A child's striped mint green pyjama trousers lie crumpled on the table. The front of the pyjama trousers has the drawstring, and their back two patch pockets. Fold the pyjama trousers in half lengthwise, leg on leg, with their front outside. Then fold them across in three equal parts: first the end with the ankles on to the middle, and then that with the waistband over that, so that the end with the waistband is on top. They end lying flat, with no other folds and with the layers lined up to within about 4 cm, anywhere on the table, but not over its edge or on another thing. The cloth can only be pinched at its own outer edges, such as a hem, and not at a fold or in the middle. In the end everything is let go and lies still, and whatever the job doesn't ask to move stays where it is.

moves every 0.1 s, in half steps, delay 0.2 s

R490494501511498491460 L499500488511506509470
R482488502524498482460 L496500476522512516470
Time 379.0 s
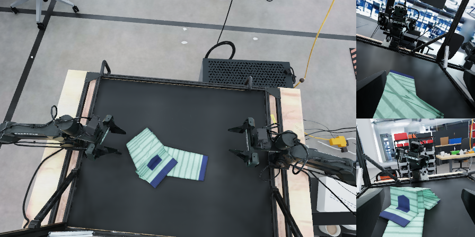C570 R552708305401492508507513599080 L451712304597499476476467409080

R486484501521498486473 L496494480517510511481
R484486501521498486492 L496494480519510512500
R480482504524498482500 L494494474524512518500
R486484501521498486500 L494494480517510513500
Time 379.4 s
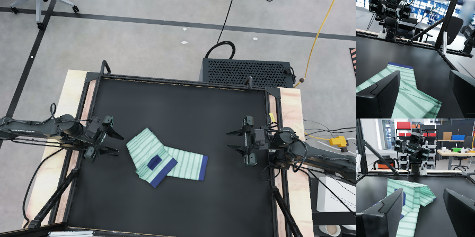C570 R549707305400501505506501600042 L450712301595510470473475407051

R486488501521496486500 L496496482517510511500
R480484502524496482500 L494494478523514514500
R484486501519498486500 L494494482517512511500
R484488501519496486500 L495496484517512511500
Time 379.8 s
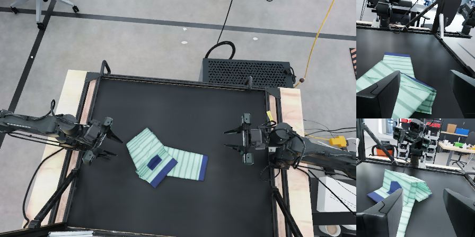C570 R546705305401512504502485599041 L449712296590524464467485407051

R478488504525494484500 L492496477521516514500
R484488503521496488500 L492494483517512509500
R482492502519494488500 L493494487519512506500
R476494502523492484500 L492496481521516512500
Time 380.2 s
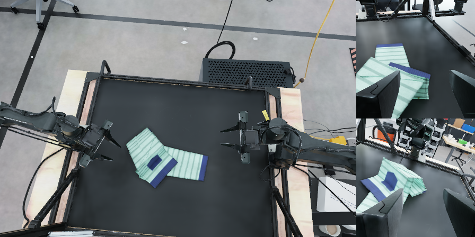C570 R542704305403523503496470595041 L447711292583537459458496409051

R480488502519492488500 L492496483517514509500
R480492502519492488500 L493494485517512507500
R476494502523490484500 L490496483521516510500
R480492502521490488500 L491494485519514508500
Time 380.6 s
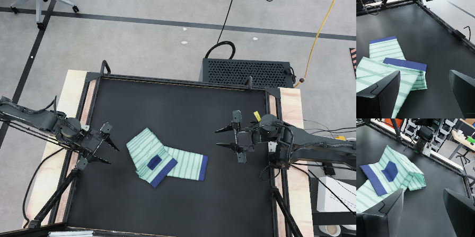C570 R538704305406533501487460591041 L445711289577548457449504414051

R478496504521490488500 L491494487517516507500
R474496506523490484500 L488496481521520510500
R478494502519490486500 L493494487517514507500
R480498502519490488500 L491494485517516507500
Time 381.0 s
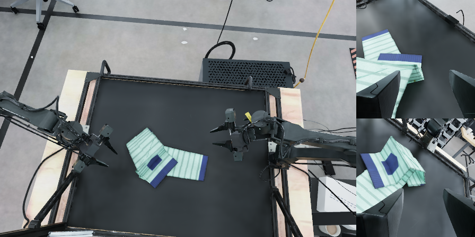C570 R534704305410543499475450583041 L443711286568558456440511421051

R474498502521488486500 L491496487519518508500
R478498502519488488500 L491492487517516507500
R478500502517488488500 L489496487517516507500
R474504500519486486500 L487496485519520508500
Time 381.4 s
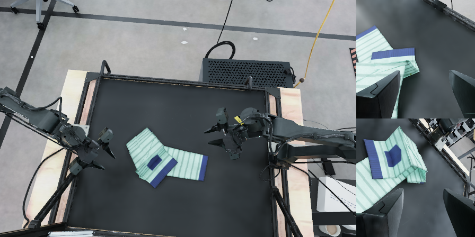C570 R529704305415552498463442572041 L441711283559568457429518432051

R478502500517486488500 L489494489517516507500
R478504502517486488500 L489494487516518505500
R474506502517484486500 L489494485517520507500
R476506502517484488500 L491494489515518507500
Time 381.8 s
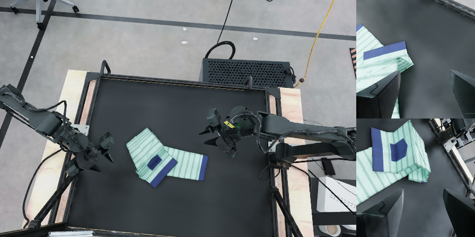C570 R525706305420560496451438561041 L439711280549577459420521443051

R476504500517484490500 L489494489517518507500
R474508500517482488500 L487494487519520506500
R478506502515484489500 L487494489516520505500
R478508502517484488500 L489496491514518505500
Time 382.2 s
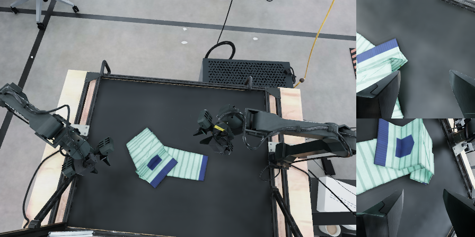C570 R520708305426567493439437548041 L436711277540584462412522457051

R476510500517482488500 L489494489514520505500
R478510498515482489500 L489494489514520505500
R480510500515482489500 L487492489514520505500
R478514498515480489500 L487494491517520507500
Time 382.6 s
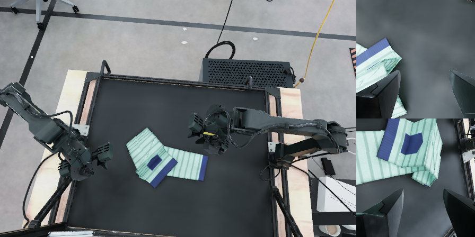C570 R516711305433574492428439533041 L434710275531589467406523473051

R478514500513482489500 L489492491515520507500
R478514502513480491500 L489494491514520505500
R480518498513478491500 L487494491514520505500
R482518498511480489500 L487494491514520505500
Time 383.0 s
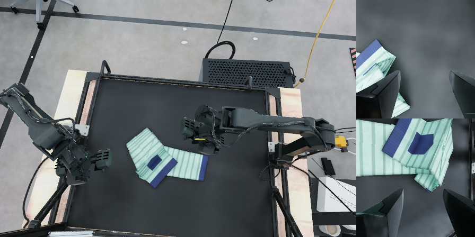C570 R512714305441580490420443517041 L431709274523594473403520489051

R480516498511480489500 L489492491514520505500
R480516498513480489500 L487492491514522505500
R480518498513478491500 L487492491514520505500
R480520498511478491500 L493494495508512503500
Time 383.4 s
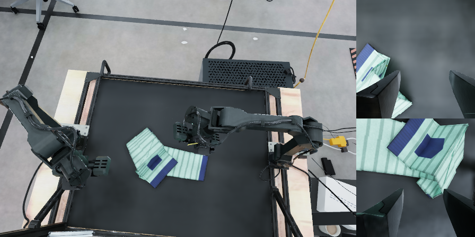C570 R509718304449585488414449501041 L428709272515597480402517505051

R480520500511478491500 L498496498
R482520498511478489500
R486520497509478489500
R486520497509478491500
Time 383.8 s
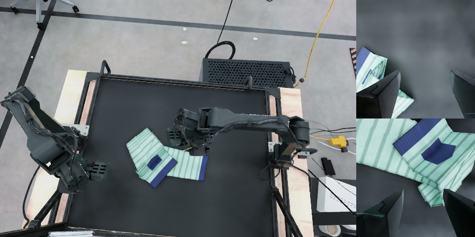C570 R505723303458590487412456483041 L427708271512598485402514514051

R486524495509478491500 L500496498
R486524495507478491500 L502498500
R488524495507476491500
R490526495505476491500
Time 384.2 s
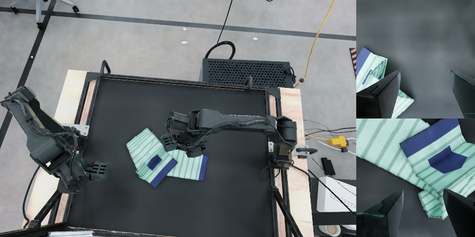C570 R503728302467593486413464467041 L427708271512598484402514514051

R492516499504484496500
R492514497504486496500
R490520497505482493500
R490524495505478491500
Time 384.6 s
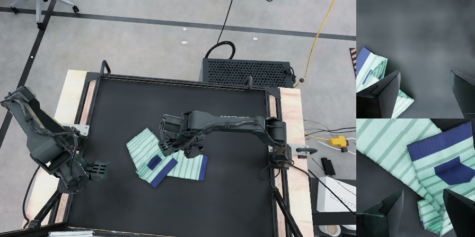C570 R502733301474595484416469454041 L427708271512598484402514514051

R494518501505484493500
R494514499504488496500
R492518499504488496500
R492520499504488496500
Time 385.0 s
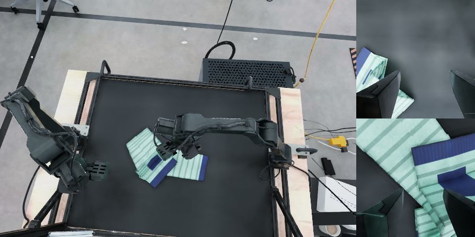C570 R501738300481597484421475444041 L427708271512598484402514514051

R494518499504488496500
R494516501504490496500
R496510498502494498500
R496508500500496500500
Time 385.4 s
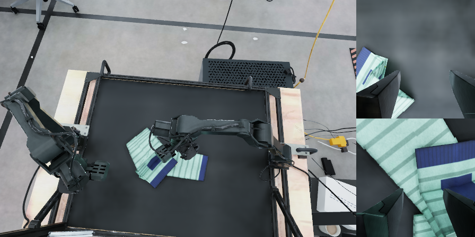C570 R500742300486598484425479437041 L427708271512598484402514514051

R498510500500496500500
R496512502502496500500
R498512502502496498500
R496508502
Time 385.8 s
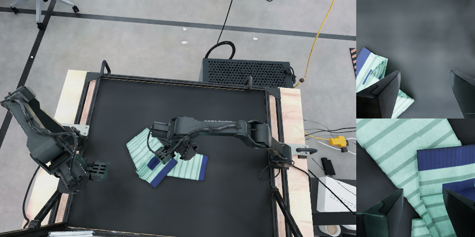C570 R500744299487598484427480434041 L427708271512598484402514514051

R496506498500496500500
R496508500
R496506502502496500500
R496508502
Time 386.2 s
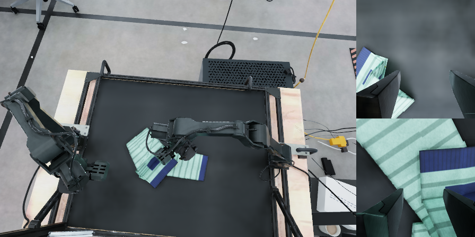C570 R500746299489598484428481433041 L427708271512598484402514514051

R496506500502496500500
R498508500
R498508502
R496510502500498500500
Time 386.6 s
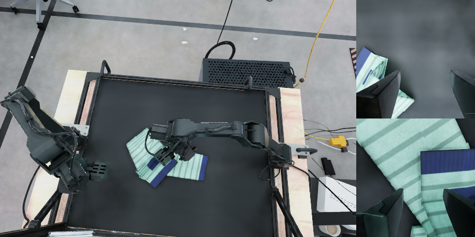C570 R499748299490598484430482431041 L427708271512598484402514514051

R498508500500496500500
R498504500
hold
R496498500
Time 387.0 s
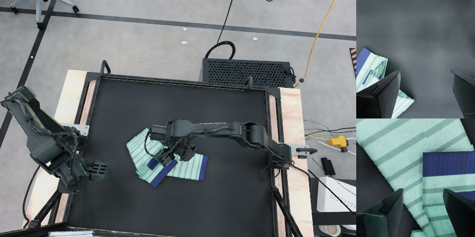C570 R499750299491598484431482430041 L427708271512598484402514514051

R496498502
R496498502
hold
hold
hold
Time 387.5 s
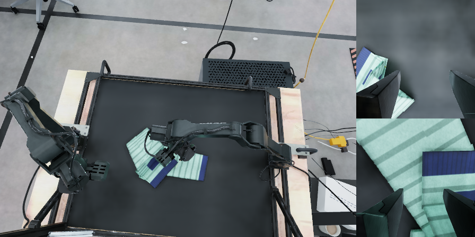C570 R499750299490598484431482429041 L427708271512598484402514514051

R500502498
R498506496
R496508496
R495510494500498498500
R498506496
R498506496
R498508496500498500500
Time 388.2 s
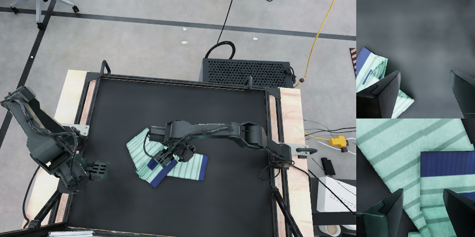C570 R498751298491598484432482429041 L427708271512598484402514514051

R498510496
R497508494
R500508496
R497506494
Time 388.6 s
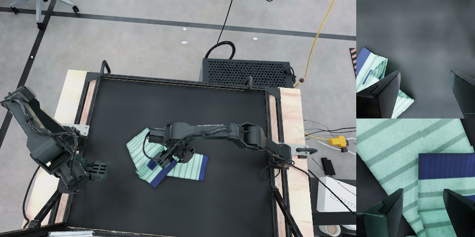C570 R498753297491598484433482428041 L427708271512598484402514514051

R498508496500498500500
R498510496
R495508494
R498504496
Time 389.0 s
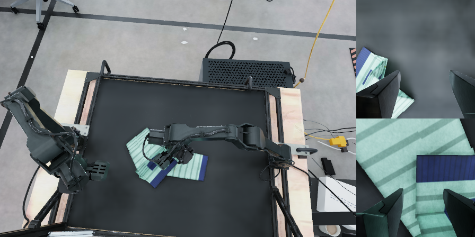C570 R498754297491598484433482428041 L427708271512598484402514514051

R500508498
R500510500
R500510500
R502508500
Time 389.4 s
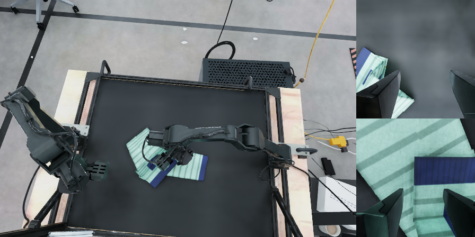C570 R497756296491598484434482427041 L427708271512598484402514514051

R500510502
R500510500
R500508500
R500508500
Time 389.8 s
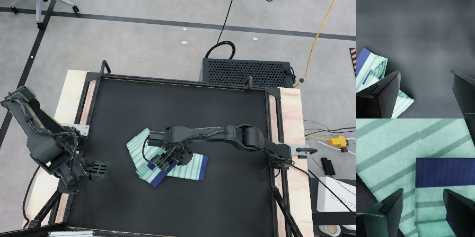C570 R497757296491598484434482427041 L427708271512598484402514514051

R500510502
R500510502
R502512500
R502512500
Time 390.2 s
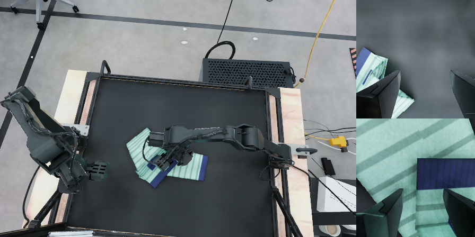C570 R497759296491598484434482427041 L427708271512598484402514514051

R500508500
R500510500
R500500500
R500500500
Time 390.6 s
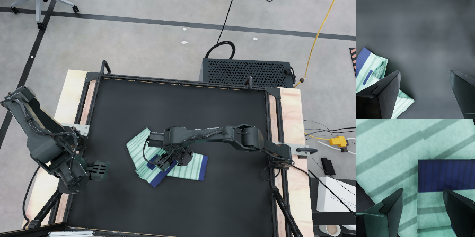C570 R497760296491598484434482427041 L427708271512598484402514514051

hold
hold
R500498500
R500494502
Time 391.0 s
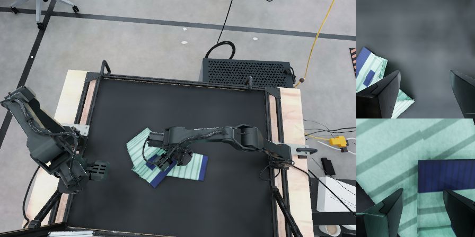C570 R497760296491598484434482427041 L427708271512598484402514514051

R500496500500500502460
R500498500500500502460
R500502500500500500473
R500502500502500498488
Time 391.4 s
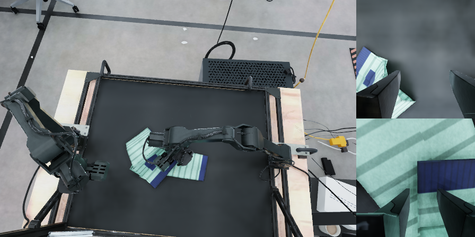C570 R497760296491598484434482427021 L427708271512598484402514514051

R500498500500500500488
R502500500500500500488
hold
hold
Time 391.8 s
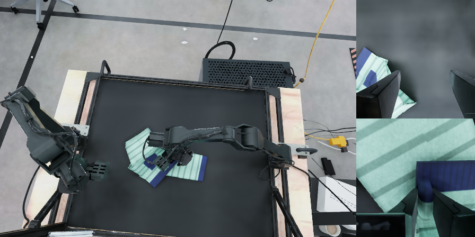C570 R497760296491598484434482427013 L427708271512598484402514514051

hold
hold
hold
hold
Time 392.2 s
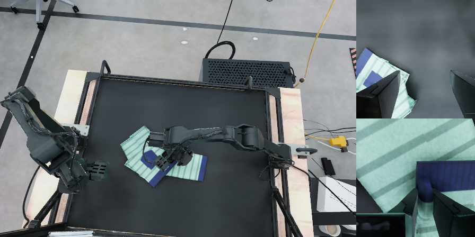C570 R497760296491598484434482427013 L427708271512598484402514514051

hold
hold
hold
hold
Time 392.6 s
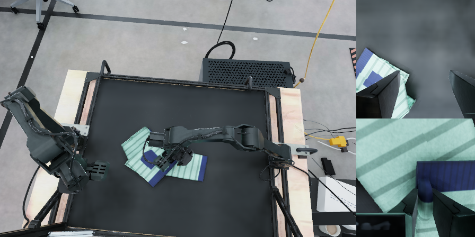C570 R497760296491598484434482427013 L427708271512598484402514514051

R525474514502516498490
R551446528502530498490
R561434533500538500490
R557436533498538502490
R553438527493534507490
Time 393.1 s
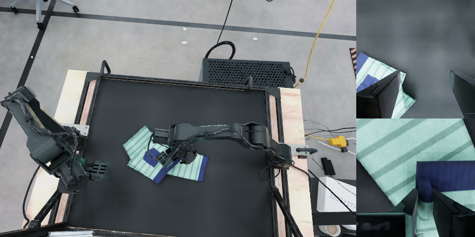C570 R503753299490599486425483436013 L427708271512598484402514514051

R549436526489534513490
R546436524487532517490
R544436520486532519490
R544438520484530520490
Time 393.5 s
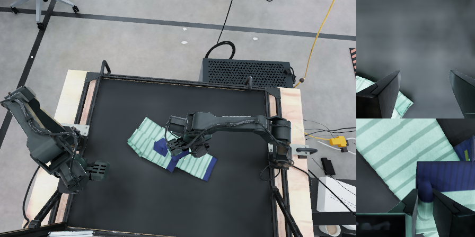C570 R513740305481597486413477457013 L427708271512598484402514514051

R544440520484530520490
R540436520484530522490
R542436520484532522490
R542438520484530520490
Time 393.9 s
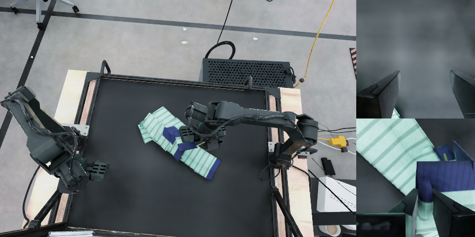C570 R521727309464592482410461480013 L427708271512598484402514514051

R540438520484530520490
R532438521482528520490
R530438521480528520490
R518436524478526520490
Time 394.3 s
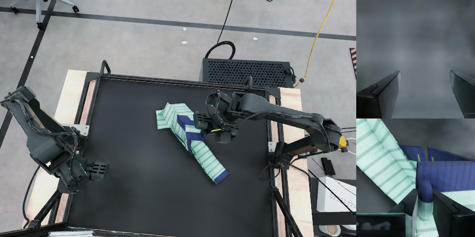C570 R529714313448584483415448504013 L427708271512598484402514514051

R510438525476522518490
R501436528472520519490
R499436528472520519490
R497436528472520519490
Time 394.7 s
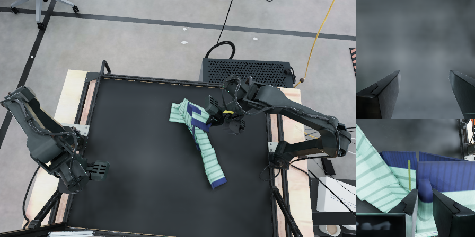C570 R531701318434573481425440528013 L427708271512598484402514514051

R494436527470518519490
R495434529470520519490
R495436529470520519490
R497436530472518519490
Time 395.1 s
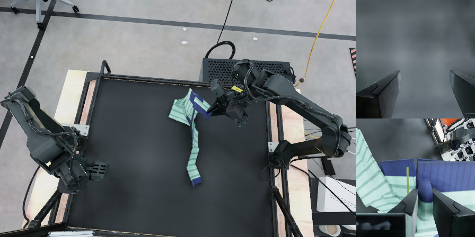C570 R530688324423559478439439551013 L427708271512598484402514514051

R497436528472518519490
R497436530472520519490
R495436531470520519490
R497432530470518519490
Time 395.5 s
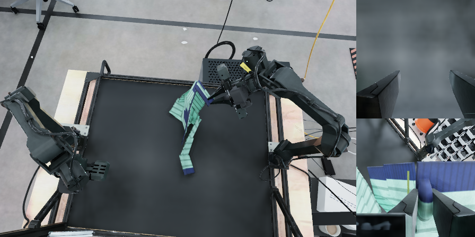C570 R529676331413545479455445571013 L427708271512598484402514514051

R495432529469516517490
R495430529469514517490
R495426531467514517490
R497424528467512517490
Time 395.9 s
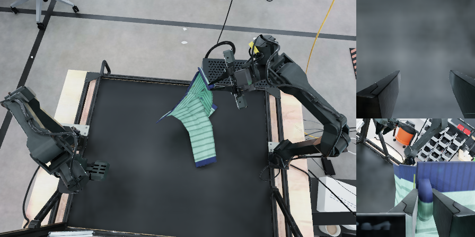C570 R528662337406530484472458586013 L427708271512598484402514514051

R497422528465510517490
R497420528465508517490
R497420528465506517490
R497420530465508517490
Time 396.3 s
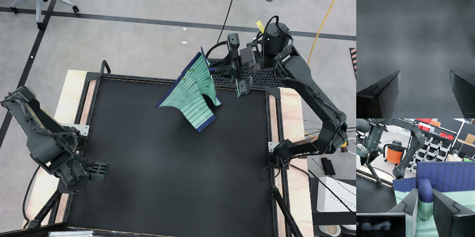C570 R526647344402515487484477596013 L427708271512598484402514514051

R495420531465508517490
R495420531463508517490
R495420529463508517490
R498452518479504510490
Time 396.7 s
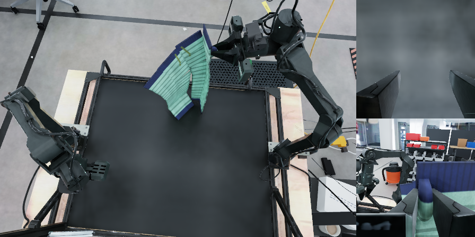C570 R525632350400501491491499600013 L427708271512598484402514514051

R501482506494502503490
hold
hold
R496502498
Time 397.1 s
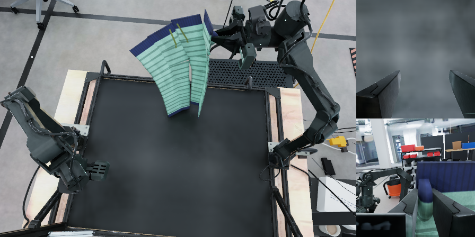C570 R525624354400495495494512599013 L427708271512598484402514514051

R483514493498498498490
R467528485497498494490
R448544475495496490490
R433566466495496486490
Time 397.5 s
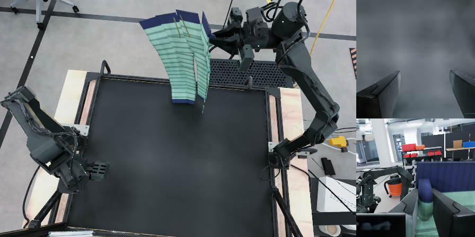C570 R522626353400496494494513599013 L427708271512598484402514514051

R421584451494494482490
R414600431496492478490
R412618414499490472490
R416634393503488468490
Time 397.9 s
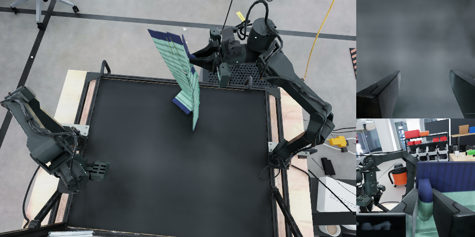C570 R508640343401506490491517598013 L427708271512598484402514514051

R426646372509486463490
R443658355515482461490
R464668341522480456490
R489672330528476455490
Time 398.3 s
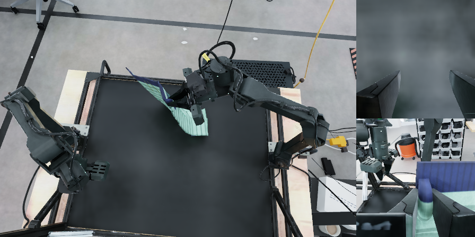C570 R493668319406530481485515598013 L427708271512598484402514514051

R519672330536472457490
R546670337542468458490
R571662347549464461490
R590652363551460465490
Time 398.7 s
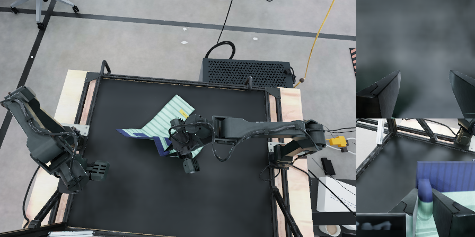C570 R494703285425561475469501595013 L427708271512598484402514514051

R606640384555458469490
R614622407556458473490
R616608429556456477490
R612592450553456483490
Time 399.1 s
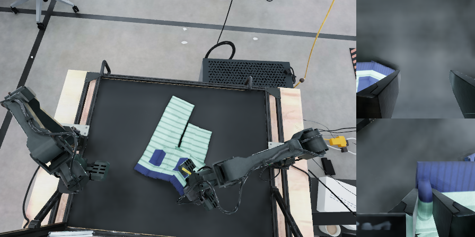C570 R514732258449584483440480578013 L427708271512598484402514514051

R603576467549458488490
R591560480545464490490
R576546491539468492490
R560534497532472495490
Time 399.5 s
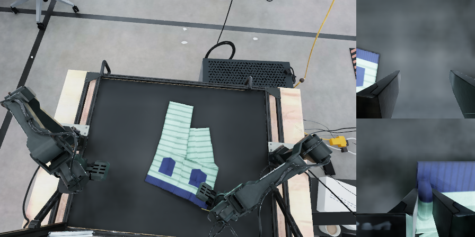C570 R536749248462592501418466545013 L427708271512598484402514514051

R542522500522480498490
R522512502512488499490
R508504501504496500490
hold
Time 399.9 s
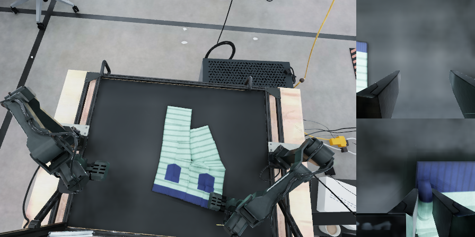C570 R547755248463592512410462523013 L427708271512598484402514514051

hold
hold
hold
hold
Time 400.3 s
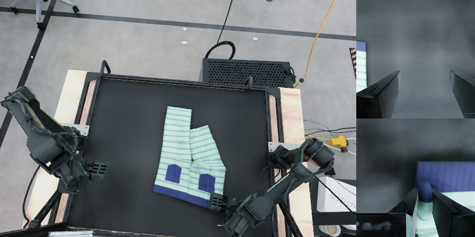C570 R547755248464592513410462522012 L427708271512598484402514514051

hold
hold
hold
hold
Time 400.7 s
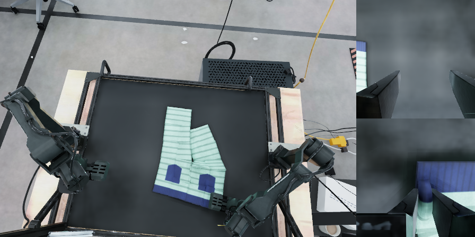C570 R547755248464592513410462521012 L427708271512598484402514514051

hold
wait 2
L506502495
L525510486500502502500
L552522475503504506500
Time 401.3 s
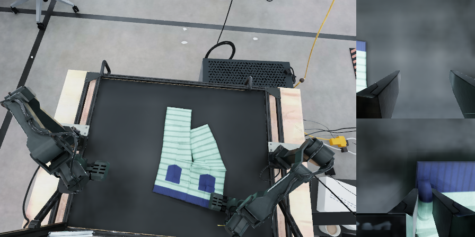C570 R547755248464592513410462521012 L427708271512598484402514514051

L578538469503508510500
L600552469503510512500
L614570476501510514500
L625584485497510514500
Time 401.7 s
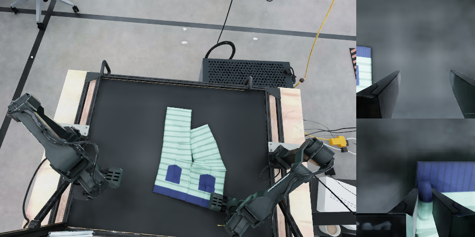C570 R547755248464592513410462521012 L439713266506599485402509517051

L629598500495510512500
L620604513493510511500
L607604525493508511500
L585596528493506509500
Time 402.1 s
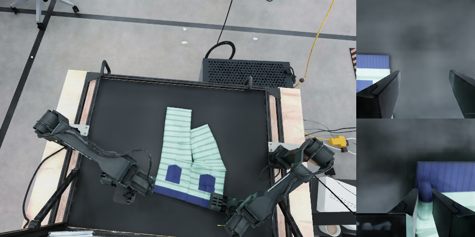C570 R547755248463592513410461521012 L463731264495598482403500524051

L563576526494504505500
L536546517496504502500
L513518507
L502504500
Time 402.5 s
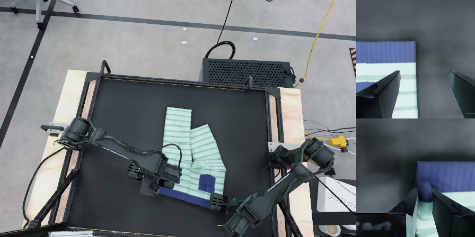C570 R547755248463592513410461521012 L478749269489597478404496527051

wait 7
L502504500
L504506498
L506508497
L506508495
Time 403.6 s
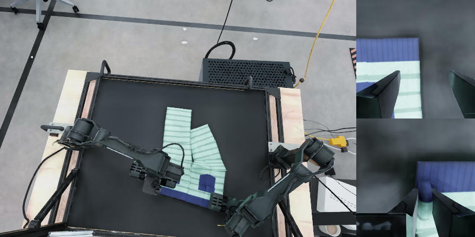C570 R547755248464592513410462521012 L479751269489597478404495528051

L506504497
L506504499
L506506497
L506508497
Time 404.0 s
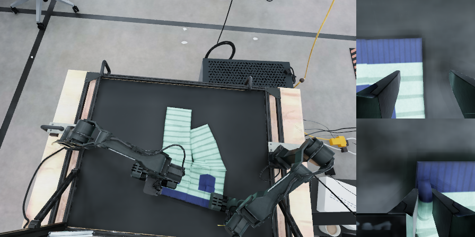C570 R547755248464592513410462521012 L480752269489597478404495528051

L506508497
L504504500
L504504498
L504506498
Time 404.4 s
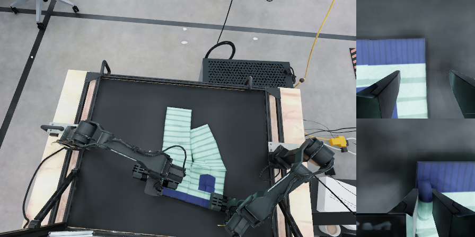C570 R547755248464592513410462521012 L481753268489597478404495528051

L506508497
L508508497
L504506498
L504504498
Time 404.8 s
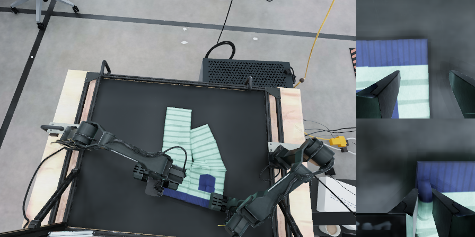C570 R547755248464592513410462521012 L482755268488597478404495528051

L502508500
L500510502
L500508502
L500508498
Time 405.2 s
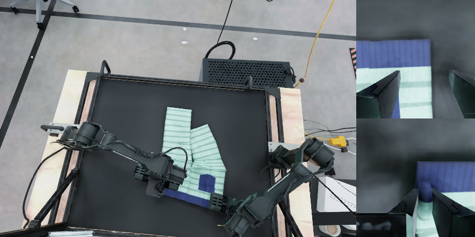C570 R547755248464592513410462521012 L482756268489597478404495528051

L502508500
L500510500
L500508500
L500510500
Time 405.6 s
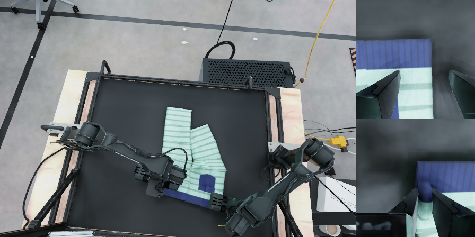C570 R547755248464592513410462521012 L482758268489597478404495528051

L502508500
L502510500
L500508500
L500500500
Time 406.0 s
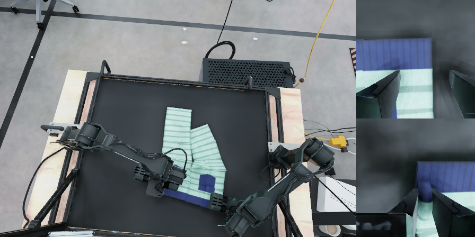C570 R547755248464592513410462521012 L482760268489597477404495528050

L500500500
hold
hold
L502496500
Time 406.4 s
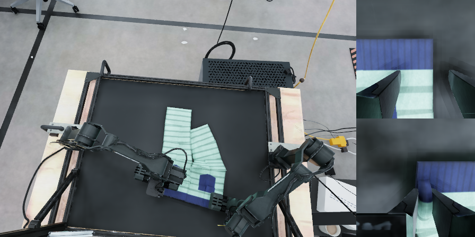C570 R547755248464592513410462521012 L482760268489597477404496528049

L500492500
L502492500500500498460
L502496500500500500460
L500498500500500500463
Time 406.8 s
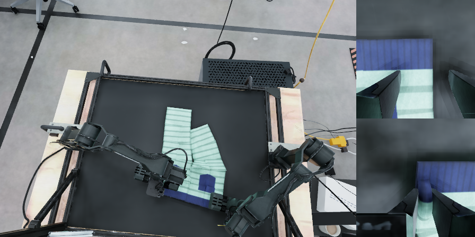C570 R547755248464592513410462521012 L482759268489597477404495528043

L500498500500500500482
L498500500500500500489
L502498500500500498489
L500498500500500500489
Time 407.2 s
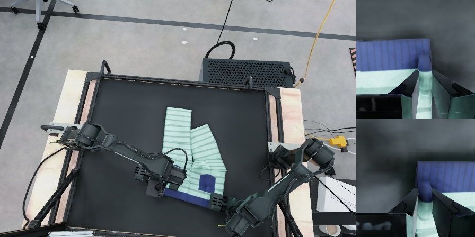C570 R547755248464592513410462521012 L482759267488597478404495528012

hold
hold
hold
hold
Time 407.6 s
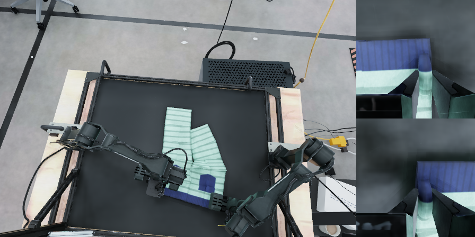C570 R547755248464592513410462521012 L482759267489597478404495528012

R501494506500500496490 L497490506498500496490
R501490512499500492490 L493482515497498492490
R501486516497498488490 L491478517497498492490
R503486516497496488490 L493478517497498492490
R503486514497498488490 L493476517497498490490
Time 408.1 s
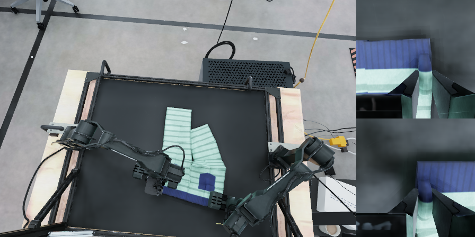C570 R547754250467593513409465522012 L481757269492597476404499527012

R503486514497498488490 L489478517497500490490
R503490508497500494490 L493486513
R502474526495498492490 L488466527495498486490
R502458546495496488490 L478444546492494479490
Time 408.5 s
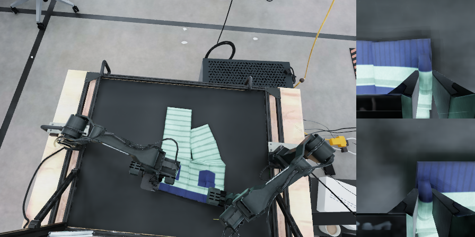C570 R548751252474596510406473521012 L480752272498597474404505526012

R498444564494498499490 L474428563489492471490
R496438571495498512490 L474428565487494469490
R493432577494500525490 L472428569485494469490
R491428583497500530490 L470426573483494469490
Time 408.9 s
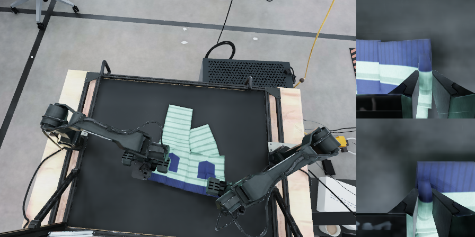C570 R548742262477597505405476521012 L475741282514594469405521522012

R490428585497500534490 L470424573483494467490
R488424585497498536490 L470428571483494469490
R490426587497500536490 L472428573483492469490
R492426585495500537490 L472426573483492469490
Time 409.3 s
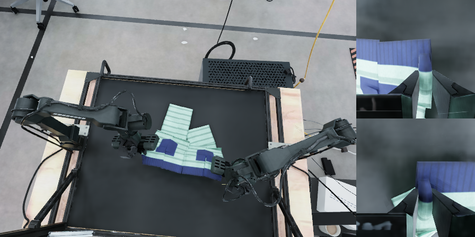C570 R546728278457590502412457523012 L470726296535584459411544513012

R496428585493502535490 L474428573481492470490
R498430585491504533490 L478434572479490472490
R504438584487508531490 L491436575478486474490
R506438584481510532490 L497440575474486478490
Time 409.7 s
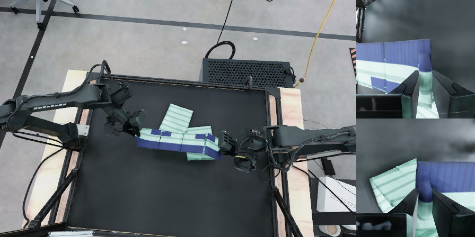C570 R544713295436577499426439526012 L466711311555568452422563500012

R507458560486508521490 L501460554481488486490
R507474535491504513490 L503478534487492493490
R506482524493502509490 L502486522492496497490
R504484526493504509490 L502486524490494497490
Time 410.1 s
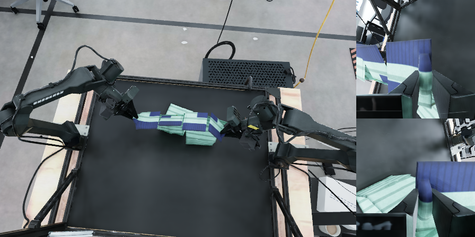C570 R544703309423563495440430538012 L465700323568552448433572484012

R504482524493504509490 L502484522490494495490
R504482526493504509490 L500486522491494495490
R504484524495504507490 L502486522491494495490
R506486522493504507490 L502486520492496497490
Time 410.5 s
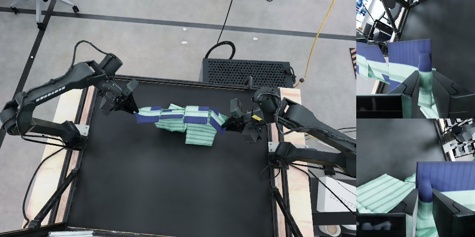C570 R545700314419558494445429544013 L466698328572546448436573476012

R506484524493504507490 L502486522492494497490
R504484526493504509490 L502486524491494495490
R504484526493504509490 L504486522490494495490
R506484526493504509490 L504486524490494495490
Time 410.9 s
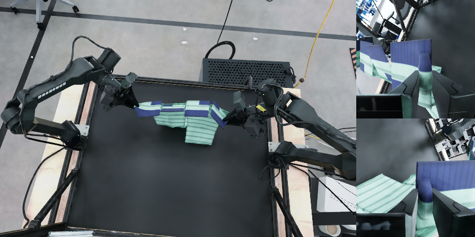C570 R546697319416554493450429549013 L467695332575541449439574470012

R504484526493504509490 L502486524490494495490
R504486524495504507490 L502486522492496497490
R504484522495504507490 L502484522494496497490
R506484524493504507490 L502486522492494497490
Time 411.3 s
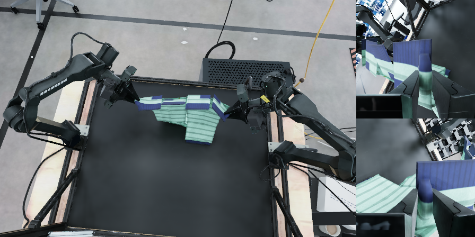C570 R547693324413548493456428554013 L468692337579535449443573463012

R506484526493504509490 L502486524490492495490
R504482526493504509490 L504486524490494495490
R504484526493504509490 L502486524490494497490
R504482526493504509490 L502486524490494497490
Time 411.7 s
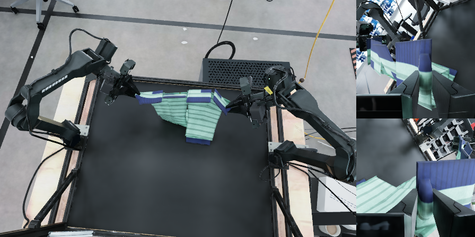C570 R548690329410543493462429559014 L468689342582529451447573456012

R504486524493504507490 L502486522491494495490
R504484524493504507489 L502486520491496495490
R504484524493504509489 L502486522491496495490
R504484526493504509489 L504484524491494495490
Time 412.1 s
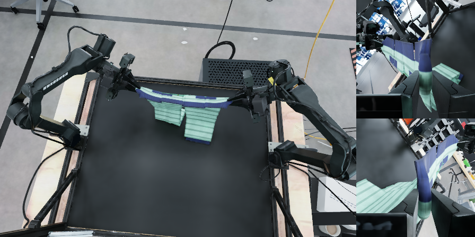C570 R548687335408538495467430564012 L469686347585524452451571449012

R506484526493504509490 L504484526491494495490
R506482526493504509490 L504484524490494495490
R504484526493504509490 L502484522490494495490
R504484524493504507490 L502486522492496497490
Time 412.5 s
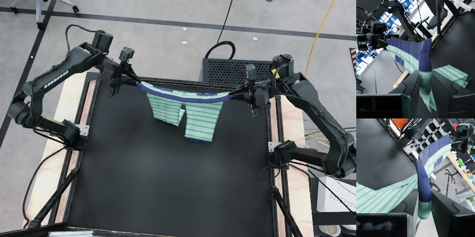C570 R550684340405532496474432568012 L469683351587518455456569443012

R504484524493504507490 L502484522492496497490
R504484524493504507490 L504484522493494495490
R504484524493504509490 L504484524491494495490
R504484526493504509490 L502486524490494495490
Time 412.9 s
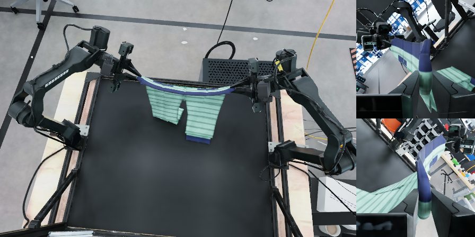C570 R550681345404527497479434573012 L470680356589513457460567437012

R504484526493504509490 L502484524491494495490
R504484526493504507490 L502486524490494495490
R504484522495504507490 L502486522491496495490
R506486524493504507490 L502488520491496495490
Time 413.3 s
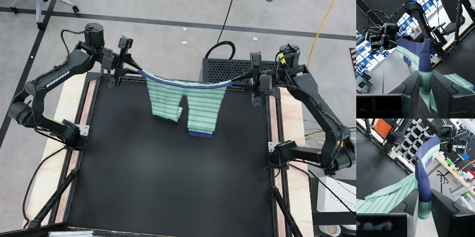C570 R551678350402521499486437577012 L471677361592507461466564431012

R506484526493504509490 L504486522490494497490
R504484526493504509490 L502484524491494495490
R502484524493504507490 L502486526490494495490
R504484526493504507490 L504486524491494495490
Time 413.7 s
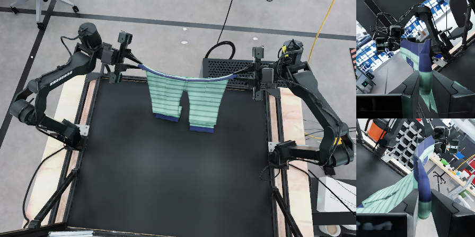C570 R553675355401516501491441580012 L471674365593501463470561426012

R506482526493504507490 L504484522492494497490
R504486522493504507490 L504488520492494497490
R508470545485510511490 L506474544481488494490
R512456569478516518490 L510456567473482488490
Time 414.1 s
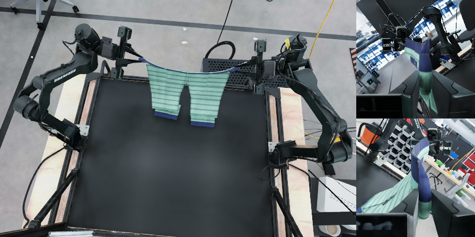C570 R554672361401512504497444583012 L472672370595496468475557422012

R516446583474520518490 L511446579469478489490
R513446579471520517490 L513448577469478489490
R511448581473522514490 L515450577469476491490
R513448581473522514490 L513448579469476491490
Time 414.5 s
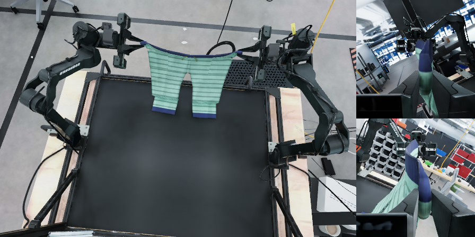C570 R556664374401502513511459590012 L474664383597486481489543410012

R513448579473522516490 L515448577471478491490
R513448577471522517490 L513448577471476491490
R511444575473520516490 L515446573469476491490
R511444573475520516490 L514444571471478491490
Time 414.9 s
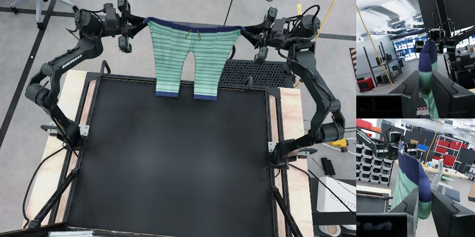C570 R558655391404497529529479593012 L477654399598479502507523403012

R512436565482522518490 L516438565477478494490
R509432559487522517490 L517432559480476496490
R506422550494522519490 L518424549486474497490
R506416542498524520490 L518420543488476497490
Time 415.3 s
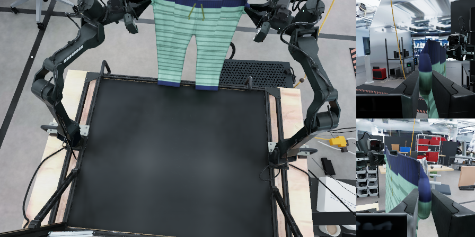C570 R561644406411492544544497590012 L481643413595477522524504403012

R504460524499514510490 L510462525494486501490
R501506508 L503510510
R500532502498498496490 L500536504498502504490
R500532500496498496490 L500532500
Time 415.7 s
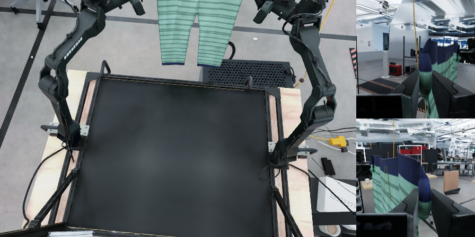C570 R562633414418486555555504583012 L484633420591479536536498407012

R502526496498498496490 L498528500
R500528498498498496490 L498530502498500502490
R500530500498498496490 L500530500498502504490
R500526498500498496490 L500526498
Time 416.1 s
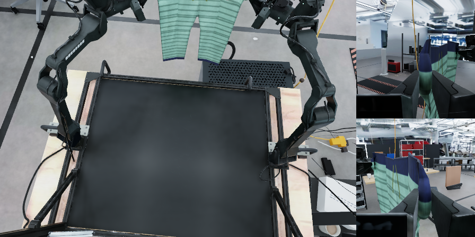C570 R562640414417489554554504584012 L484640420592480535535498406012

R500526498500498496490 L498526500
R500528498498498496490 L500528500500502502490
R500530500498498496490 L500530500
R500528498498498496490 L500532502498502504490
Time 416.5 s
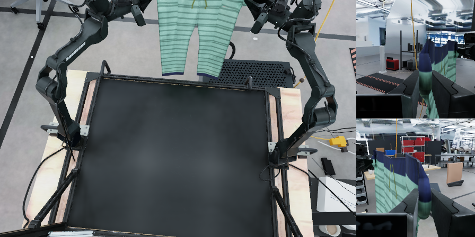C570 R562645413416492553553504585012 L484645420592482534534498406012

R500528500498498496490 L500530500
R500528498498498496490 L498528500
R500530500498498496490 L498528500500502502490
R500526498498498496490 L498528500
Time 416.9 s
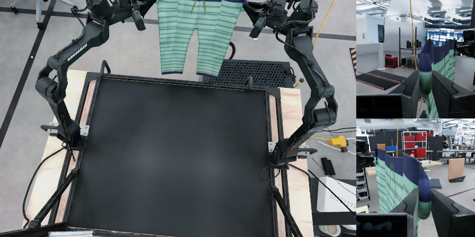C570 R562651413415495552552504585012 L484651420593484533533498406012

R500524500 L500524500498502502490
R500522500500500496490 L500522500
R502520500 L500518500
R502518500498500496490 L500520500500500502490
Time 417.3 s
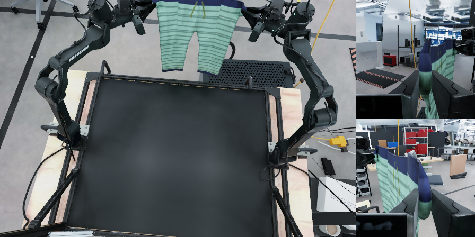C570 R562657413414498552552505586012 L483656419594485532532498405012

R500518500 L500518500
R500514498 L500518500500502502490
R500512498500498498490 L500514500
R500510500 L500512498
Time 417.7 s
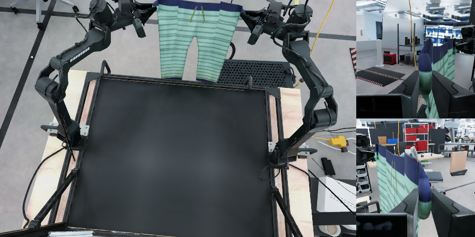C570 R562660413414501551551505586012 L483660419594486532532498405012

R500508500 L500512500498500502490
R500512500 L500510500
R502510500500500498490 L500510500
R502508500 L500510500
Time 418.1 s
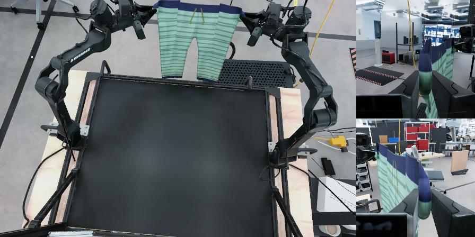C570 R562662412414501551551504586012 L483662419594487531530498405012

R500508500 L500510502500500502490
R500512500498498498490 L500510500
R500510498 L498512502
R500508500 L498512502
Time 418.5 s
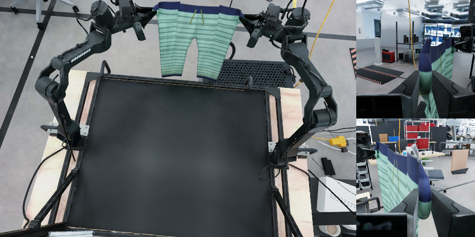C570 R562665412414502550550504586012 L483664419594488531531498405012

R498510500 L498510500
R500510500500500498490 L500512500500502502490
R500506500 L500508500
hold
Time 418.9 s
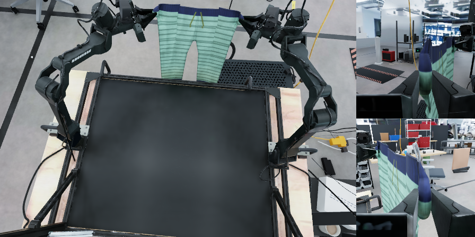C570 R562666412413503550550504587012 L483666419595488531530498405012

hold
hold
hold
hold
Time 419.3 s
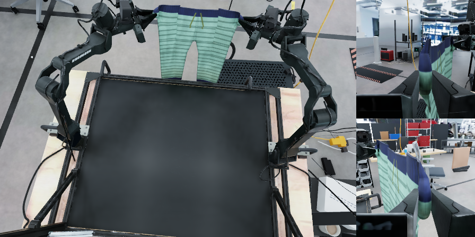C570 R562667412413504550550504587012 L483667419595489529529498404012

hold
R501504488500496500490 L499502490500502500490
R500508478502494500490 L498506478502506500490
R499510470502494500490 L497510472502508502490
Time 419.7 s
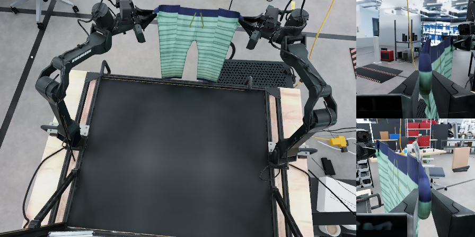C570 R562667412413504549550504587012 L483667419595489529529498404012

R499510470502494498490 L497510470502508502490
R499510470502492498490 L497508470502506502490
R497508470504492500490 L497510472502506500490
R499510470504494500490 L497508472504506500490
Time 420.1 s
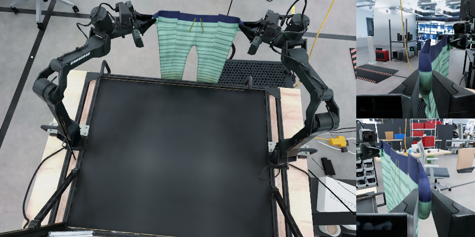C570 R562669406411504546546503589012 L483669413596489525525499403012

R500508478502494500490 L500508478502506502490
R500506476502494500490 L498506476502506502490
R497510472502494500490 L497508472502506502490
R497510470504492498490 L497512470502508502490
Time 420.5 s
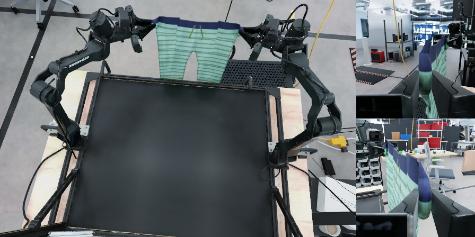C570 R562670401409503542542501591012 L482670408597489521521501402012

R499510472502492498490 L499508470502508500490
R497508470504492500490 L499512470502508500490
R497510470502494500490 L497508470504506500490
R499510470502494500490 L497510470502508502490
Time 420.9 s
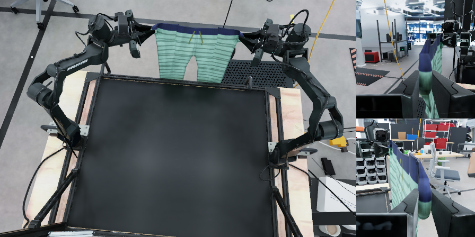C570 R562672395407502537537499593012 L482672402598489516516503401012

R500506476502494500490 L498508478500506502490
R500508478502494500490 L498506478502506502490
R500510476502494500490 L498510474502506502490
R497510470504492498490 L497510470504506502490
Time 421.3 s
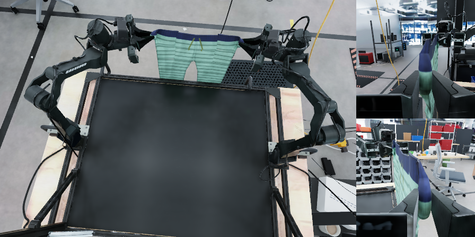C570 R561673390406502533533498594012 L481673397599490511512504401012

R497508470504492498490 L497508470504508500490
R497508470504492500490 L497508472504508500490
R499510470502494500490 L497510472502506502490
R499510470502494500490 L497510470502506502490
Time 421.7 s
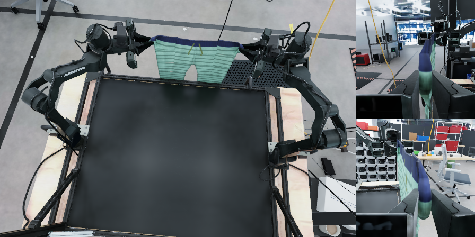C570 R561675384404502529528495596012 L481675392599490507507507401012

R498510476502494500490 L498508476
R500508478502494500490 L498510476502506502490
R499508472504494498490 L500510474502508502490
R499508470504494498490 L497508472504508500490
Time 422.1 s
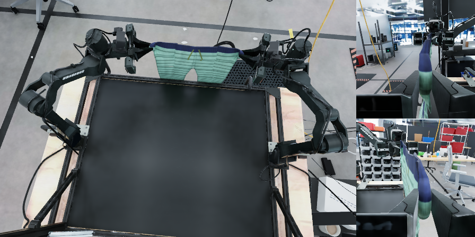C570 R561676379403501525524494597012 L480676386600490503503508400012

R497508468504492500490 L497510470504506500490
R497508470504492500490 L497510470504506502490
R497508470504494498490 L499508470504508502490
R499508470504494498490 L499510470504508502490
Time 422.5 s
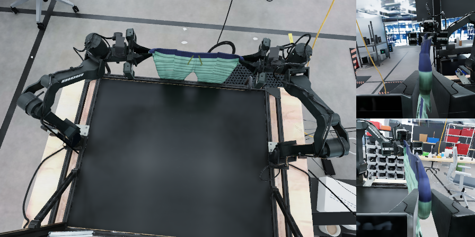C570 R561678373402501520520492598012 L480678381600491498499511401012

R500508476504494500490 L500508474
R498508476504494500490 L498508478502504500490
R498506474504494498490 L498508474504506500490
R499508470504494498490 L497510470504506502490
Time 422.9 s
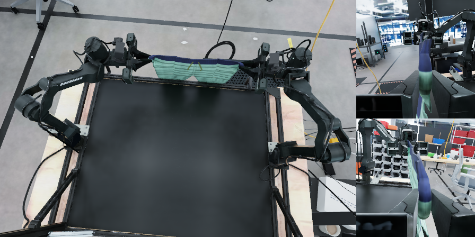C570 R560679368401502516516489598012 L480679375599491493494513401012

R497510468506494497490 L499508468506506501490
R497508470506494499490 L499508470506506501490
R499508470504494500490 L497510472504506500490
R499508470506494497490 L497508470504506500490
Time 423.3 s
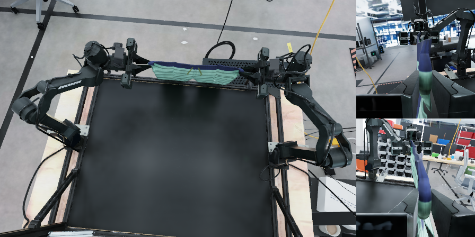C570 R560680362401502512512486598012 L479680370599492489490516402012

R500506478504496498490 L498508476504504502490
R498508476504496498490 L500506476504504502490
R497508472504494498490 L500508476504506500490
R497510470504494498490 L497508470506508499490
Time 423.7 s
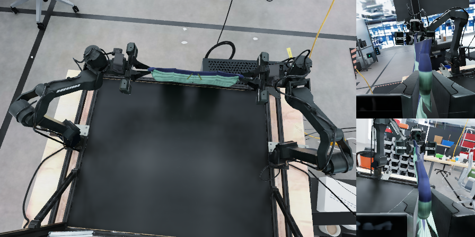C570 R560682357400503509508482598012 L479682364599493485487519403012

R499508470506494499490 L497508470506506499490
R499508470506494499490 L497508470506506501490
R499510470506494497490 L499510472504506502490
R497510470506494497490 L499508470506506501490
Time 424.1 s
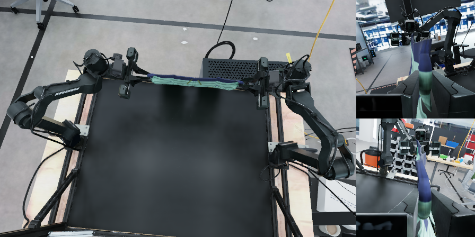C570 R559683351400504505504480598012 L479683358598493480482523404012

R498508476504496498490 L500508476504504502490
R498506476504494498490 L498508478504504500490
R499508472504494498490 L497508472504506500490
R499510470506494497490 L497510470504506502490
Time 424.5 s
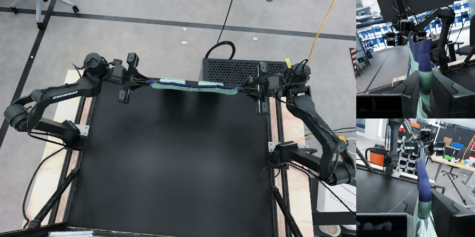C570 R559685346400505502501476597012 L478685353597495477479526406012

R497508470506494499490 L499508470506506501490
R497510470506494499490 L499508470506506499490
R499510470506494497490 L497510470506506499490
R499508470506494497490 L497508470506506501490
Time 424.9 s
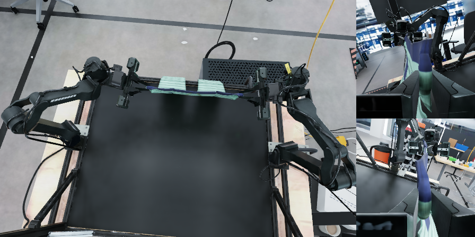C570 R559686340400506498497472596012 L478686348596496473475529408012

R500506478504496498490 L498506478504504502490
R498508478504496498490 L500508480504504502490
R498510474506494497490 L500510476506506499490
R499510470510494497490 L499512472508508501490
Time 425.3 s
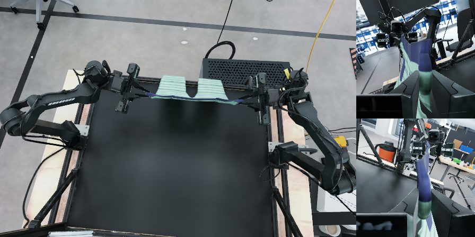C570 R559688335400508495493470595012 L478688342595498469471532410012

R499512470508494497490 L499512470508508501490
R499512472508494495490 L497510472508506501490
R497512472508494495490 L499512472506506501490
R498508476508494497490 L500512476506506501490
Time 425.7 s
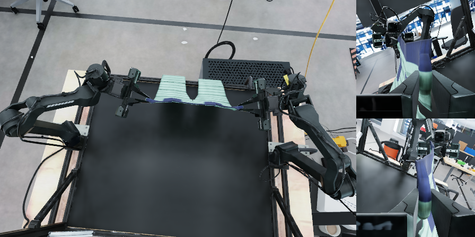C570 R558690329401511491488465593012 L478690337594500465467537413012

R500510476508494497490 L500510474508506501490
R500514474510494495490 L500512474508506501490
R499514472512494495490 L499516472510506503490
R500514474510494495490 L499514472510506503490
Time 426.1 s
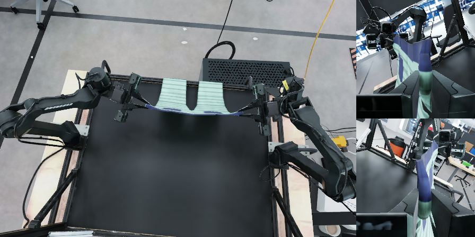C570 R558692324402514488483461590012 L478692332592502461463541417012

R499512472510494495490 L499514472510508501490
R499514472510494495490 L500514474510508501490
R500514474510494495490 L500514474510508501490
R500516474510494495490 L501514472510506503490
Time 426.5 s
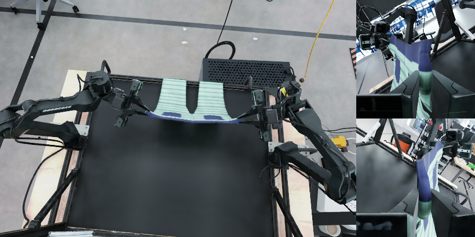C570 R558694318403518484478455587012 L477695326590506457459546421012

R497514472512494495490 L499514472510506503490
R497516472511494493490 L500514474510508501490
R499514472509494493490 L500514474512508501490
R500514476510494495490 L500514474510506501490
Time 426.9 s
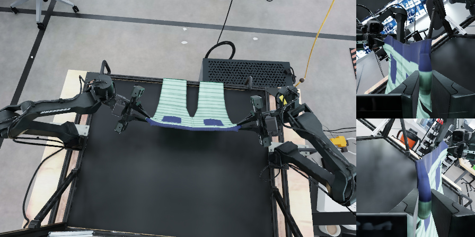C570 R557697313404523482472450582012 L477698321588511453454551427012

R500514476510494495490 L502514474510506503490
R500516474512494495490 L502512474510506503490
R499516472512494495490 L499514472510508503490
R500514474510494495490 L500514474510508501490
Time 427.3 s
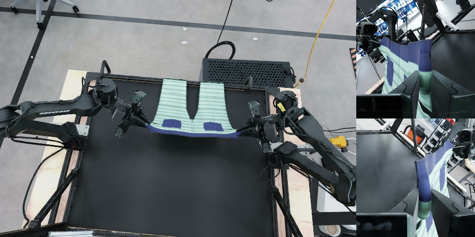C570 R557700307406528479467446577012 L478700315585516450450555433012

R500514474510494495490 L500514474510508501490
R500514476510496495490 L502512474510506501490
R500516474509496493490 L502516476510506503490
R500516474509494493490 L502514476510506503490
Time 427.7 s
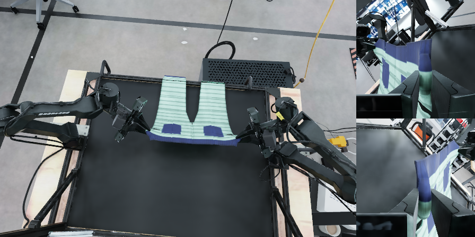C570 R557703302409534478461441571012 L477703310582521447446560440012

R500516474511494493490 L500514474510506503490
R500516474509494493490 L501516472510506503490
R498516474509494493490 L502514476510506503490
R500516474509496493490 L502514474510506503490
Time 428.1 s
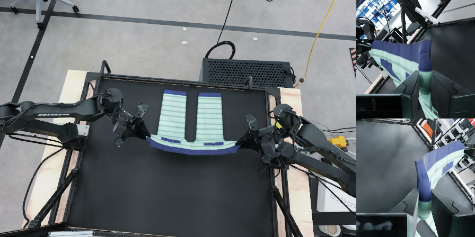C570 R557706296411540477455438564012 L477706305579526445442563447012

R500518476509496493490 L502516474510506505490
R500518476509496493490 L502518474509506505490
R498518476509496493490 L502518476509506505490
R498516476509496493490 L502518476510506505490
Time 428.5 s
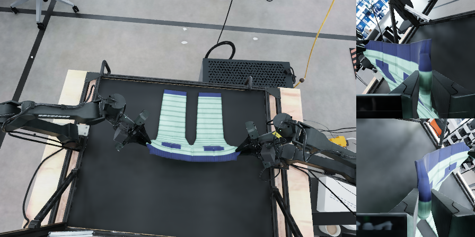C570 R557709291414545477451435558012 L478709299576533444438565455012

R500518476507496491490 L502516474510506505490
R500518476507496493490 L502516476509504505490
R499514484506498495490 L502512482506502503490
R498512482507498493490 L502514482506504503490
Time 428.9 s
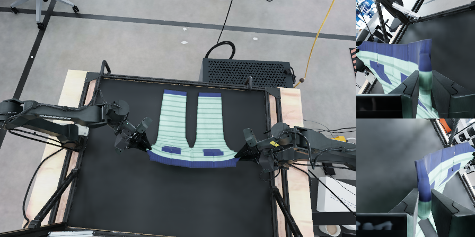C570 R557712286417551477446434552012 L478713294572539443434565462012

R500516480507496493490 L502514480508504503490
R500516476509496493490 L502518476509506505490
R498520476507496491490 L502518476509504505490
R498518476509496491490 L504516476509504505490
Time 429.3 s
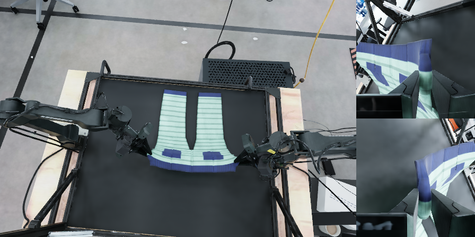C570 R557715282420555478441434547012 L478716290569544443432565467012

R498518478509498491490 L502518476510504505490
R500512482506498495490 L502512482507504505490
R501512484506498495490 L500514482507504505490
R498516480507496493490 L502514480509504505490
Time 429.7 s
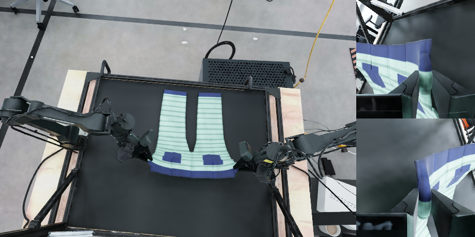C570 R557719278424561480436435541012 L478719286566550444428565474012

R498518476509496493490 L502518474509504505490
R498518476507498493490 L502520476509504505490
R498518476507498493490 L502520476509504505490
R498518478509498493490 L502518478509504505490
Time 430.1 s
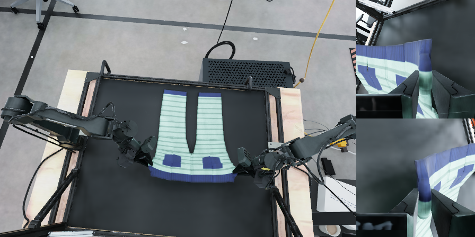C570 R557722274427565481433435536012 L479722281563556445426564480012

R498512482508498495490 L500514482506504503490
R498514482506498495490 L502514482506502503490
R498516478506498495490 L502516478508502503490
R500520476507498493490 L502520476508502503490
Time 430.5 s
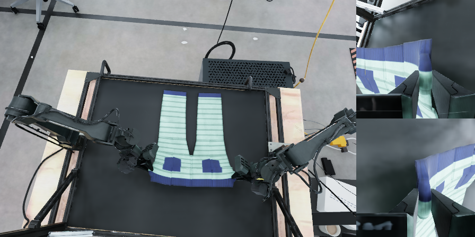C570 R556727270431571484428437531012 L479725277559560447423562485012

R500520478507498493490 L500520478508502503490
R498518476508498495490 L500520478508502503490
R498518476508498495490 L502518478508502503490
R498518476508500495490 L502518476508502503490
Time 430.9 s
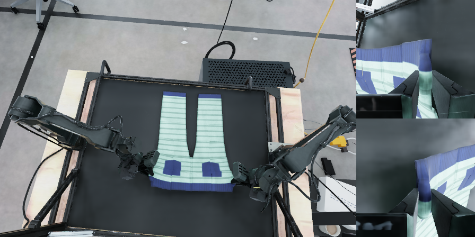C570 R556730265434574487425439526012 L479729273557565449422562491012

R499510486 L503510484
R499510486504500498490 L501512486504500504490
R498514482506498497490 L500516482504500504490
R498518478508498495490 L500520478506500503490
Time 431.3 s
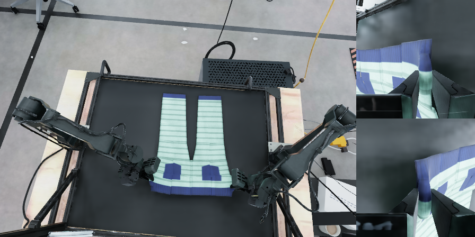C570 R556734262437577490424440523012 L479732269555568452421561495012

R498518476508500495490 L500520478508500503490
R498518476508500495490 L500520476508502503490
R498520478508498497490 L502520478506502503490
R498520478506498497490 L500522478506500503490
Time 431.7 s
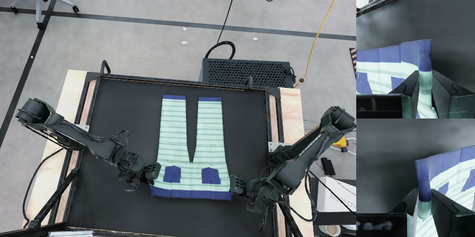C570 R556737258439579494422441519012 L479736265554572455419559498012

R498516482504500498490 L501516484506500501490
R498514482506500495490 L501514484506500501490
R498518482506500495490 L500518482506500503490
R498520480506500495490 L500520478506502503490
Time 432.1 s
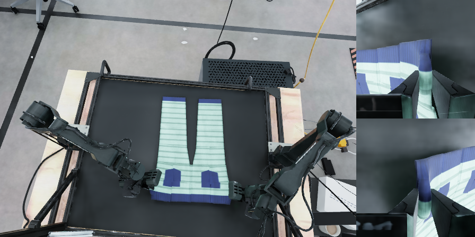C570 R556741254441580497420442516012 L479740261552574458419558502012

R498522478508498495490 L500522478506502503490
R498520478508498495490 L500522478506500503490
R498520478506500495490 L500522478506500503490
R498518480506500497490 L500522480506500503490
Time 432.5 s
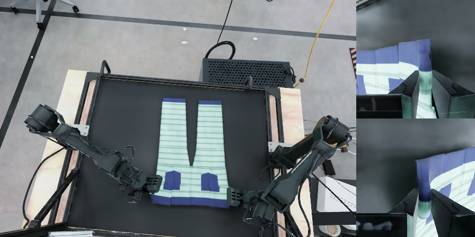C570 R555745250444583501418444512012 L479744256550578462417556506012

R499516484 L501514484
R499516486504500498490 L501514486504500502490
R497514486504500496490 L499516488504500504490
R499516488 L499514486504500504490
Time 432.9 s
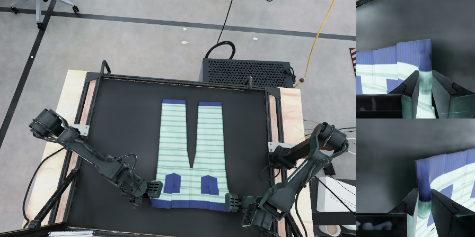C570 R555749247445583503417445511012 L479747253549580465417555508012

R499514488504500498490 L499516488
R501512488 L499512488502502502490
R499510488502500498490 L499514492504500502490
R497510492 L499510492
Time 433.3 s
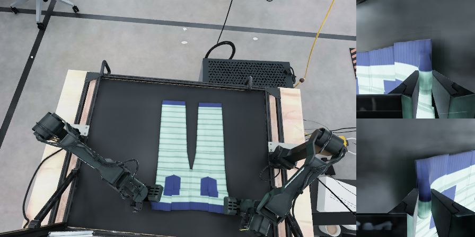C570 R555751244447585506416447509012 L479750251547581467416553510012

R497508492502500498490 L497510492502500502490
R501508494 L499508492
R501508494502500498490 L499508492502502502490
R501508492 L499510492
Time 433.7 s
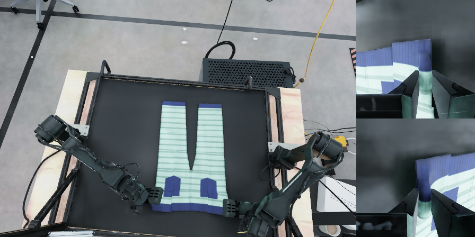C570 R554753243448585507415447509012 L478752249547582468415552511012

R499508492502498498490 L499508492502500502490
R499508494 L499508494
R499508494502500498490 L499508494502500502490
R499506492 L499510494
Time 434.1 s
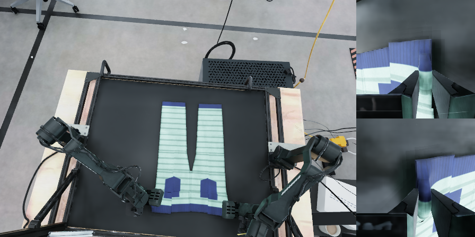C570 R554755242449586508415448508012 L478754248546583469415551512012

R499508494502500498490 L499508492502500502490
R499508494 L501508494
R499506494502498498490 L501504494
R502504496 L500504496
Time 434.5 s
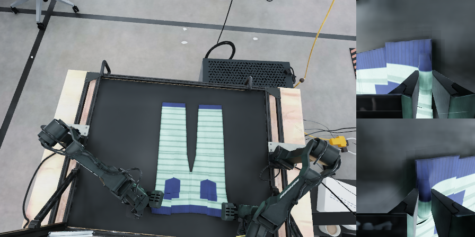C570 R554756241450586509414449508012 L478755247545584470415550513012

hold
hold
hold
hold
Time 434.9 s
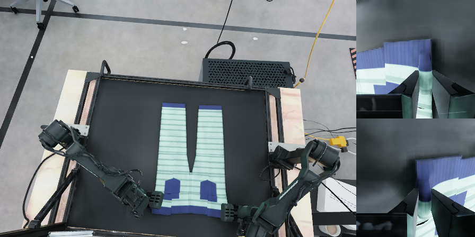C570 R554757240450586509414450507012 L478756246545584471414550513012

R502496500500500500527 L496494502502500502527
R506488499500500500527 L494488503502500500527
R510478497500500500528 L489476507500500500522
R512472497500500500511 L483470510500500500505
R518464498500500500505 L469462515502502504500
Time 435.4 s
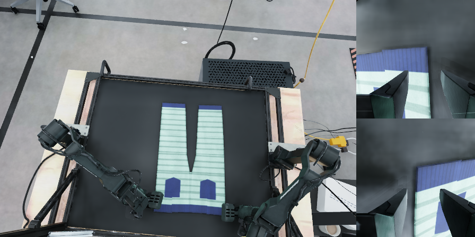C570 R555756240451587509414450507037 L477754247545585471414550513035

R518456496 L460454520503504506500
R512474497 L463462517503504506500
R504492500 L473478510
L477484508502502504500
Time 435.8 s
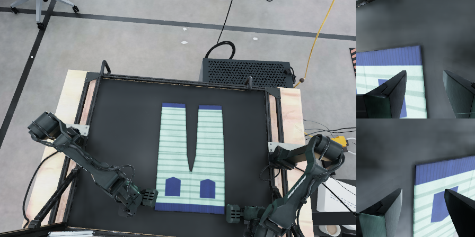C570 R558749239451587509414450506044 L472746249543586471413548515038

L475484510502502504500
L477482510502502504500
L477484510502502504500
L479484508502502504500
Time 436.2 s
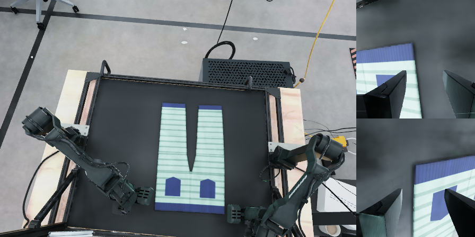C570 R558748239451587509414450506044 L467742251540587472412545517038

L479484510502502504500
L477486510502502504500
L475486510502504504500
L475486512502504504500
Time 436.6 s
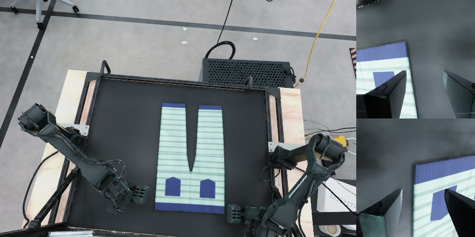C570 R558748239451586509414450507044 L463739253537589473412543519038

L475486510502502504500
L475486512502502504500
L475488512503502506500
L479488510
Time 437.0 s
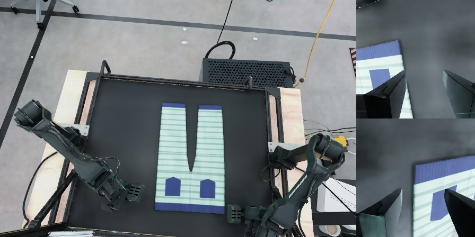C570 R558748239451586509414450507044 L458736255534590473411540521038

L479488510502502504500
L477486512502504504500
L475488514
L477488514502502504500
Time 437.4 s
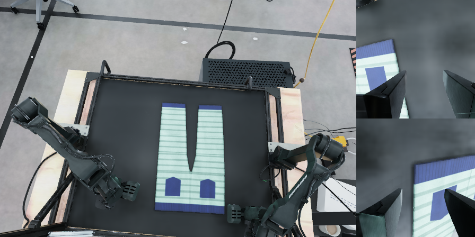C570 R558748239451586509414450507044 L453733257531591474410537523038

L477488512
L475486512502502504500
L475486510502504504500
L477488512504502504500
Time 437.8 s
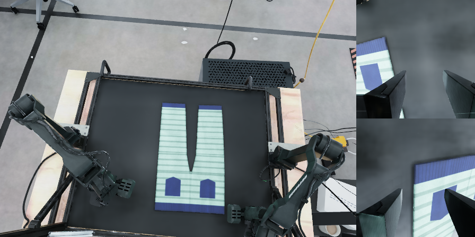C570 R558748239451586509414450507044 L449731259529592475410535525038

L479492512502502504500
L481492512
L483492510500502502500
L485492509502502502500
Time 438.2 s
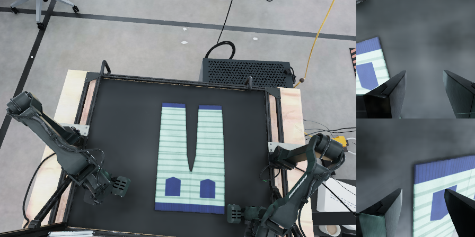C570 R558748239451586509414450507044 L444728261526594476409532527038

L485496509
L487494507502502502500
L489496507
L491496507
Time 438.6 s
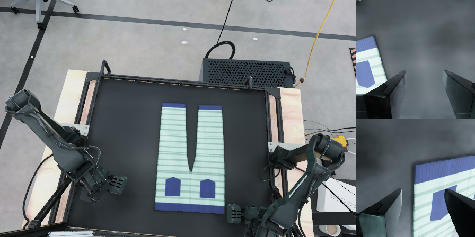C570 R558748239451586509414450507044 L441727263525594477409531529038

L493494507500500502500
L490496505
L490496505
L490496505
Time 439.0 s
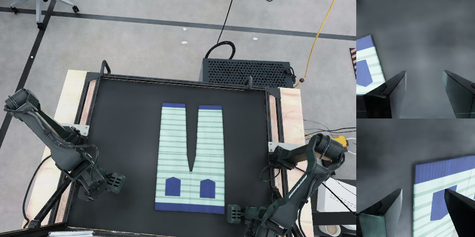C570 R558748239451586509414450507044 L440726264523595478409530529038

L491498507502502502500
L491498507
L492496505
L492496505
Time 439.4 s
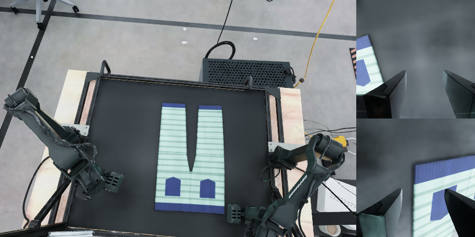C570 R558748239451586509414450507044 L438725265523595478409529530038

L492496505
L491496507502500502500
L494498503
L498498500
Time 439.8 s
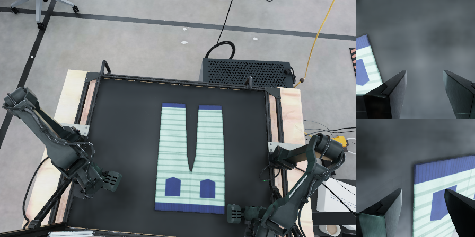C570 R558748239451586509414450507044 L436725266522595478409528531038

hold
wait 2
R494500499500500498500
R480500500501500494500
R460500500501500488500
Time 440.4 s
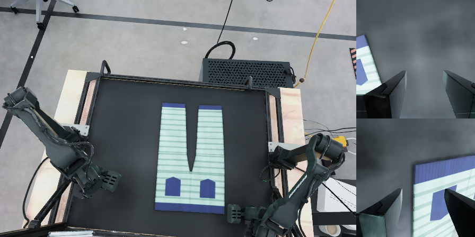C570 R558748239451586509414450507044 L436724266521595479409527531038

R442504501500498482500
R420504507500496478500
R401506517496494474500
R384508531492494475500
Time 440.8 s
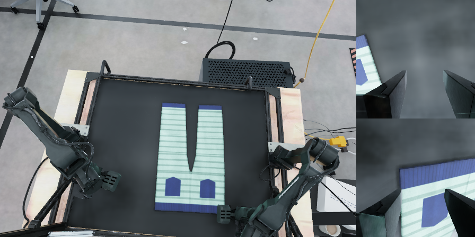C570 R547749239461592509408461507044 L436724266521595479409527531038

R374508546488494477500
R369508564484490479500
R365508584479490486500
R369508604475490492500
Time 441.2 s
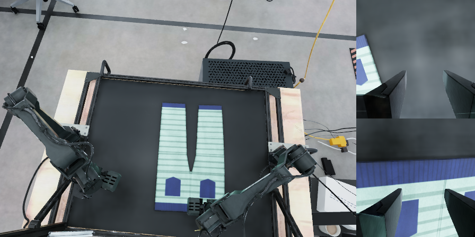C570 R526751246476597501403476506044 L436724266521595479409527531038

R380508617476490498500
R395508626476490502500
R411508628478492506500
R429506621481494510500
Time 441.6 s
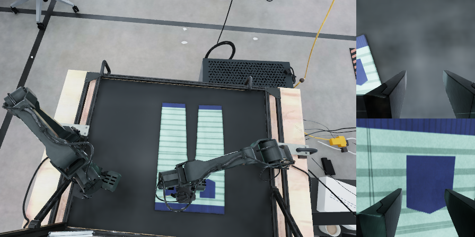C570 R501753267481597482402482504044 L436724266521595479409527531038

R449504605485494511500
R467504579489496509500
R482502546492498505500
R494502519
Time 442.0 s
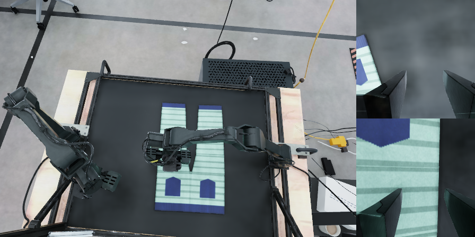C570 R488755290476592469403476504044 L436724266521595479409527531038

hold
hold
hold
hold
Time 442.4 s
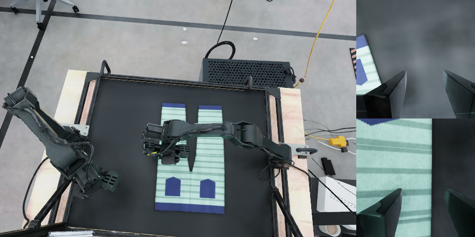C570 R486755294475591467403475505044 L436724266521595479409527531038

R498504498
R494506499
R494508499
R492506501
R494506503
R492504501
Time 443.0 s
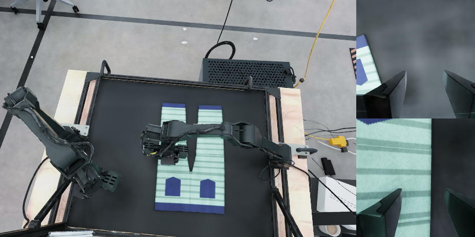C570 R485756294475591466403475505044 L436724266521595479409527531038

R492506499
R492506499
R494508501
R494506501
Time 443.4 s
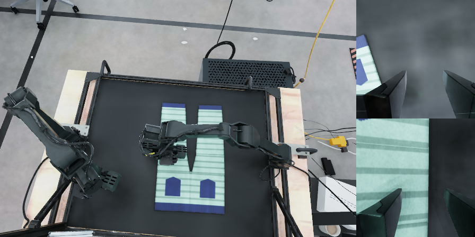C570 R484758294475591466403475504044 L436724266521595479409527531038

R494506501
R492506499
R494506499
R494508501
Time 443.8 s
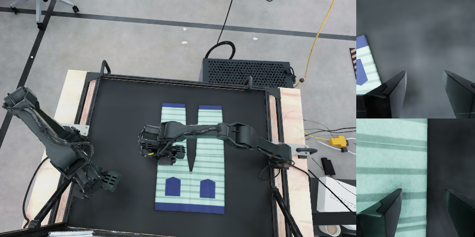C570 R483759294475591466403475504044 L436724266521595479409527531038

R500500500
R500500500
hold
hold
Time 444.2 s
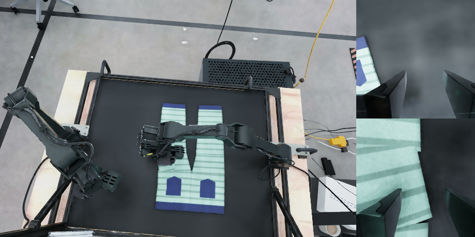C570 R482759294475591466403475504044 L436724266521595479409527531038

R500498502
R500496500
R500500500500500500460
R500500498500500500460
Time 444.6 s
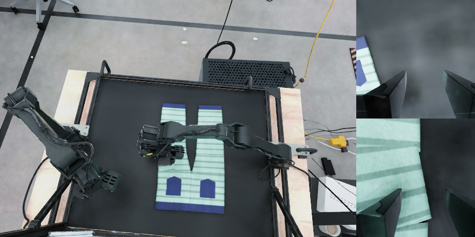C570 R482759294475591466403475504044 L436724266521595479409527531038

R500500500500500500469
R500500500500500500489
R500500500500500500489
R500498500500500500489
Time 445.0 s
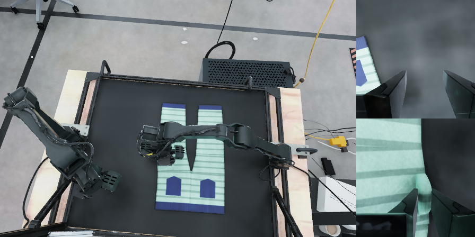C570 R482759294475591466403475504012 L436724266521595479409527531038

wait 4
R518472500500500504490
R536442501501500508490
R554434499501500508490
R562442498501500508490
R550464499
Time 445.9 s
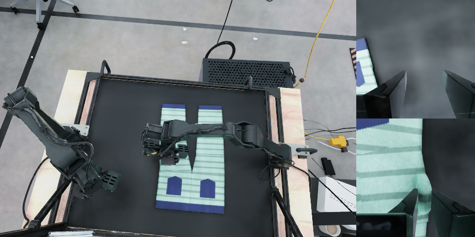C570 R486752294472590467404472504012 L436724266521595479409527531038

R534478499500500504490
R528488499500500504490
R528486499
R528488499500500504490
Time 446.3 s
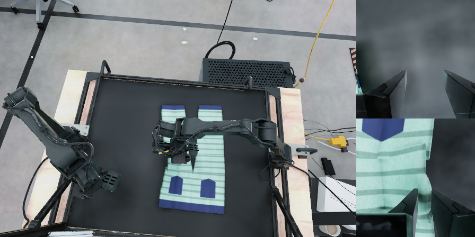C570 R495744294468589467405468504012 L436724266521595479409527531038

R526488498
R526488498498500504490
R528486497499500506490
R528490499501500506490
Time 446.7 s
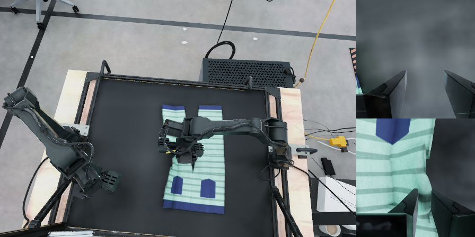C570 R500741293466588468406465505012 L436724266521595479409527531038

R528490497501498506490
R528488499501498506490
R528488499501500506490
R516494501
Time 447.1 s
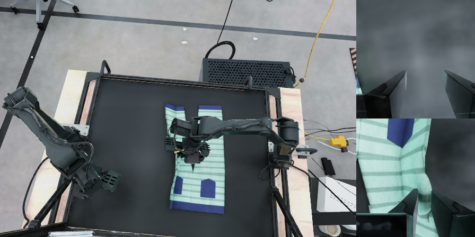C570 R506739293462587467408461504012 L436724266521595479409527531038

R518496498498500504490
R524494500499500506490
R530492499501500506490
R528492499501500506490
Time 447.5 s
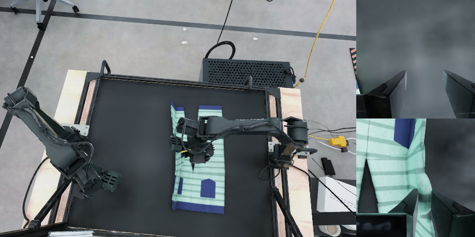C570 R510737293459585468409458504012 L436724266521595479409527531038

R528490499501498508490
R530492497501498506490
R530494497501500506490
R528492499501500508490
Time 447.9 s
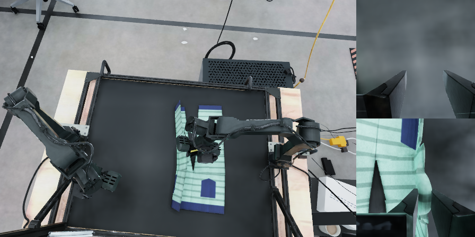C570 R515734293455583468412453504012 L436724266521595479409527531038

R528494499499500508490
R530496499499500506490
R530496499501500506490
R530496499501500506490
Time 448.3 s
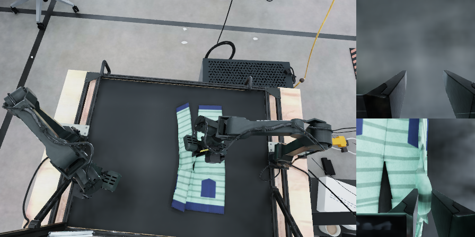C570 R521733293450581468414449505012 L436724266521595479409527531038

R530500497501498506490
R528502497501498506490
R530504497499500506490
R530502499
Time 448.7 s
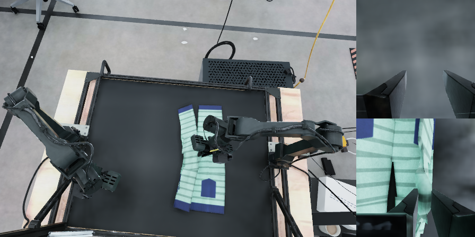C570 R526732293447579468417445504012 L436724266521595479409527531038

R530502499498500504490
R528502499501500506490
R528508499501500506490
R528508497
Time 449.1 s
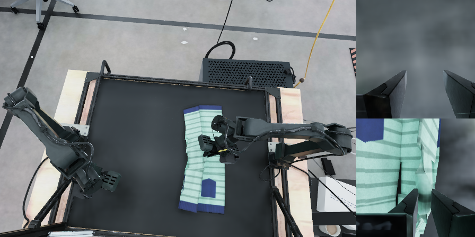C570 R532732293444576468419442505012 L436724266521595479409527531038

R530508497500498504490
R530510499501500506490
R528510499
R526510498498500504490
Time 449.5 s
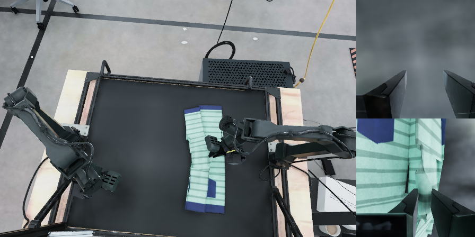C570 R538733292441574468421439504012 L436724266521595479409527531038

R526512498
R526516498500498502490
R526516498
R526516500500500504490
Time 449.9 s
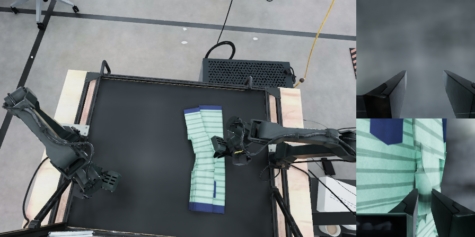C570 R543735292439572468423437504012 L436724266521595479409527531038

R522516500
R520514498
R516512499
R516510499500498502490
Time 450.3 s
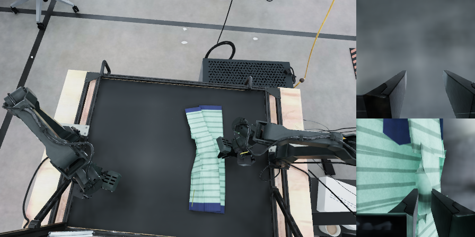C570 R548738292437571468424435504012 L436724266521595479409527531038

R516512499
R512510499
R512510499
R510508499
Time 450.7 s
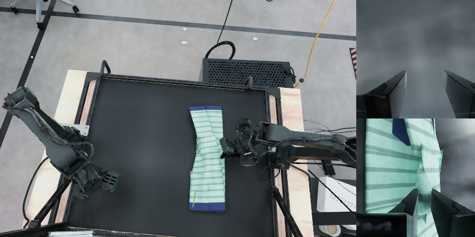C570 R551740292437571468425434504012 L436724266521595479409527531038

R508506499
R508506499
R510508499
R510508499
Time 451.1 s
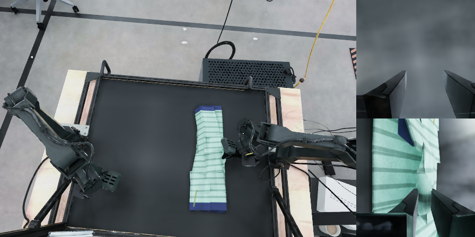C570 R552741292437571468425434504012 L436724266521595479409527531038

R508508499
R508508497500500502490
R510508499
R508506499
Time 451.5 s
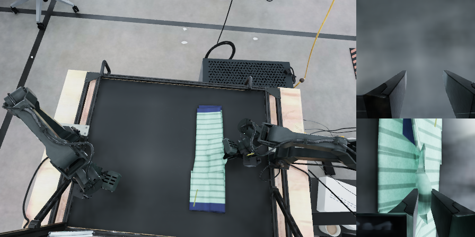C570 R554743292437570468425434504012 L436724266521595479409527531038

R508506499
R508506499
R508506499
R504504500
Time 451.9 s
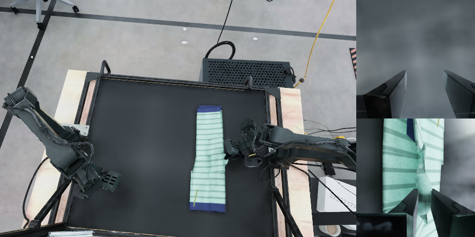C570 R555744292436570468425433504012 L436724266521595479409527531038

hold
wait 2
R502502502
R501500506
R501500510
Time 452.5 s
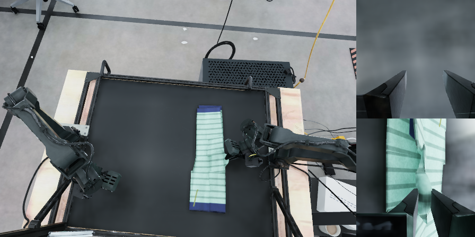C570 R556744292436570468426433504012 L436724266521595479409527531038

R501500510
R501500510
R501500510
R501498512
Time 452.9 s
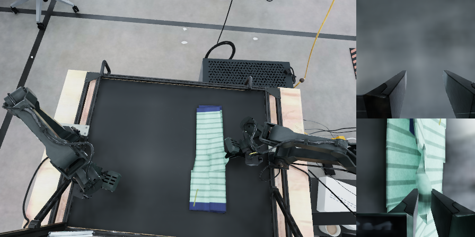C570 R556744293436570468426433504012 L436724266521595479409527531038

R501498510
R501500508
hold
hold
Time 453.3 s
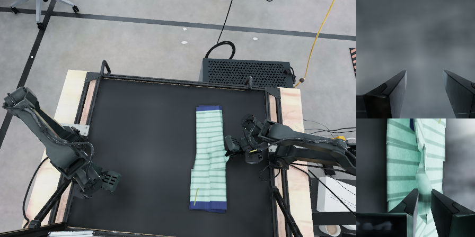C570 R557744295436570468426433504012 L436724266521595479409527531038

hold
hold
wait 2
R500496500500500498527
R500492498500500496527
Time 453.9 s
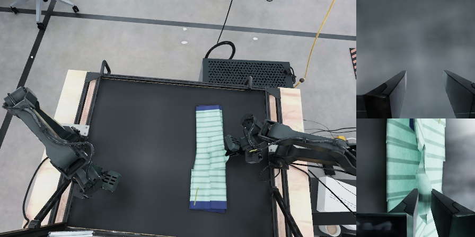C570 R557744295436570468426433504012 L436724266521595479409527531038

R498484500503500494534
R498480498505500490517
R494472499509500485508
R492468497508500481500
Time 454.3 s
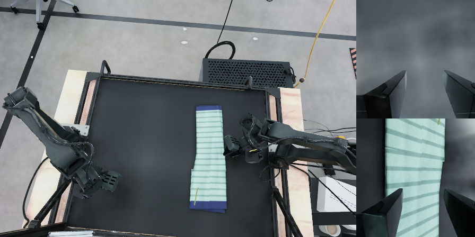C570 R556742295438572468423436503046 L436724266521595479409527531038

R496480498505500490500
R498492500
hold
hold
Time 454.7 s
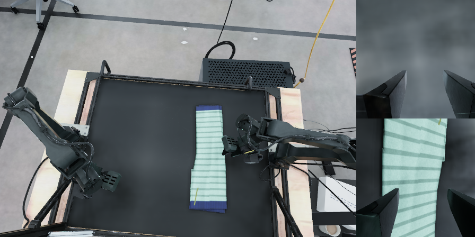C570 R555738295445579472418443500050 L436724266521595479409527531038

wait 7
R497498506500504498500
R490496519495514494500
R479496536487528491500
R471496555481540486500
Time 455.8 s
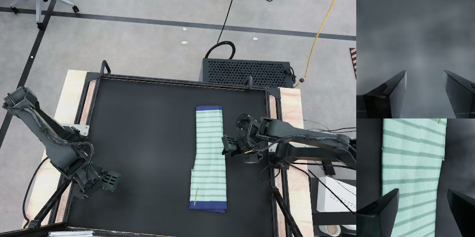C570 R555738296445579472417444502050 L436724266521595479409527531038

R464496573476552484500
R462498590472562482500
R461504602468568483500
R464512616466572481500
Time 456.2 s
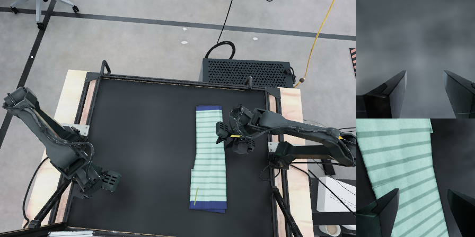C570 R549737308446581478418455534050 L436724266521595479409527531038

R473522623466574481500
R481530626466574483500
R489536625469572487500
R498538617471568489500
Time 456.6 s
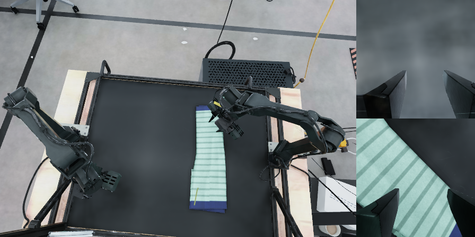C570 R543741331449585486442478579050 L436724266521595479409527531038

R505538602473558490500
R510536583477548492500
R508528566484538495500
R505520538490522497500
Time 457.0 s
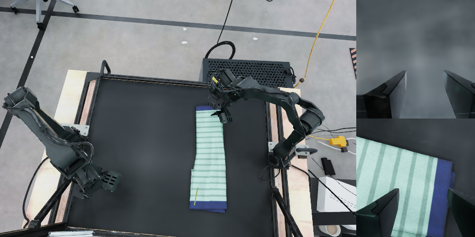C570 R543749353452587492482499598050 L436724266521595479409527531038

R501508516496508498500
hold
hold
hold
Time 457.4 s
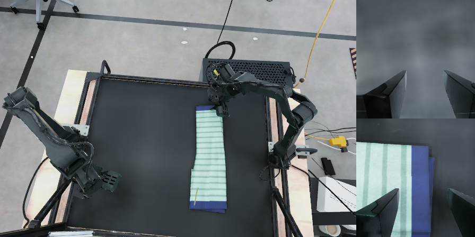C570 R544752360453588494496505600050 L436724266521595479409527531038

hold
R500504500
R498508502
R500510502500498500500
R502510500
R502508502500496500500
R500508502
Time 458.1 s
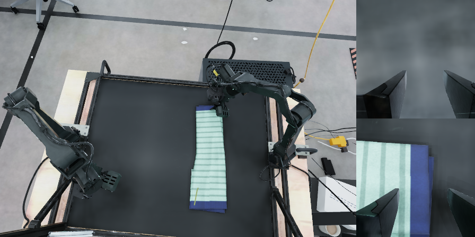C570 R544754360453588493495505600050 L436724266521595479409527531038

R500510502
R500508502
R500510500500498500500
R500510500500496500500
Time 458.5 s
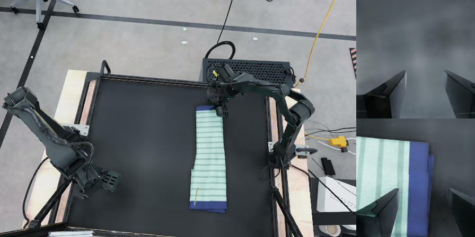C570 R544755361453588493493504600050 L436724266521595479409527531038

R500510500
R500508502
R500508500
R498508500
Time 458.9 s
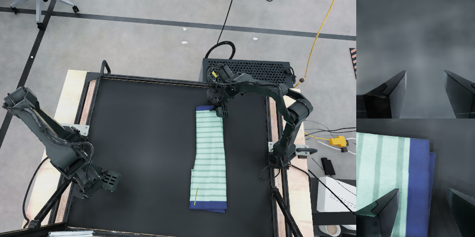C570 R544757361453588492491504600050 L436724266521595479409527531038

R500510498
R502508500
R500510498
R500510498
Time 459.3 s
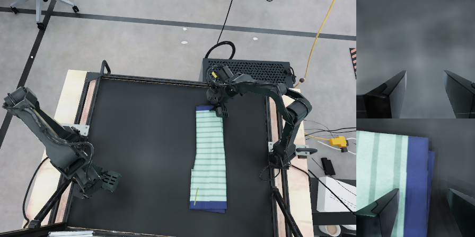C570 R544759361453588492491504600050 L436724266521595479409527531038

R500512498
R502508500
R500500500
R500500500
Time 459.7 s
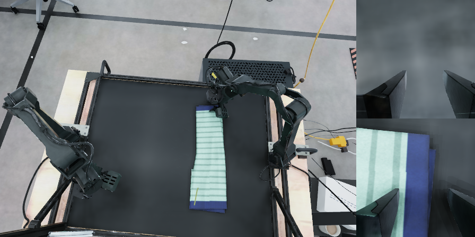C570 R544760361453588492491504600050 L436724266521595479409527531038

hold
hold
R500500498
R500498498
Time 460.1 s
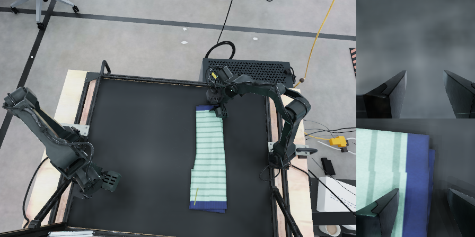C570 R544760361453588492492504600050 L436724266521595479409527531038

R500498500502500500460
R500498500502500500460
R500498500500500500463
R502500500500500500482
R502500498500500500488
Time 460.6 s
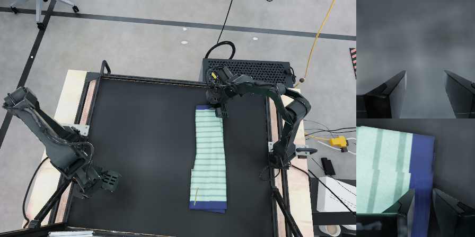C570 R543760361453588493491503600016 L436724266521595479409527531038

R500500500500500500488
R500500500500500500488
hold
hold
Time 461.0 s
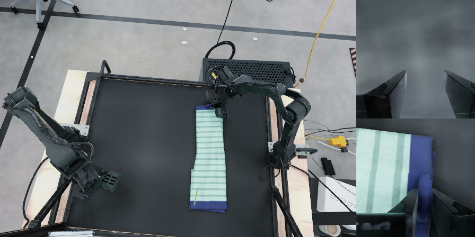C570 R544760361453588493491504600013 L436724266521595479409527531038

hold
hold
R499458490504500500490
R500418480508500501490
R499398472514500501490
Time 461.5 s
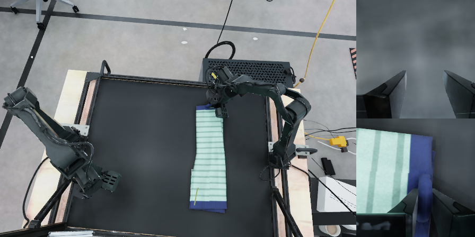C570 R544759361453588493491503600013 L436724266521595479409527531038

R501400466516500501490
R500406456520500500490
R499408448522500502490
R500420436524500500490
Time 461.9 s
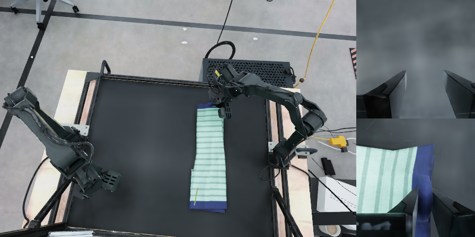C570 R544740355453588501490494599013 L436724266521595479409527531038

R502428430528502499490
R499454444520500500490
R499474466512500501490
R502486476508500501490
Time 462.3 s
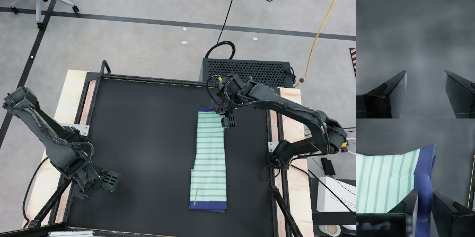C570 R543725343454587516490476597013 L436724266521595479409527531038

R502484474510500501490
R502484476510502499490
R500486476508500499490
R500486476508500501490
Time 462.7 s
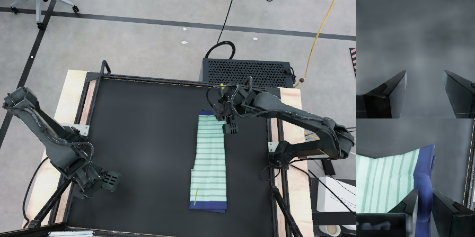C570 R543721338454586523489469595013 L436724266521595479409527531038

R500488474508500501490
R499490472508500501490
R499492472508500501490
R499492472510502499490
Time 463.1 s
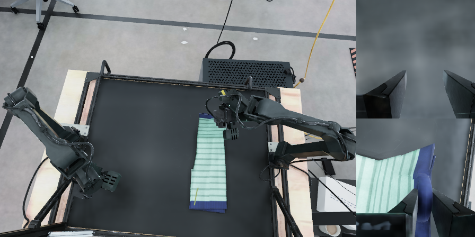C570 R543719333454584528489464592013 L436724266521595479409527531038

R501492472510502499490
R499490472510500501490
R502492476508500501490
R500496474508500501490
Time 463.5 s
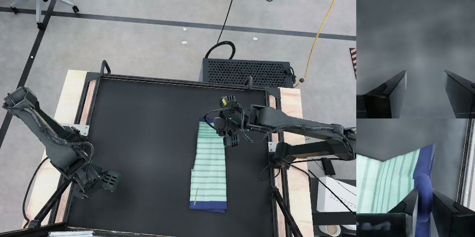C570 R543717327454582534489457590013 L436724266521595479409527531038

R499500472508500499490
R499500472508500499490
R499498472508500501490
R501500472508500501490
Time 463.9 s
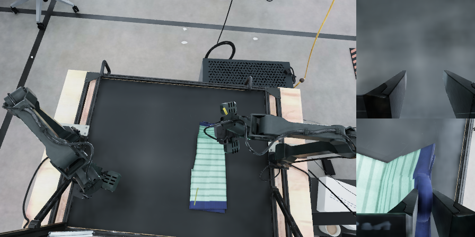C570 R543717322454580538488452587013 L436724266521595479409527531038

R501500470508500501490
R499498472508500501490
R499504472508500499490
R502508474510502499490
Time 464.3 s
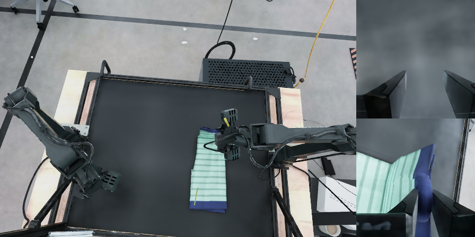C570 R543717316454578543488446583013 L436724266521595479409527531038

R502508474510502501490
R499508472508500501490
R499508472508500499490
R499508472508500499490
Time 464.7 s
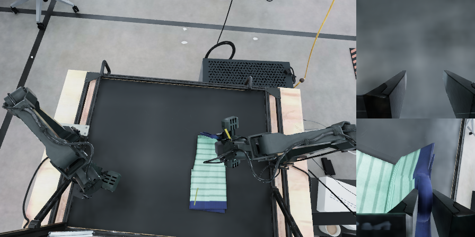C570 R543718310454574549488440579013 L436724266521595479409527531038

R502506474508500501490
R500512476508500501490
R500514476508500501490
R500514476508500499490
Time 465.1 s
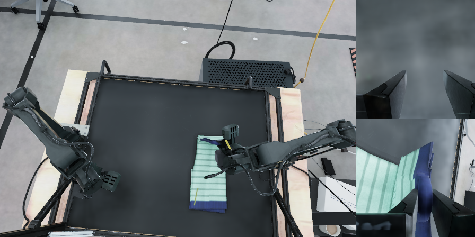C570 R543720305454571553488436576013 L436724266521595479409527531038

R500514476508500499490
R500516476508500499490
R500516476508502499490
R500514476508500501490
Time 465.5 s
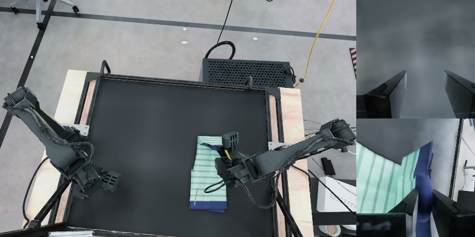C570 R543723300454568557487431571013 L436724266521595479409527531038

R500516478508500501490
R500518480508500501490
R500520482508500499490
R498522480506500499490
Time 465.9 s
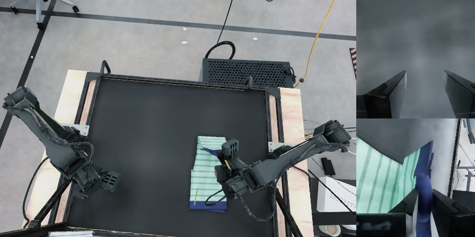C570 R543726296454564561487427567013 L436724266521595479409527531038

R498522480508500499490
R500520480506502501490
R500518482506502501490
R499512488
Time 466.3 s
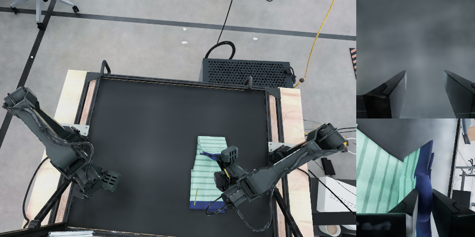C570 R543730292454561565487423563013 L436724266521595479409527531038

R499512490504500500490
R499512490
R499514488504500502490
R499512490
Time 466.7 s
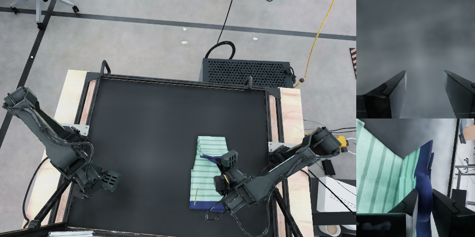C570 R543733290454559567487421560013 L436724266521595479409527531038

R499512492504500500490
R499512494
R499508492502500502490
R499508492
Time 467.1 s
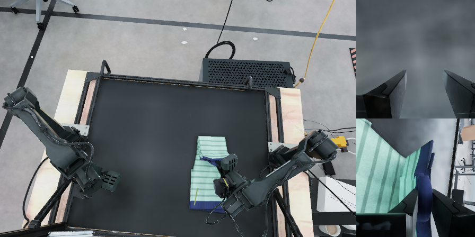C570 R543736288454557568487420558013 L436724266521595479409527531038

R499508494502500500490
R499508494
R497508494502500500490
R499508494
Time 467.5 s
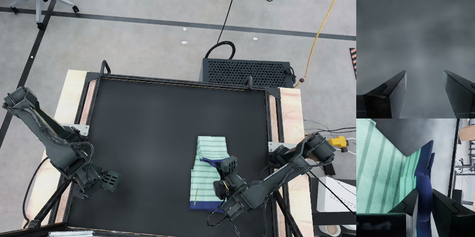C570 R543737287454555569487419557013 L436724266521595479409527531038

R499506494502500502490
R499506492
R499506494502500502490
R499506494
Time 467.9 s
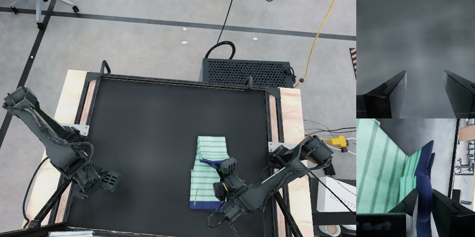C570 R543739286454554570488418555012 L436724266521595479409527531038

R497506492502500500490
R498506496
hold
hold
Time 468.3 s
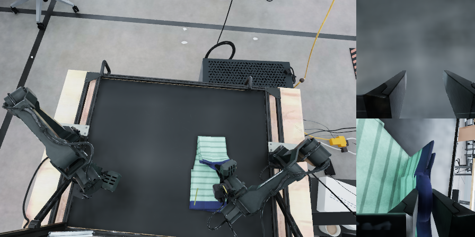C570 R543740285454553571488417554012 L436724266521595479409527531038

hold
hold
R504494496500500500527
R505492491500500500527
R509486485500500500533
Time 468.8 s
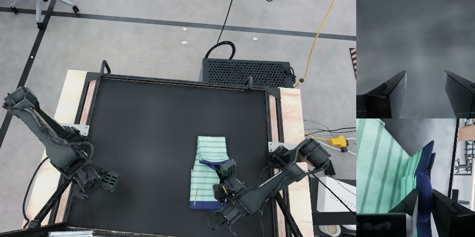C570 R543741285454553571488417554014 L436724266521595479409527531038

R511482483500500500516
R514476477500500500508
R520470472
R513482483
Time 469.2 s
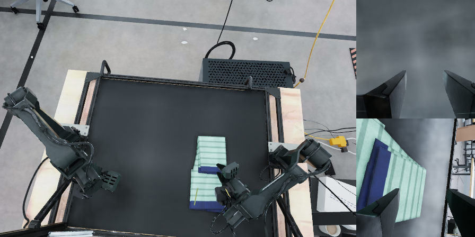C570 R545737282453552571488417554049 L436724266521595479409527531038

R503494494
hold
hold
R499508494492502501500
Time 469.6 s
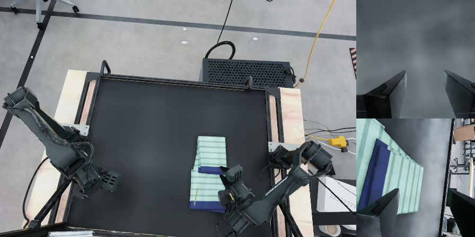C570 R547734279454552572488416554049 L436724266521595479409527531038

R494526478476508504500
R486548457455514508500
R476562434435518510500
R466564413422518509500
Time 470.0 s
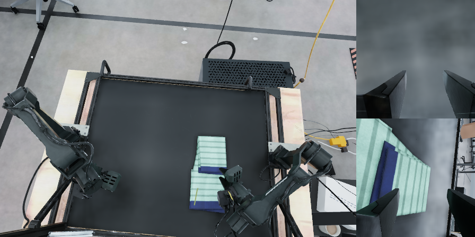C570 R546738276455559567492422562049 L436724266521595479409527531038

R456554395419518509500
R452536388421514509500
R454520394428508508500
R462506415442502507500
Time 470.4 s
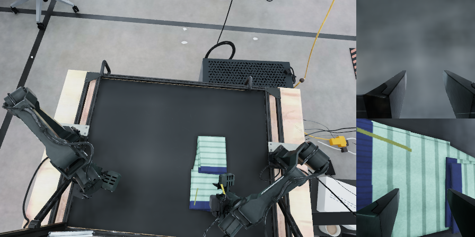C570 R540750259458583536507463593049 L436724266521595479409527531038

R475500446464502505500
R490500479486500501500
R498500496
hold
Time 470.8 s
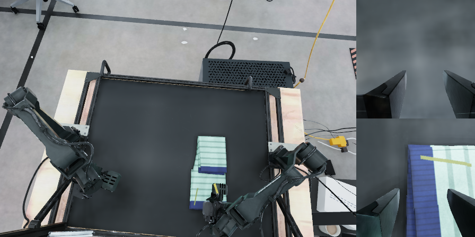C570 R533752244455589508511497599049 L436724266521595479409527531038

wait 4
R498504498
R496506498
R498506496
R497508494
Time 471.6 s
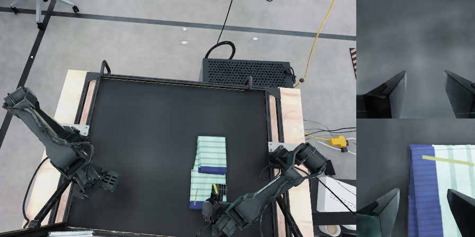C570 R533753244455589508511497599049 L436724266521595479409527531038

R498510496
R498508496500498500500
R498508496
R498508496
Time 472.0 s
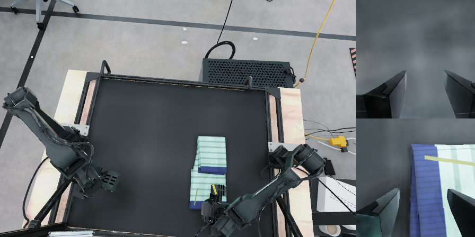C570 R532755243455589508511497599049 L436724266521595479409527531038

R500510498
R498510498500498500500
R498510496
R498508496
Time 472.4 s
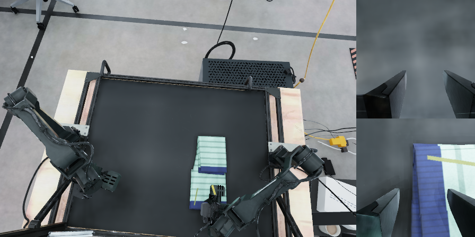C570 R532756243455589507511497599049 L436724266521595479409527531038

R500510498
R500508498
R500510500
R502508500
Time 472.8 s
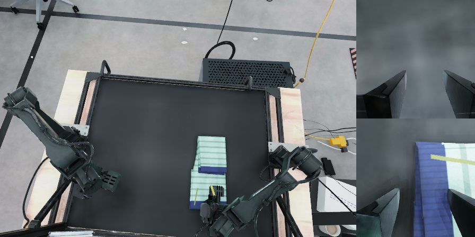C570 R532758243455589507510497599049 L436724266521595479409527531038

R500508498
R498506500
R500510500
R500508500
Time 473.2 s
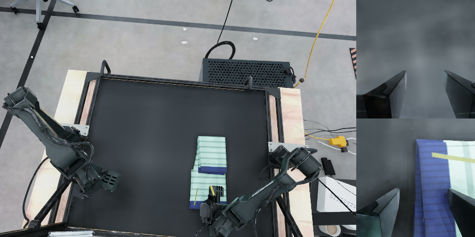C570 R532760242455589507510497599049 L436724266521595479409527531038

R500500500
R500500500
hold
hold
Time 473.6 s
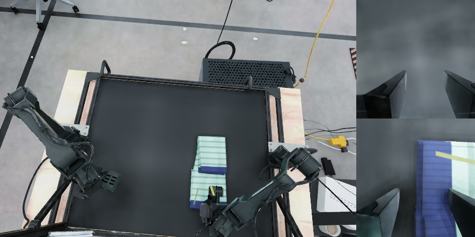C570 R531760242454589507510498599049 L436724266521595479409527531038

R502500500
R500496500
R500498500498500500460
R500500500500500500460
R502500498500500500463
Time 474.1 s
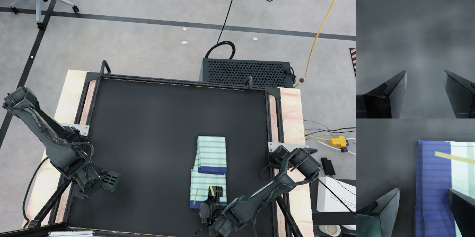C570 R531760242455589507510497599044 L436724266521595479409527531038

R500500500500500502482
R502502502500500500489
R502500500500500500489
R500498498500500500489
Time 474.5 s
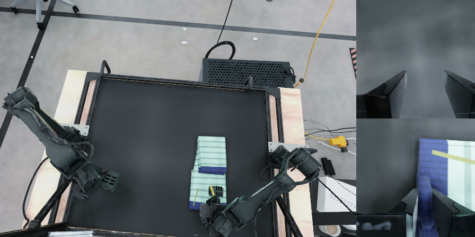C570 R531760242454589506510498600012 L436724266521595479409527531038

hold
hold
hold
hold
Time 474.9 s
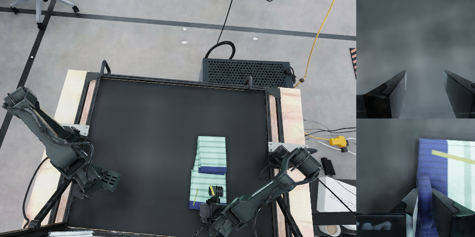C570 R531760242454589507510498599012 L436724266521595479409527531038

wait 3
R501460510496500500490
R502420520492500501490
R501398528486500501490
R501400534484500501490
R502408546480500502490
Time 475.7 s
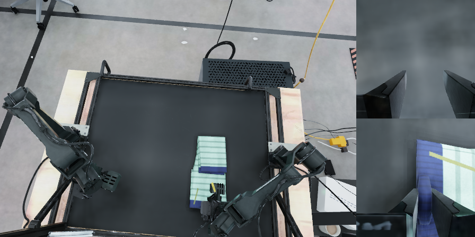C570 R531750245454589504510501599012 L436724266521595479409527531038

R505412552476500502490
R506422564474500502490
R508430570472500503490
R507454552480500502490
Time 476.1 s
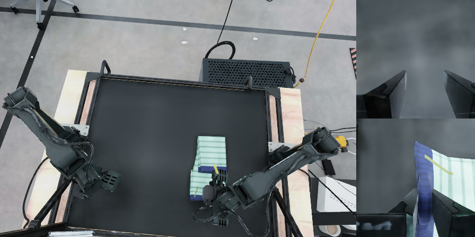C570 R531732254453588491511516598012 L436724266521595479409527531038

R503476534488500501490
R502486524492498501490
R502486526492500501490
R504486524492500501490
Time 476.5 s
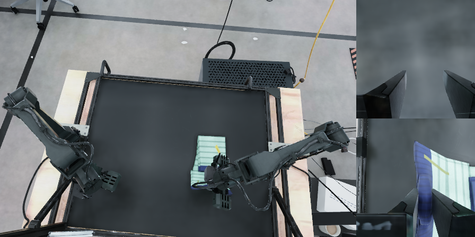C570 R532723263452585479512529595012 L436724266521595479409527531038

R502486526490500501490
R502488524492500501490
R502490524492500501490
R504490526492500501490
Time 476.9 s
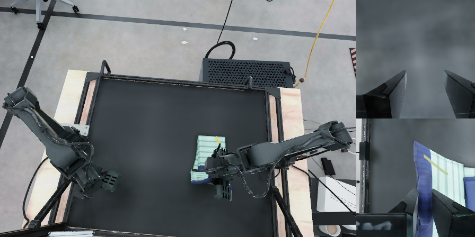C570 R532721268452584474512536593012 L436724266521595479409527531038

R503492528490500501490
R503492528490498501490
R503492528490498501490
R503492528492500503490
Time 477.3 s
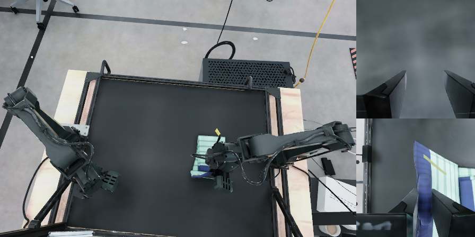C570 R533719273452582469512542590012 L436724266521595479409527531038

R502492526492500503490
R502496526492500501490
R502498526492500501490
R503500528492500501490
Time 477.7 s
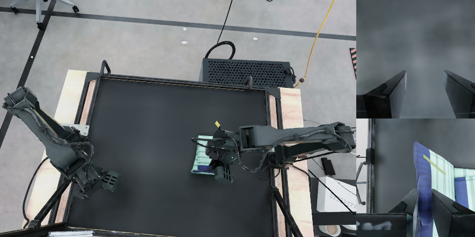C570 R533718278451579463512547587012 L436724266521595479409527531038

R503502528490500501490
R503502530490500501490
R503502530492500501490
R502502526492500501490
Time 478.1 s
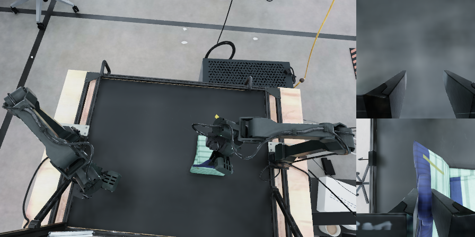C570 R533717284450576459512553584012 L436724266521595479409527531038

R502502526492500501490
R503504528492500501490
R503506528492500501490
R503508528492498501490
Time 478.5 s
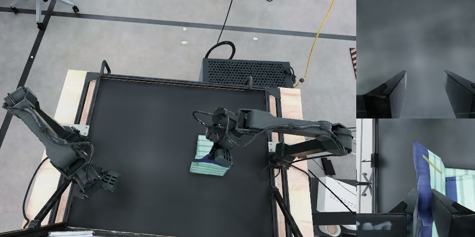C570 R534718289450573454512559580012 L436724266521595479409527531038

R501506528492500503490
R501506528492500503490
R502506526492500501490
R502510524492500501490
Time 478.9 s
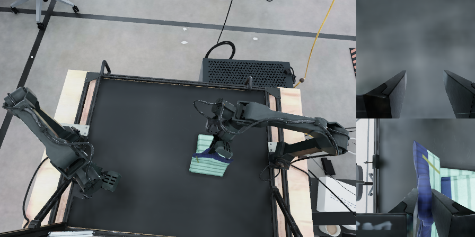C570 R534719295449570450511563576012 L436724266521595479409527531038

R502512524492500501490
R502514526492500501490
R502512524490500501490
R502514526490500501490
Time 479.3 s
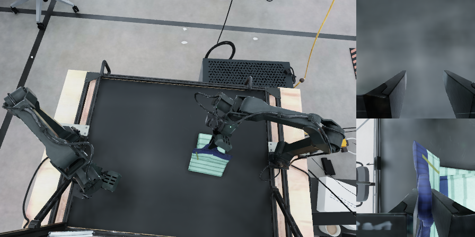C570 R535721300448566446511568572012 L436724266521595479409527531038

R500514524492500501490
R500512524494500503490
R502514520492500501490
R502520520492500501490
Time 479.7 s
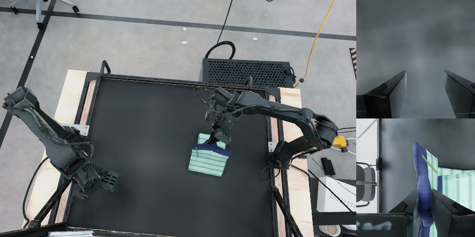C570 R535724305448562442511573568012 L436724266521595479409527531038

R502520520492500501490
R502520520492500501490
R502520522492500501490
R502518520494498501490
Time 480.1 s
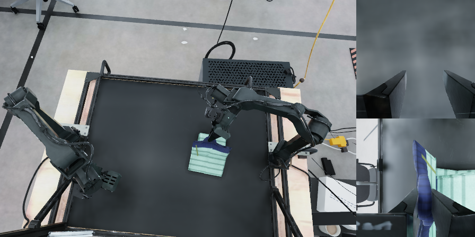C570 R536728309447558438511577563012 L436724266521595479409527531038

R500516518494500503490
R499510512
R501512510496500500490
R501514508
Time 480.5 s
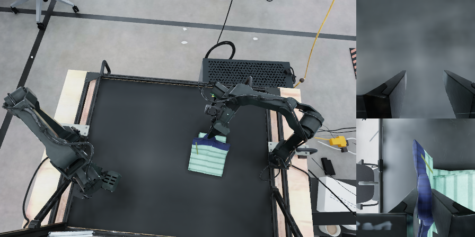C570 R536731312447555436510580560012 L436724266521595479409527531038

R501514510496500500490
R501512508
R501510508496500500490
R501510508
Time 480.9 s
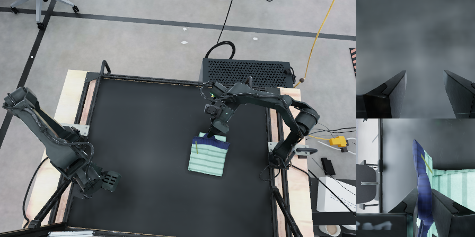C570 R536734314447553434510581557012 L436724266521595479409527531038

R501510508
R501508506498500500490
R501508506
R501508506
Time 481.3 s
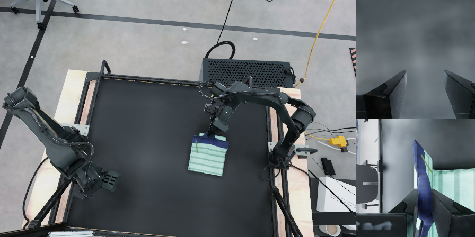C570 R536736315447552433510582556012 L436724266521595479409527531038

R501508506498500502490
R499506506
R499506508498500500490
R501508506
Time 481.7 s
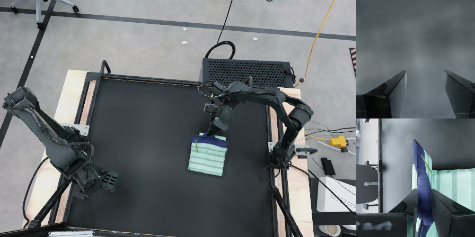C570 R536738316446550432510583555012 L436724266521595479409527531038

R501508506498500500490
R501508506
R501506506498500500490
R500504504
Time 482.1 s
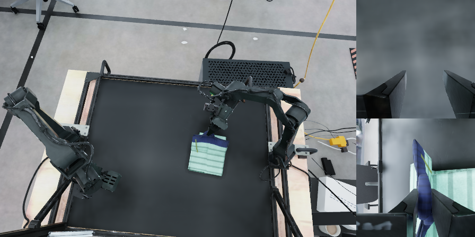C570 R536739318446549432510584553012 L436724266521595479409527531038

hold
hold
hold
hold
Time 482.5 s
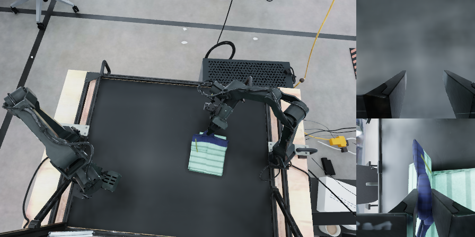C570 R536740318446549432510584553012 L436724266521595479409527531038

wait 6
R502496504500500500527
R505492506498500500527
R509486513500500502522
R514484517
R520478522504500502500
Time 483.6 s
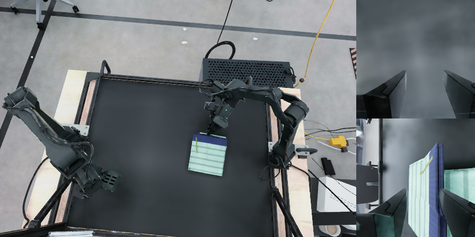C570 R537739319446549431509585553036 L436724266521595479409527531038

R526476524508500499500
R526476522510502501500
R524482518510502501500
R523486514510502501500
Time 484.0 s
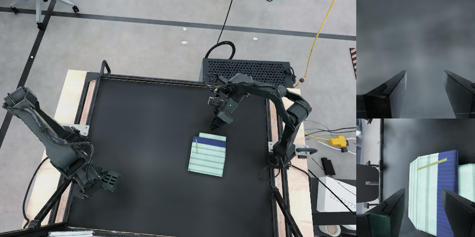C570 R541735323445550433509583555038 L436724266521595479409527531038

R523486514510502499500
R515490511508502499500
R517492511508502501500
R521490512510502501500
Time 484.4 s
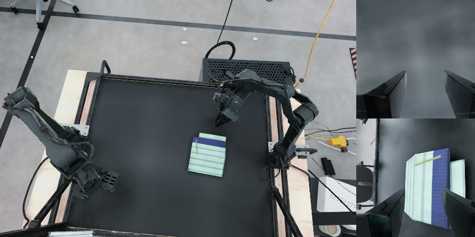C570 R545731326444554437509579560038 L436724266521595479409527531038

R523488514514502501500
R523488512514502501500
R523488512512502501500
R523488514512502503500
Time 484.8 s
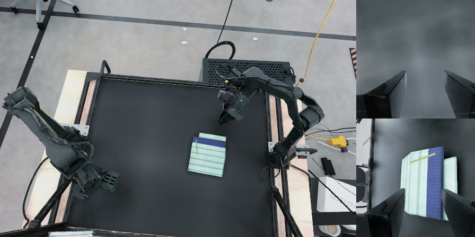C570 R549729329443558442509574566038 L436724266521595479409527531038

R523488512512502501500
R521490510512502501500
R521490510512502501500
R519492510510502501500
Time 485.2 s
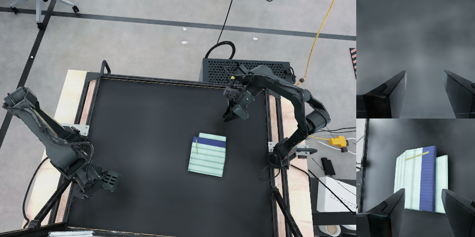C570 R554727331441562448509569572038 L436724266521595479409527531038

R517492511510502501500
R511494507506500501500
R510494505506500499500
R510494505506502499500
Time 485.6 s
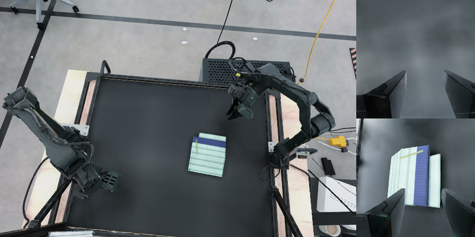C570 R557725333440565453509564577038 L436724266521595479409527531038

R512494505506502499500
R510496505506502501500
R509496505506500501500
R509496505
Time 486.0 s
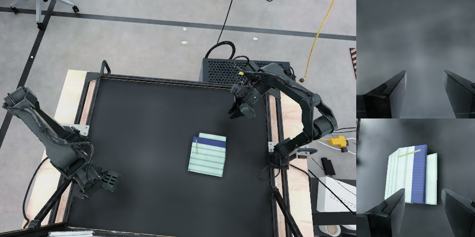C570 R559724334440567456509561579038 L436724266521595479409527531038

R510496505504500500500
R509496505506502499500
R509496505
R508496503504500500500
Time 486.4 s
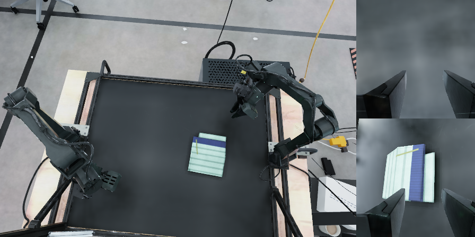C570 R561723335439567458509558581038 L436724266521595479409527531038

R508496503504500500500
R509494505506500501500
R509496505506500501500
R509496505506502499500
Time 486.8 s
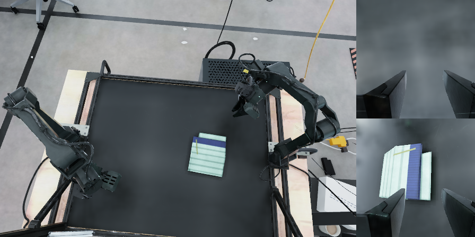C570 R562722336439569461510556582038 L436724266521595479409527531038

R506496501
R502498500
hold
hold
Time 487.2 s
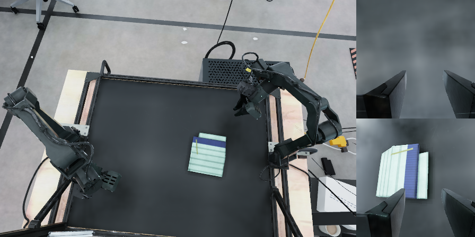C570 R564721337438570463510553584038 L436724266521595479409527531038

hold
hold
hold
hold
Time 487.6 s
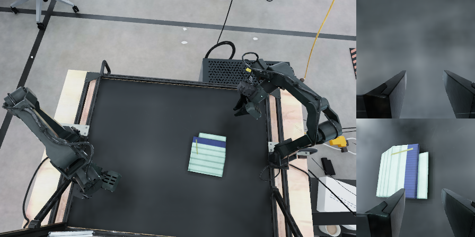C570 R564721337438570463510553584038 L436724266521595479409527531038

hold
hold
hold
hold
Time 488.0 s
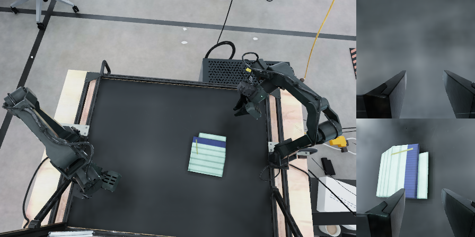C570 R564721337438570463510553584038 L436724266521595479409527531038

hold
hold
hold
hold
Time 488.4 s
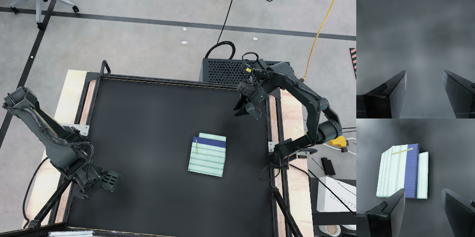C570 R564721337438570463510553584038 L436724266521595479409527531038

done
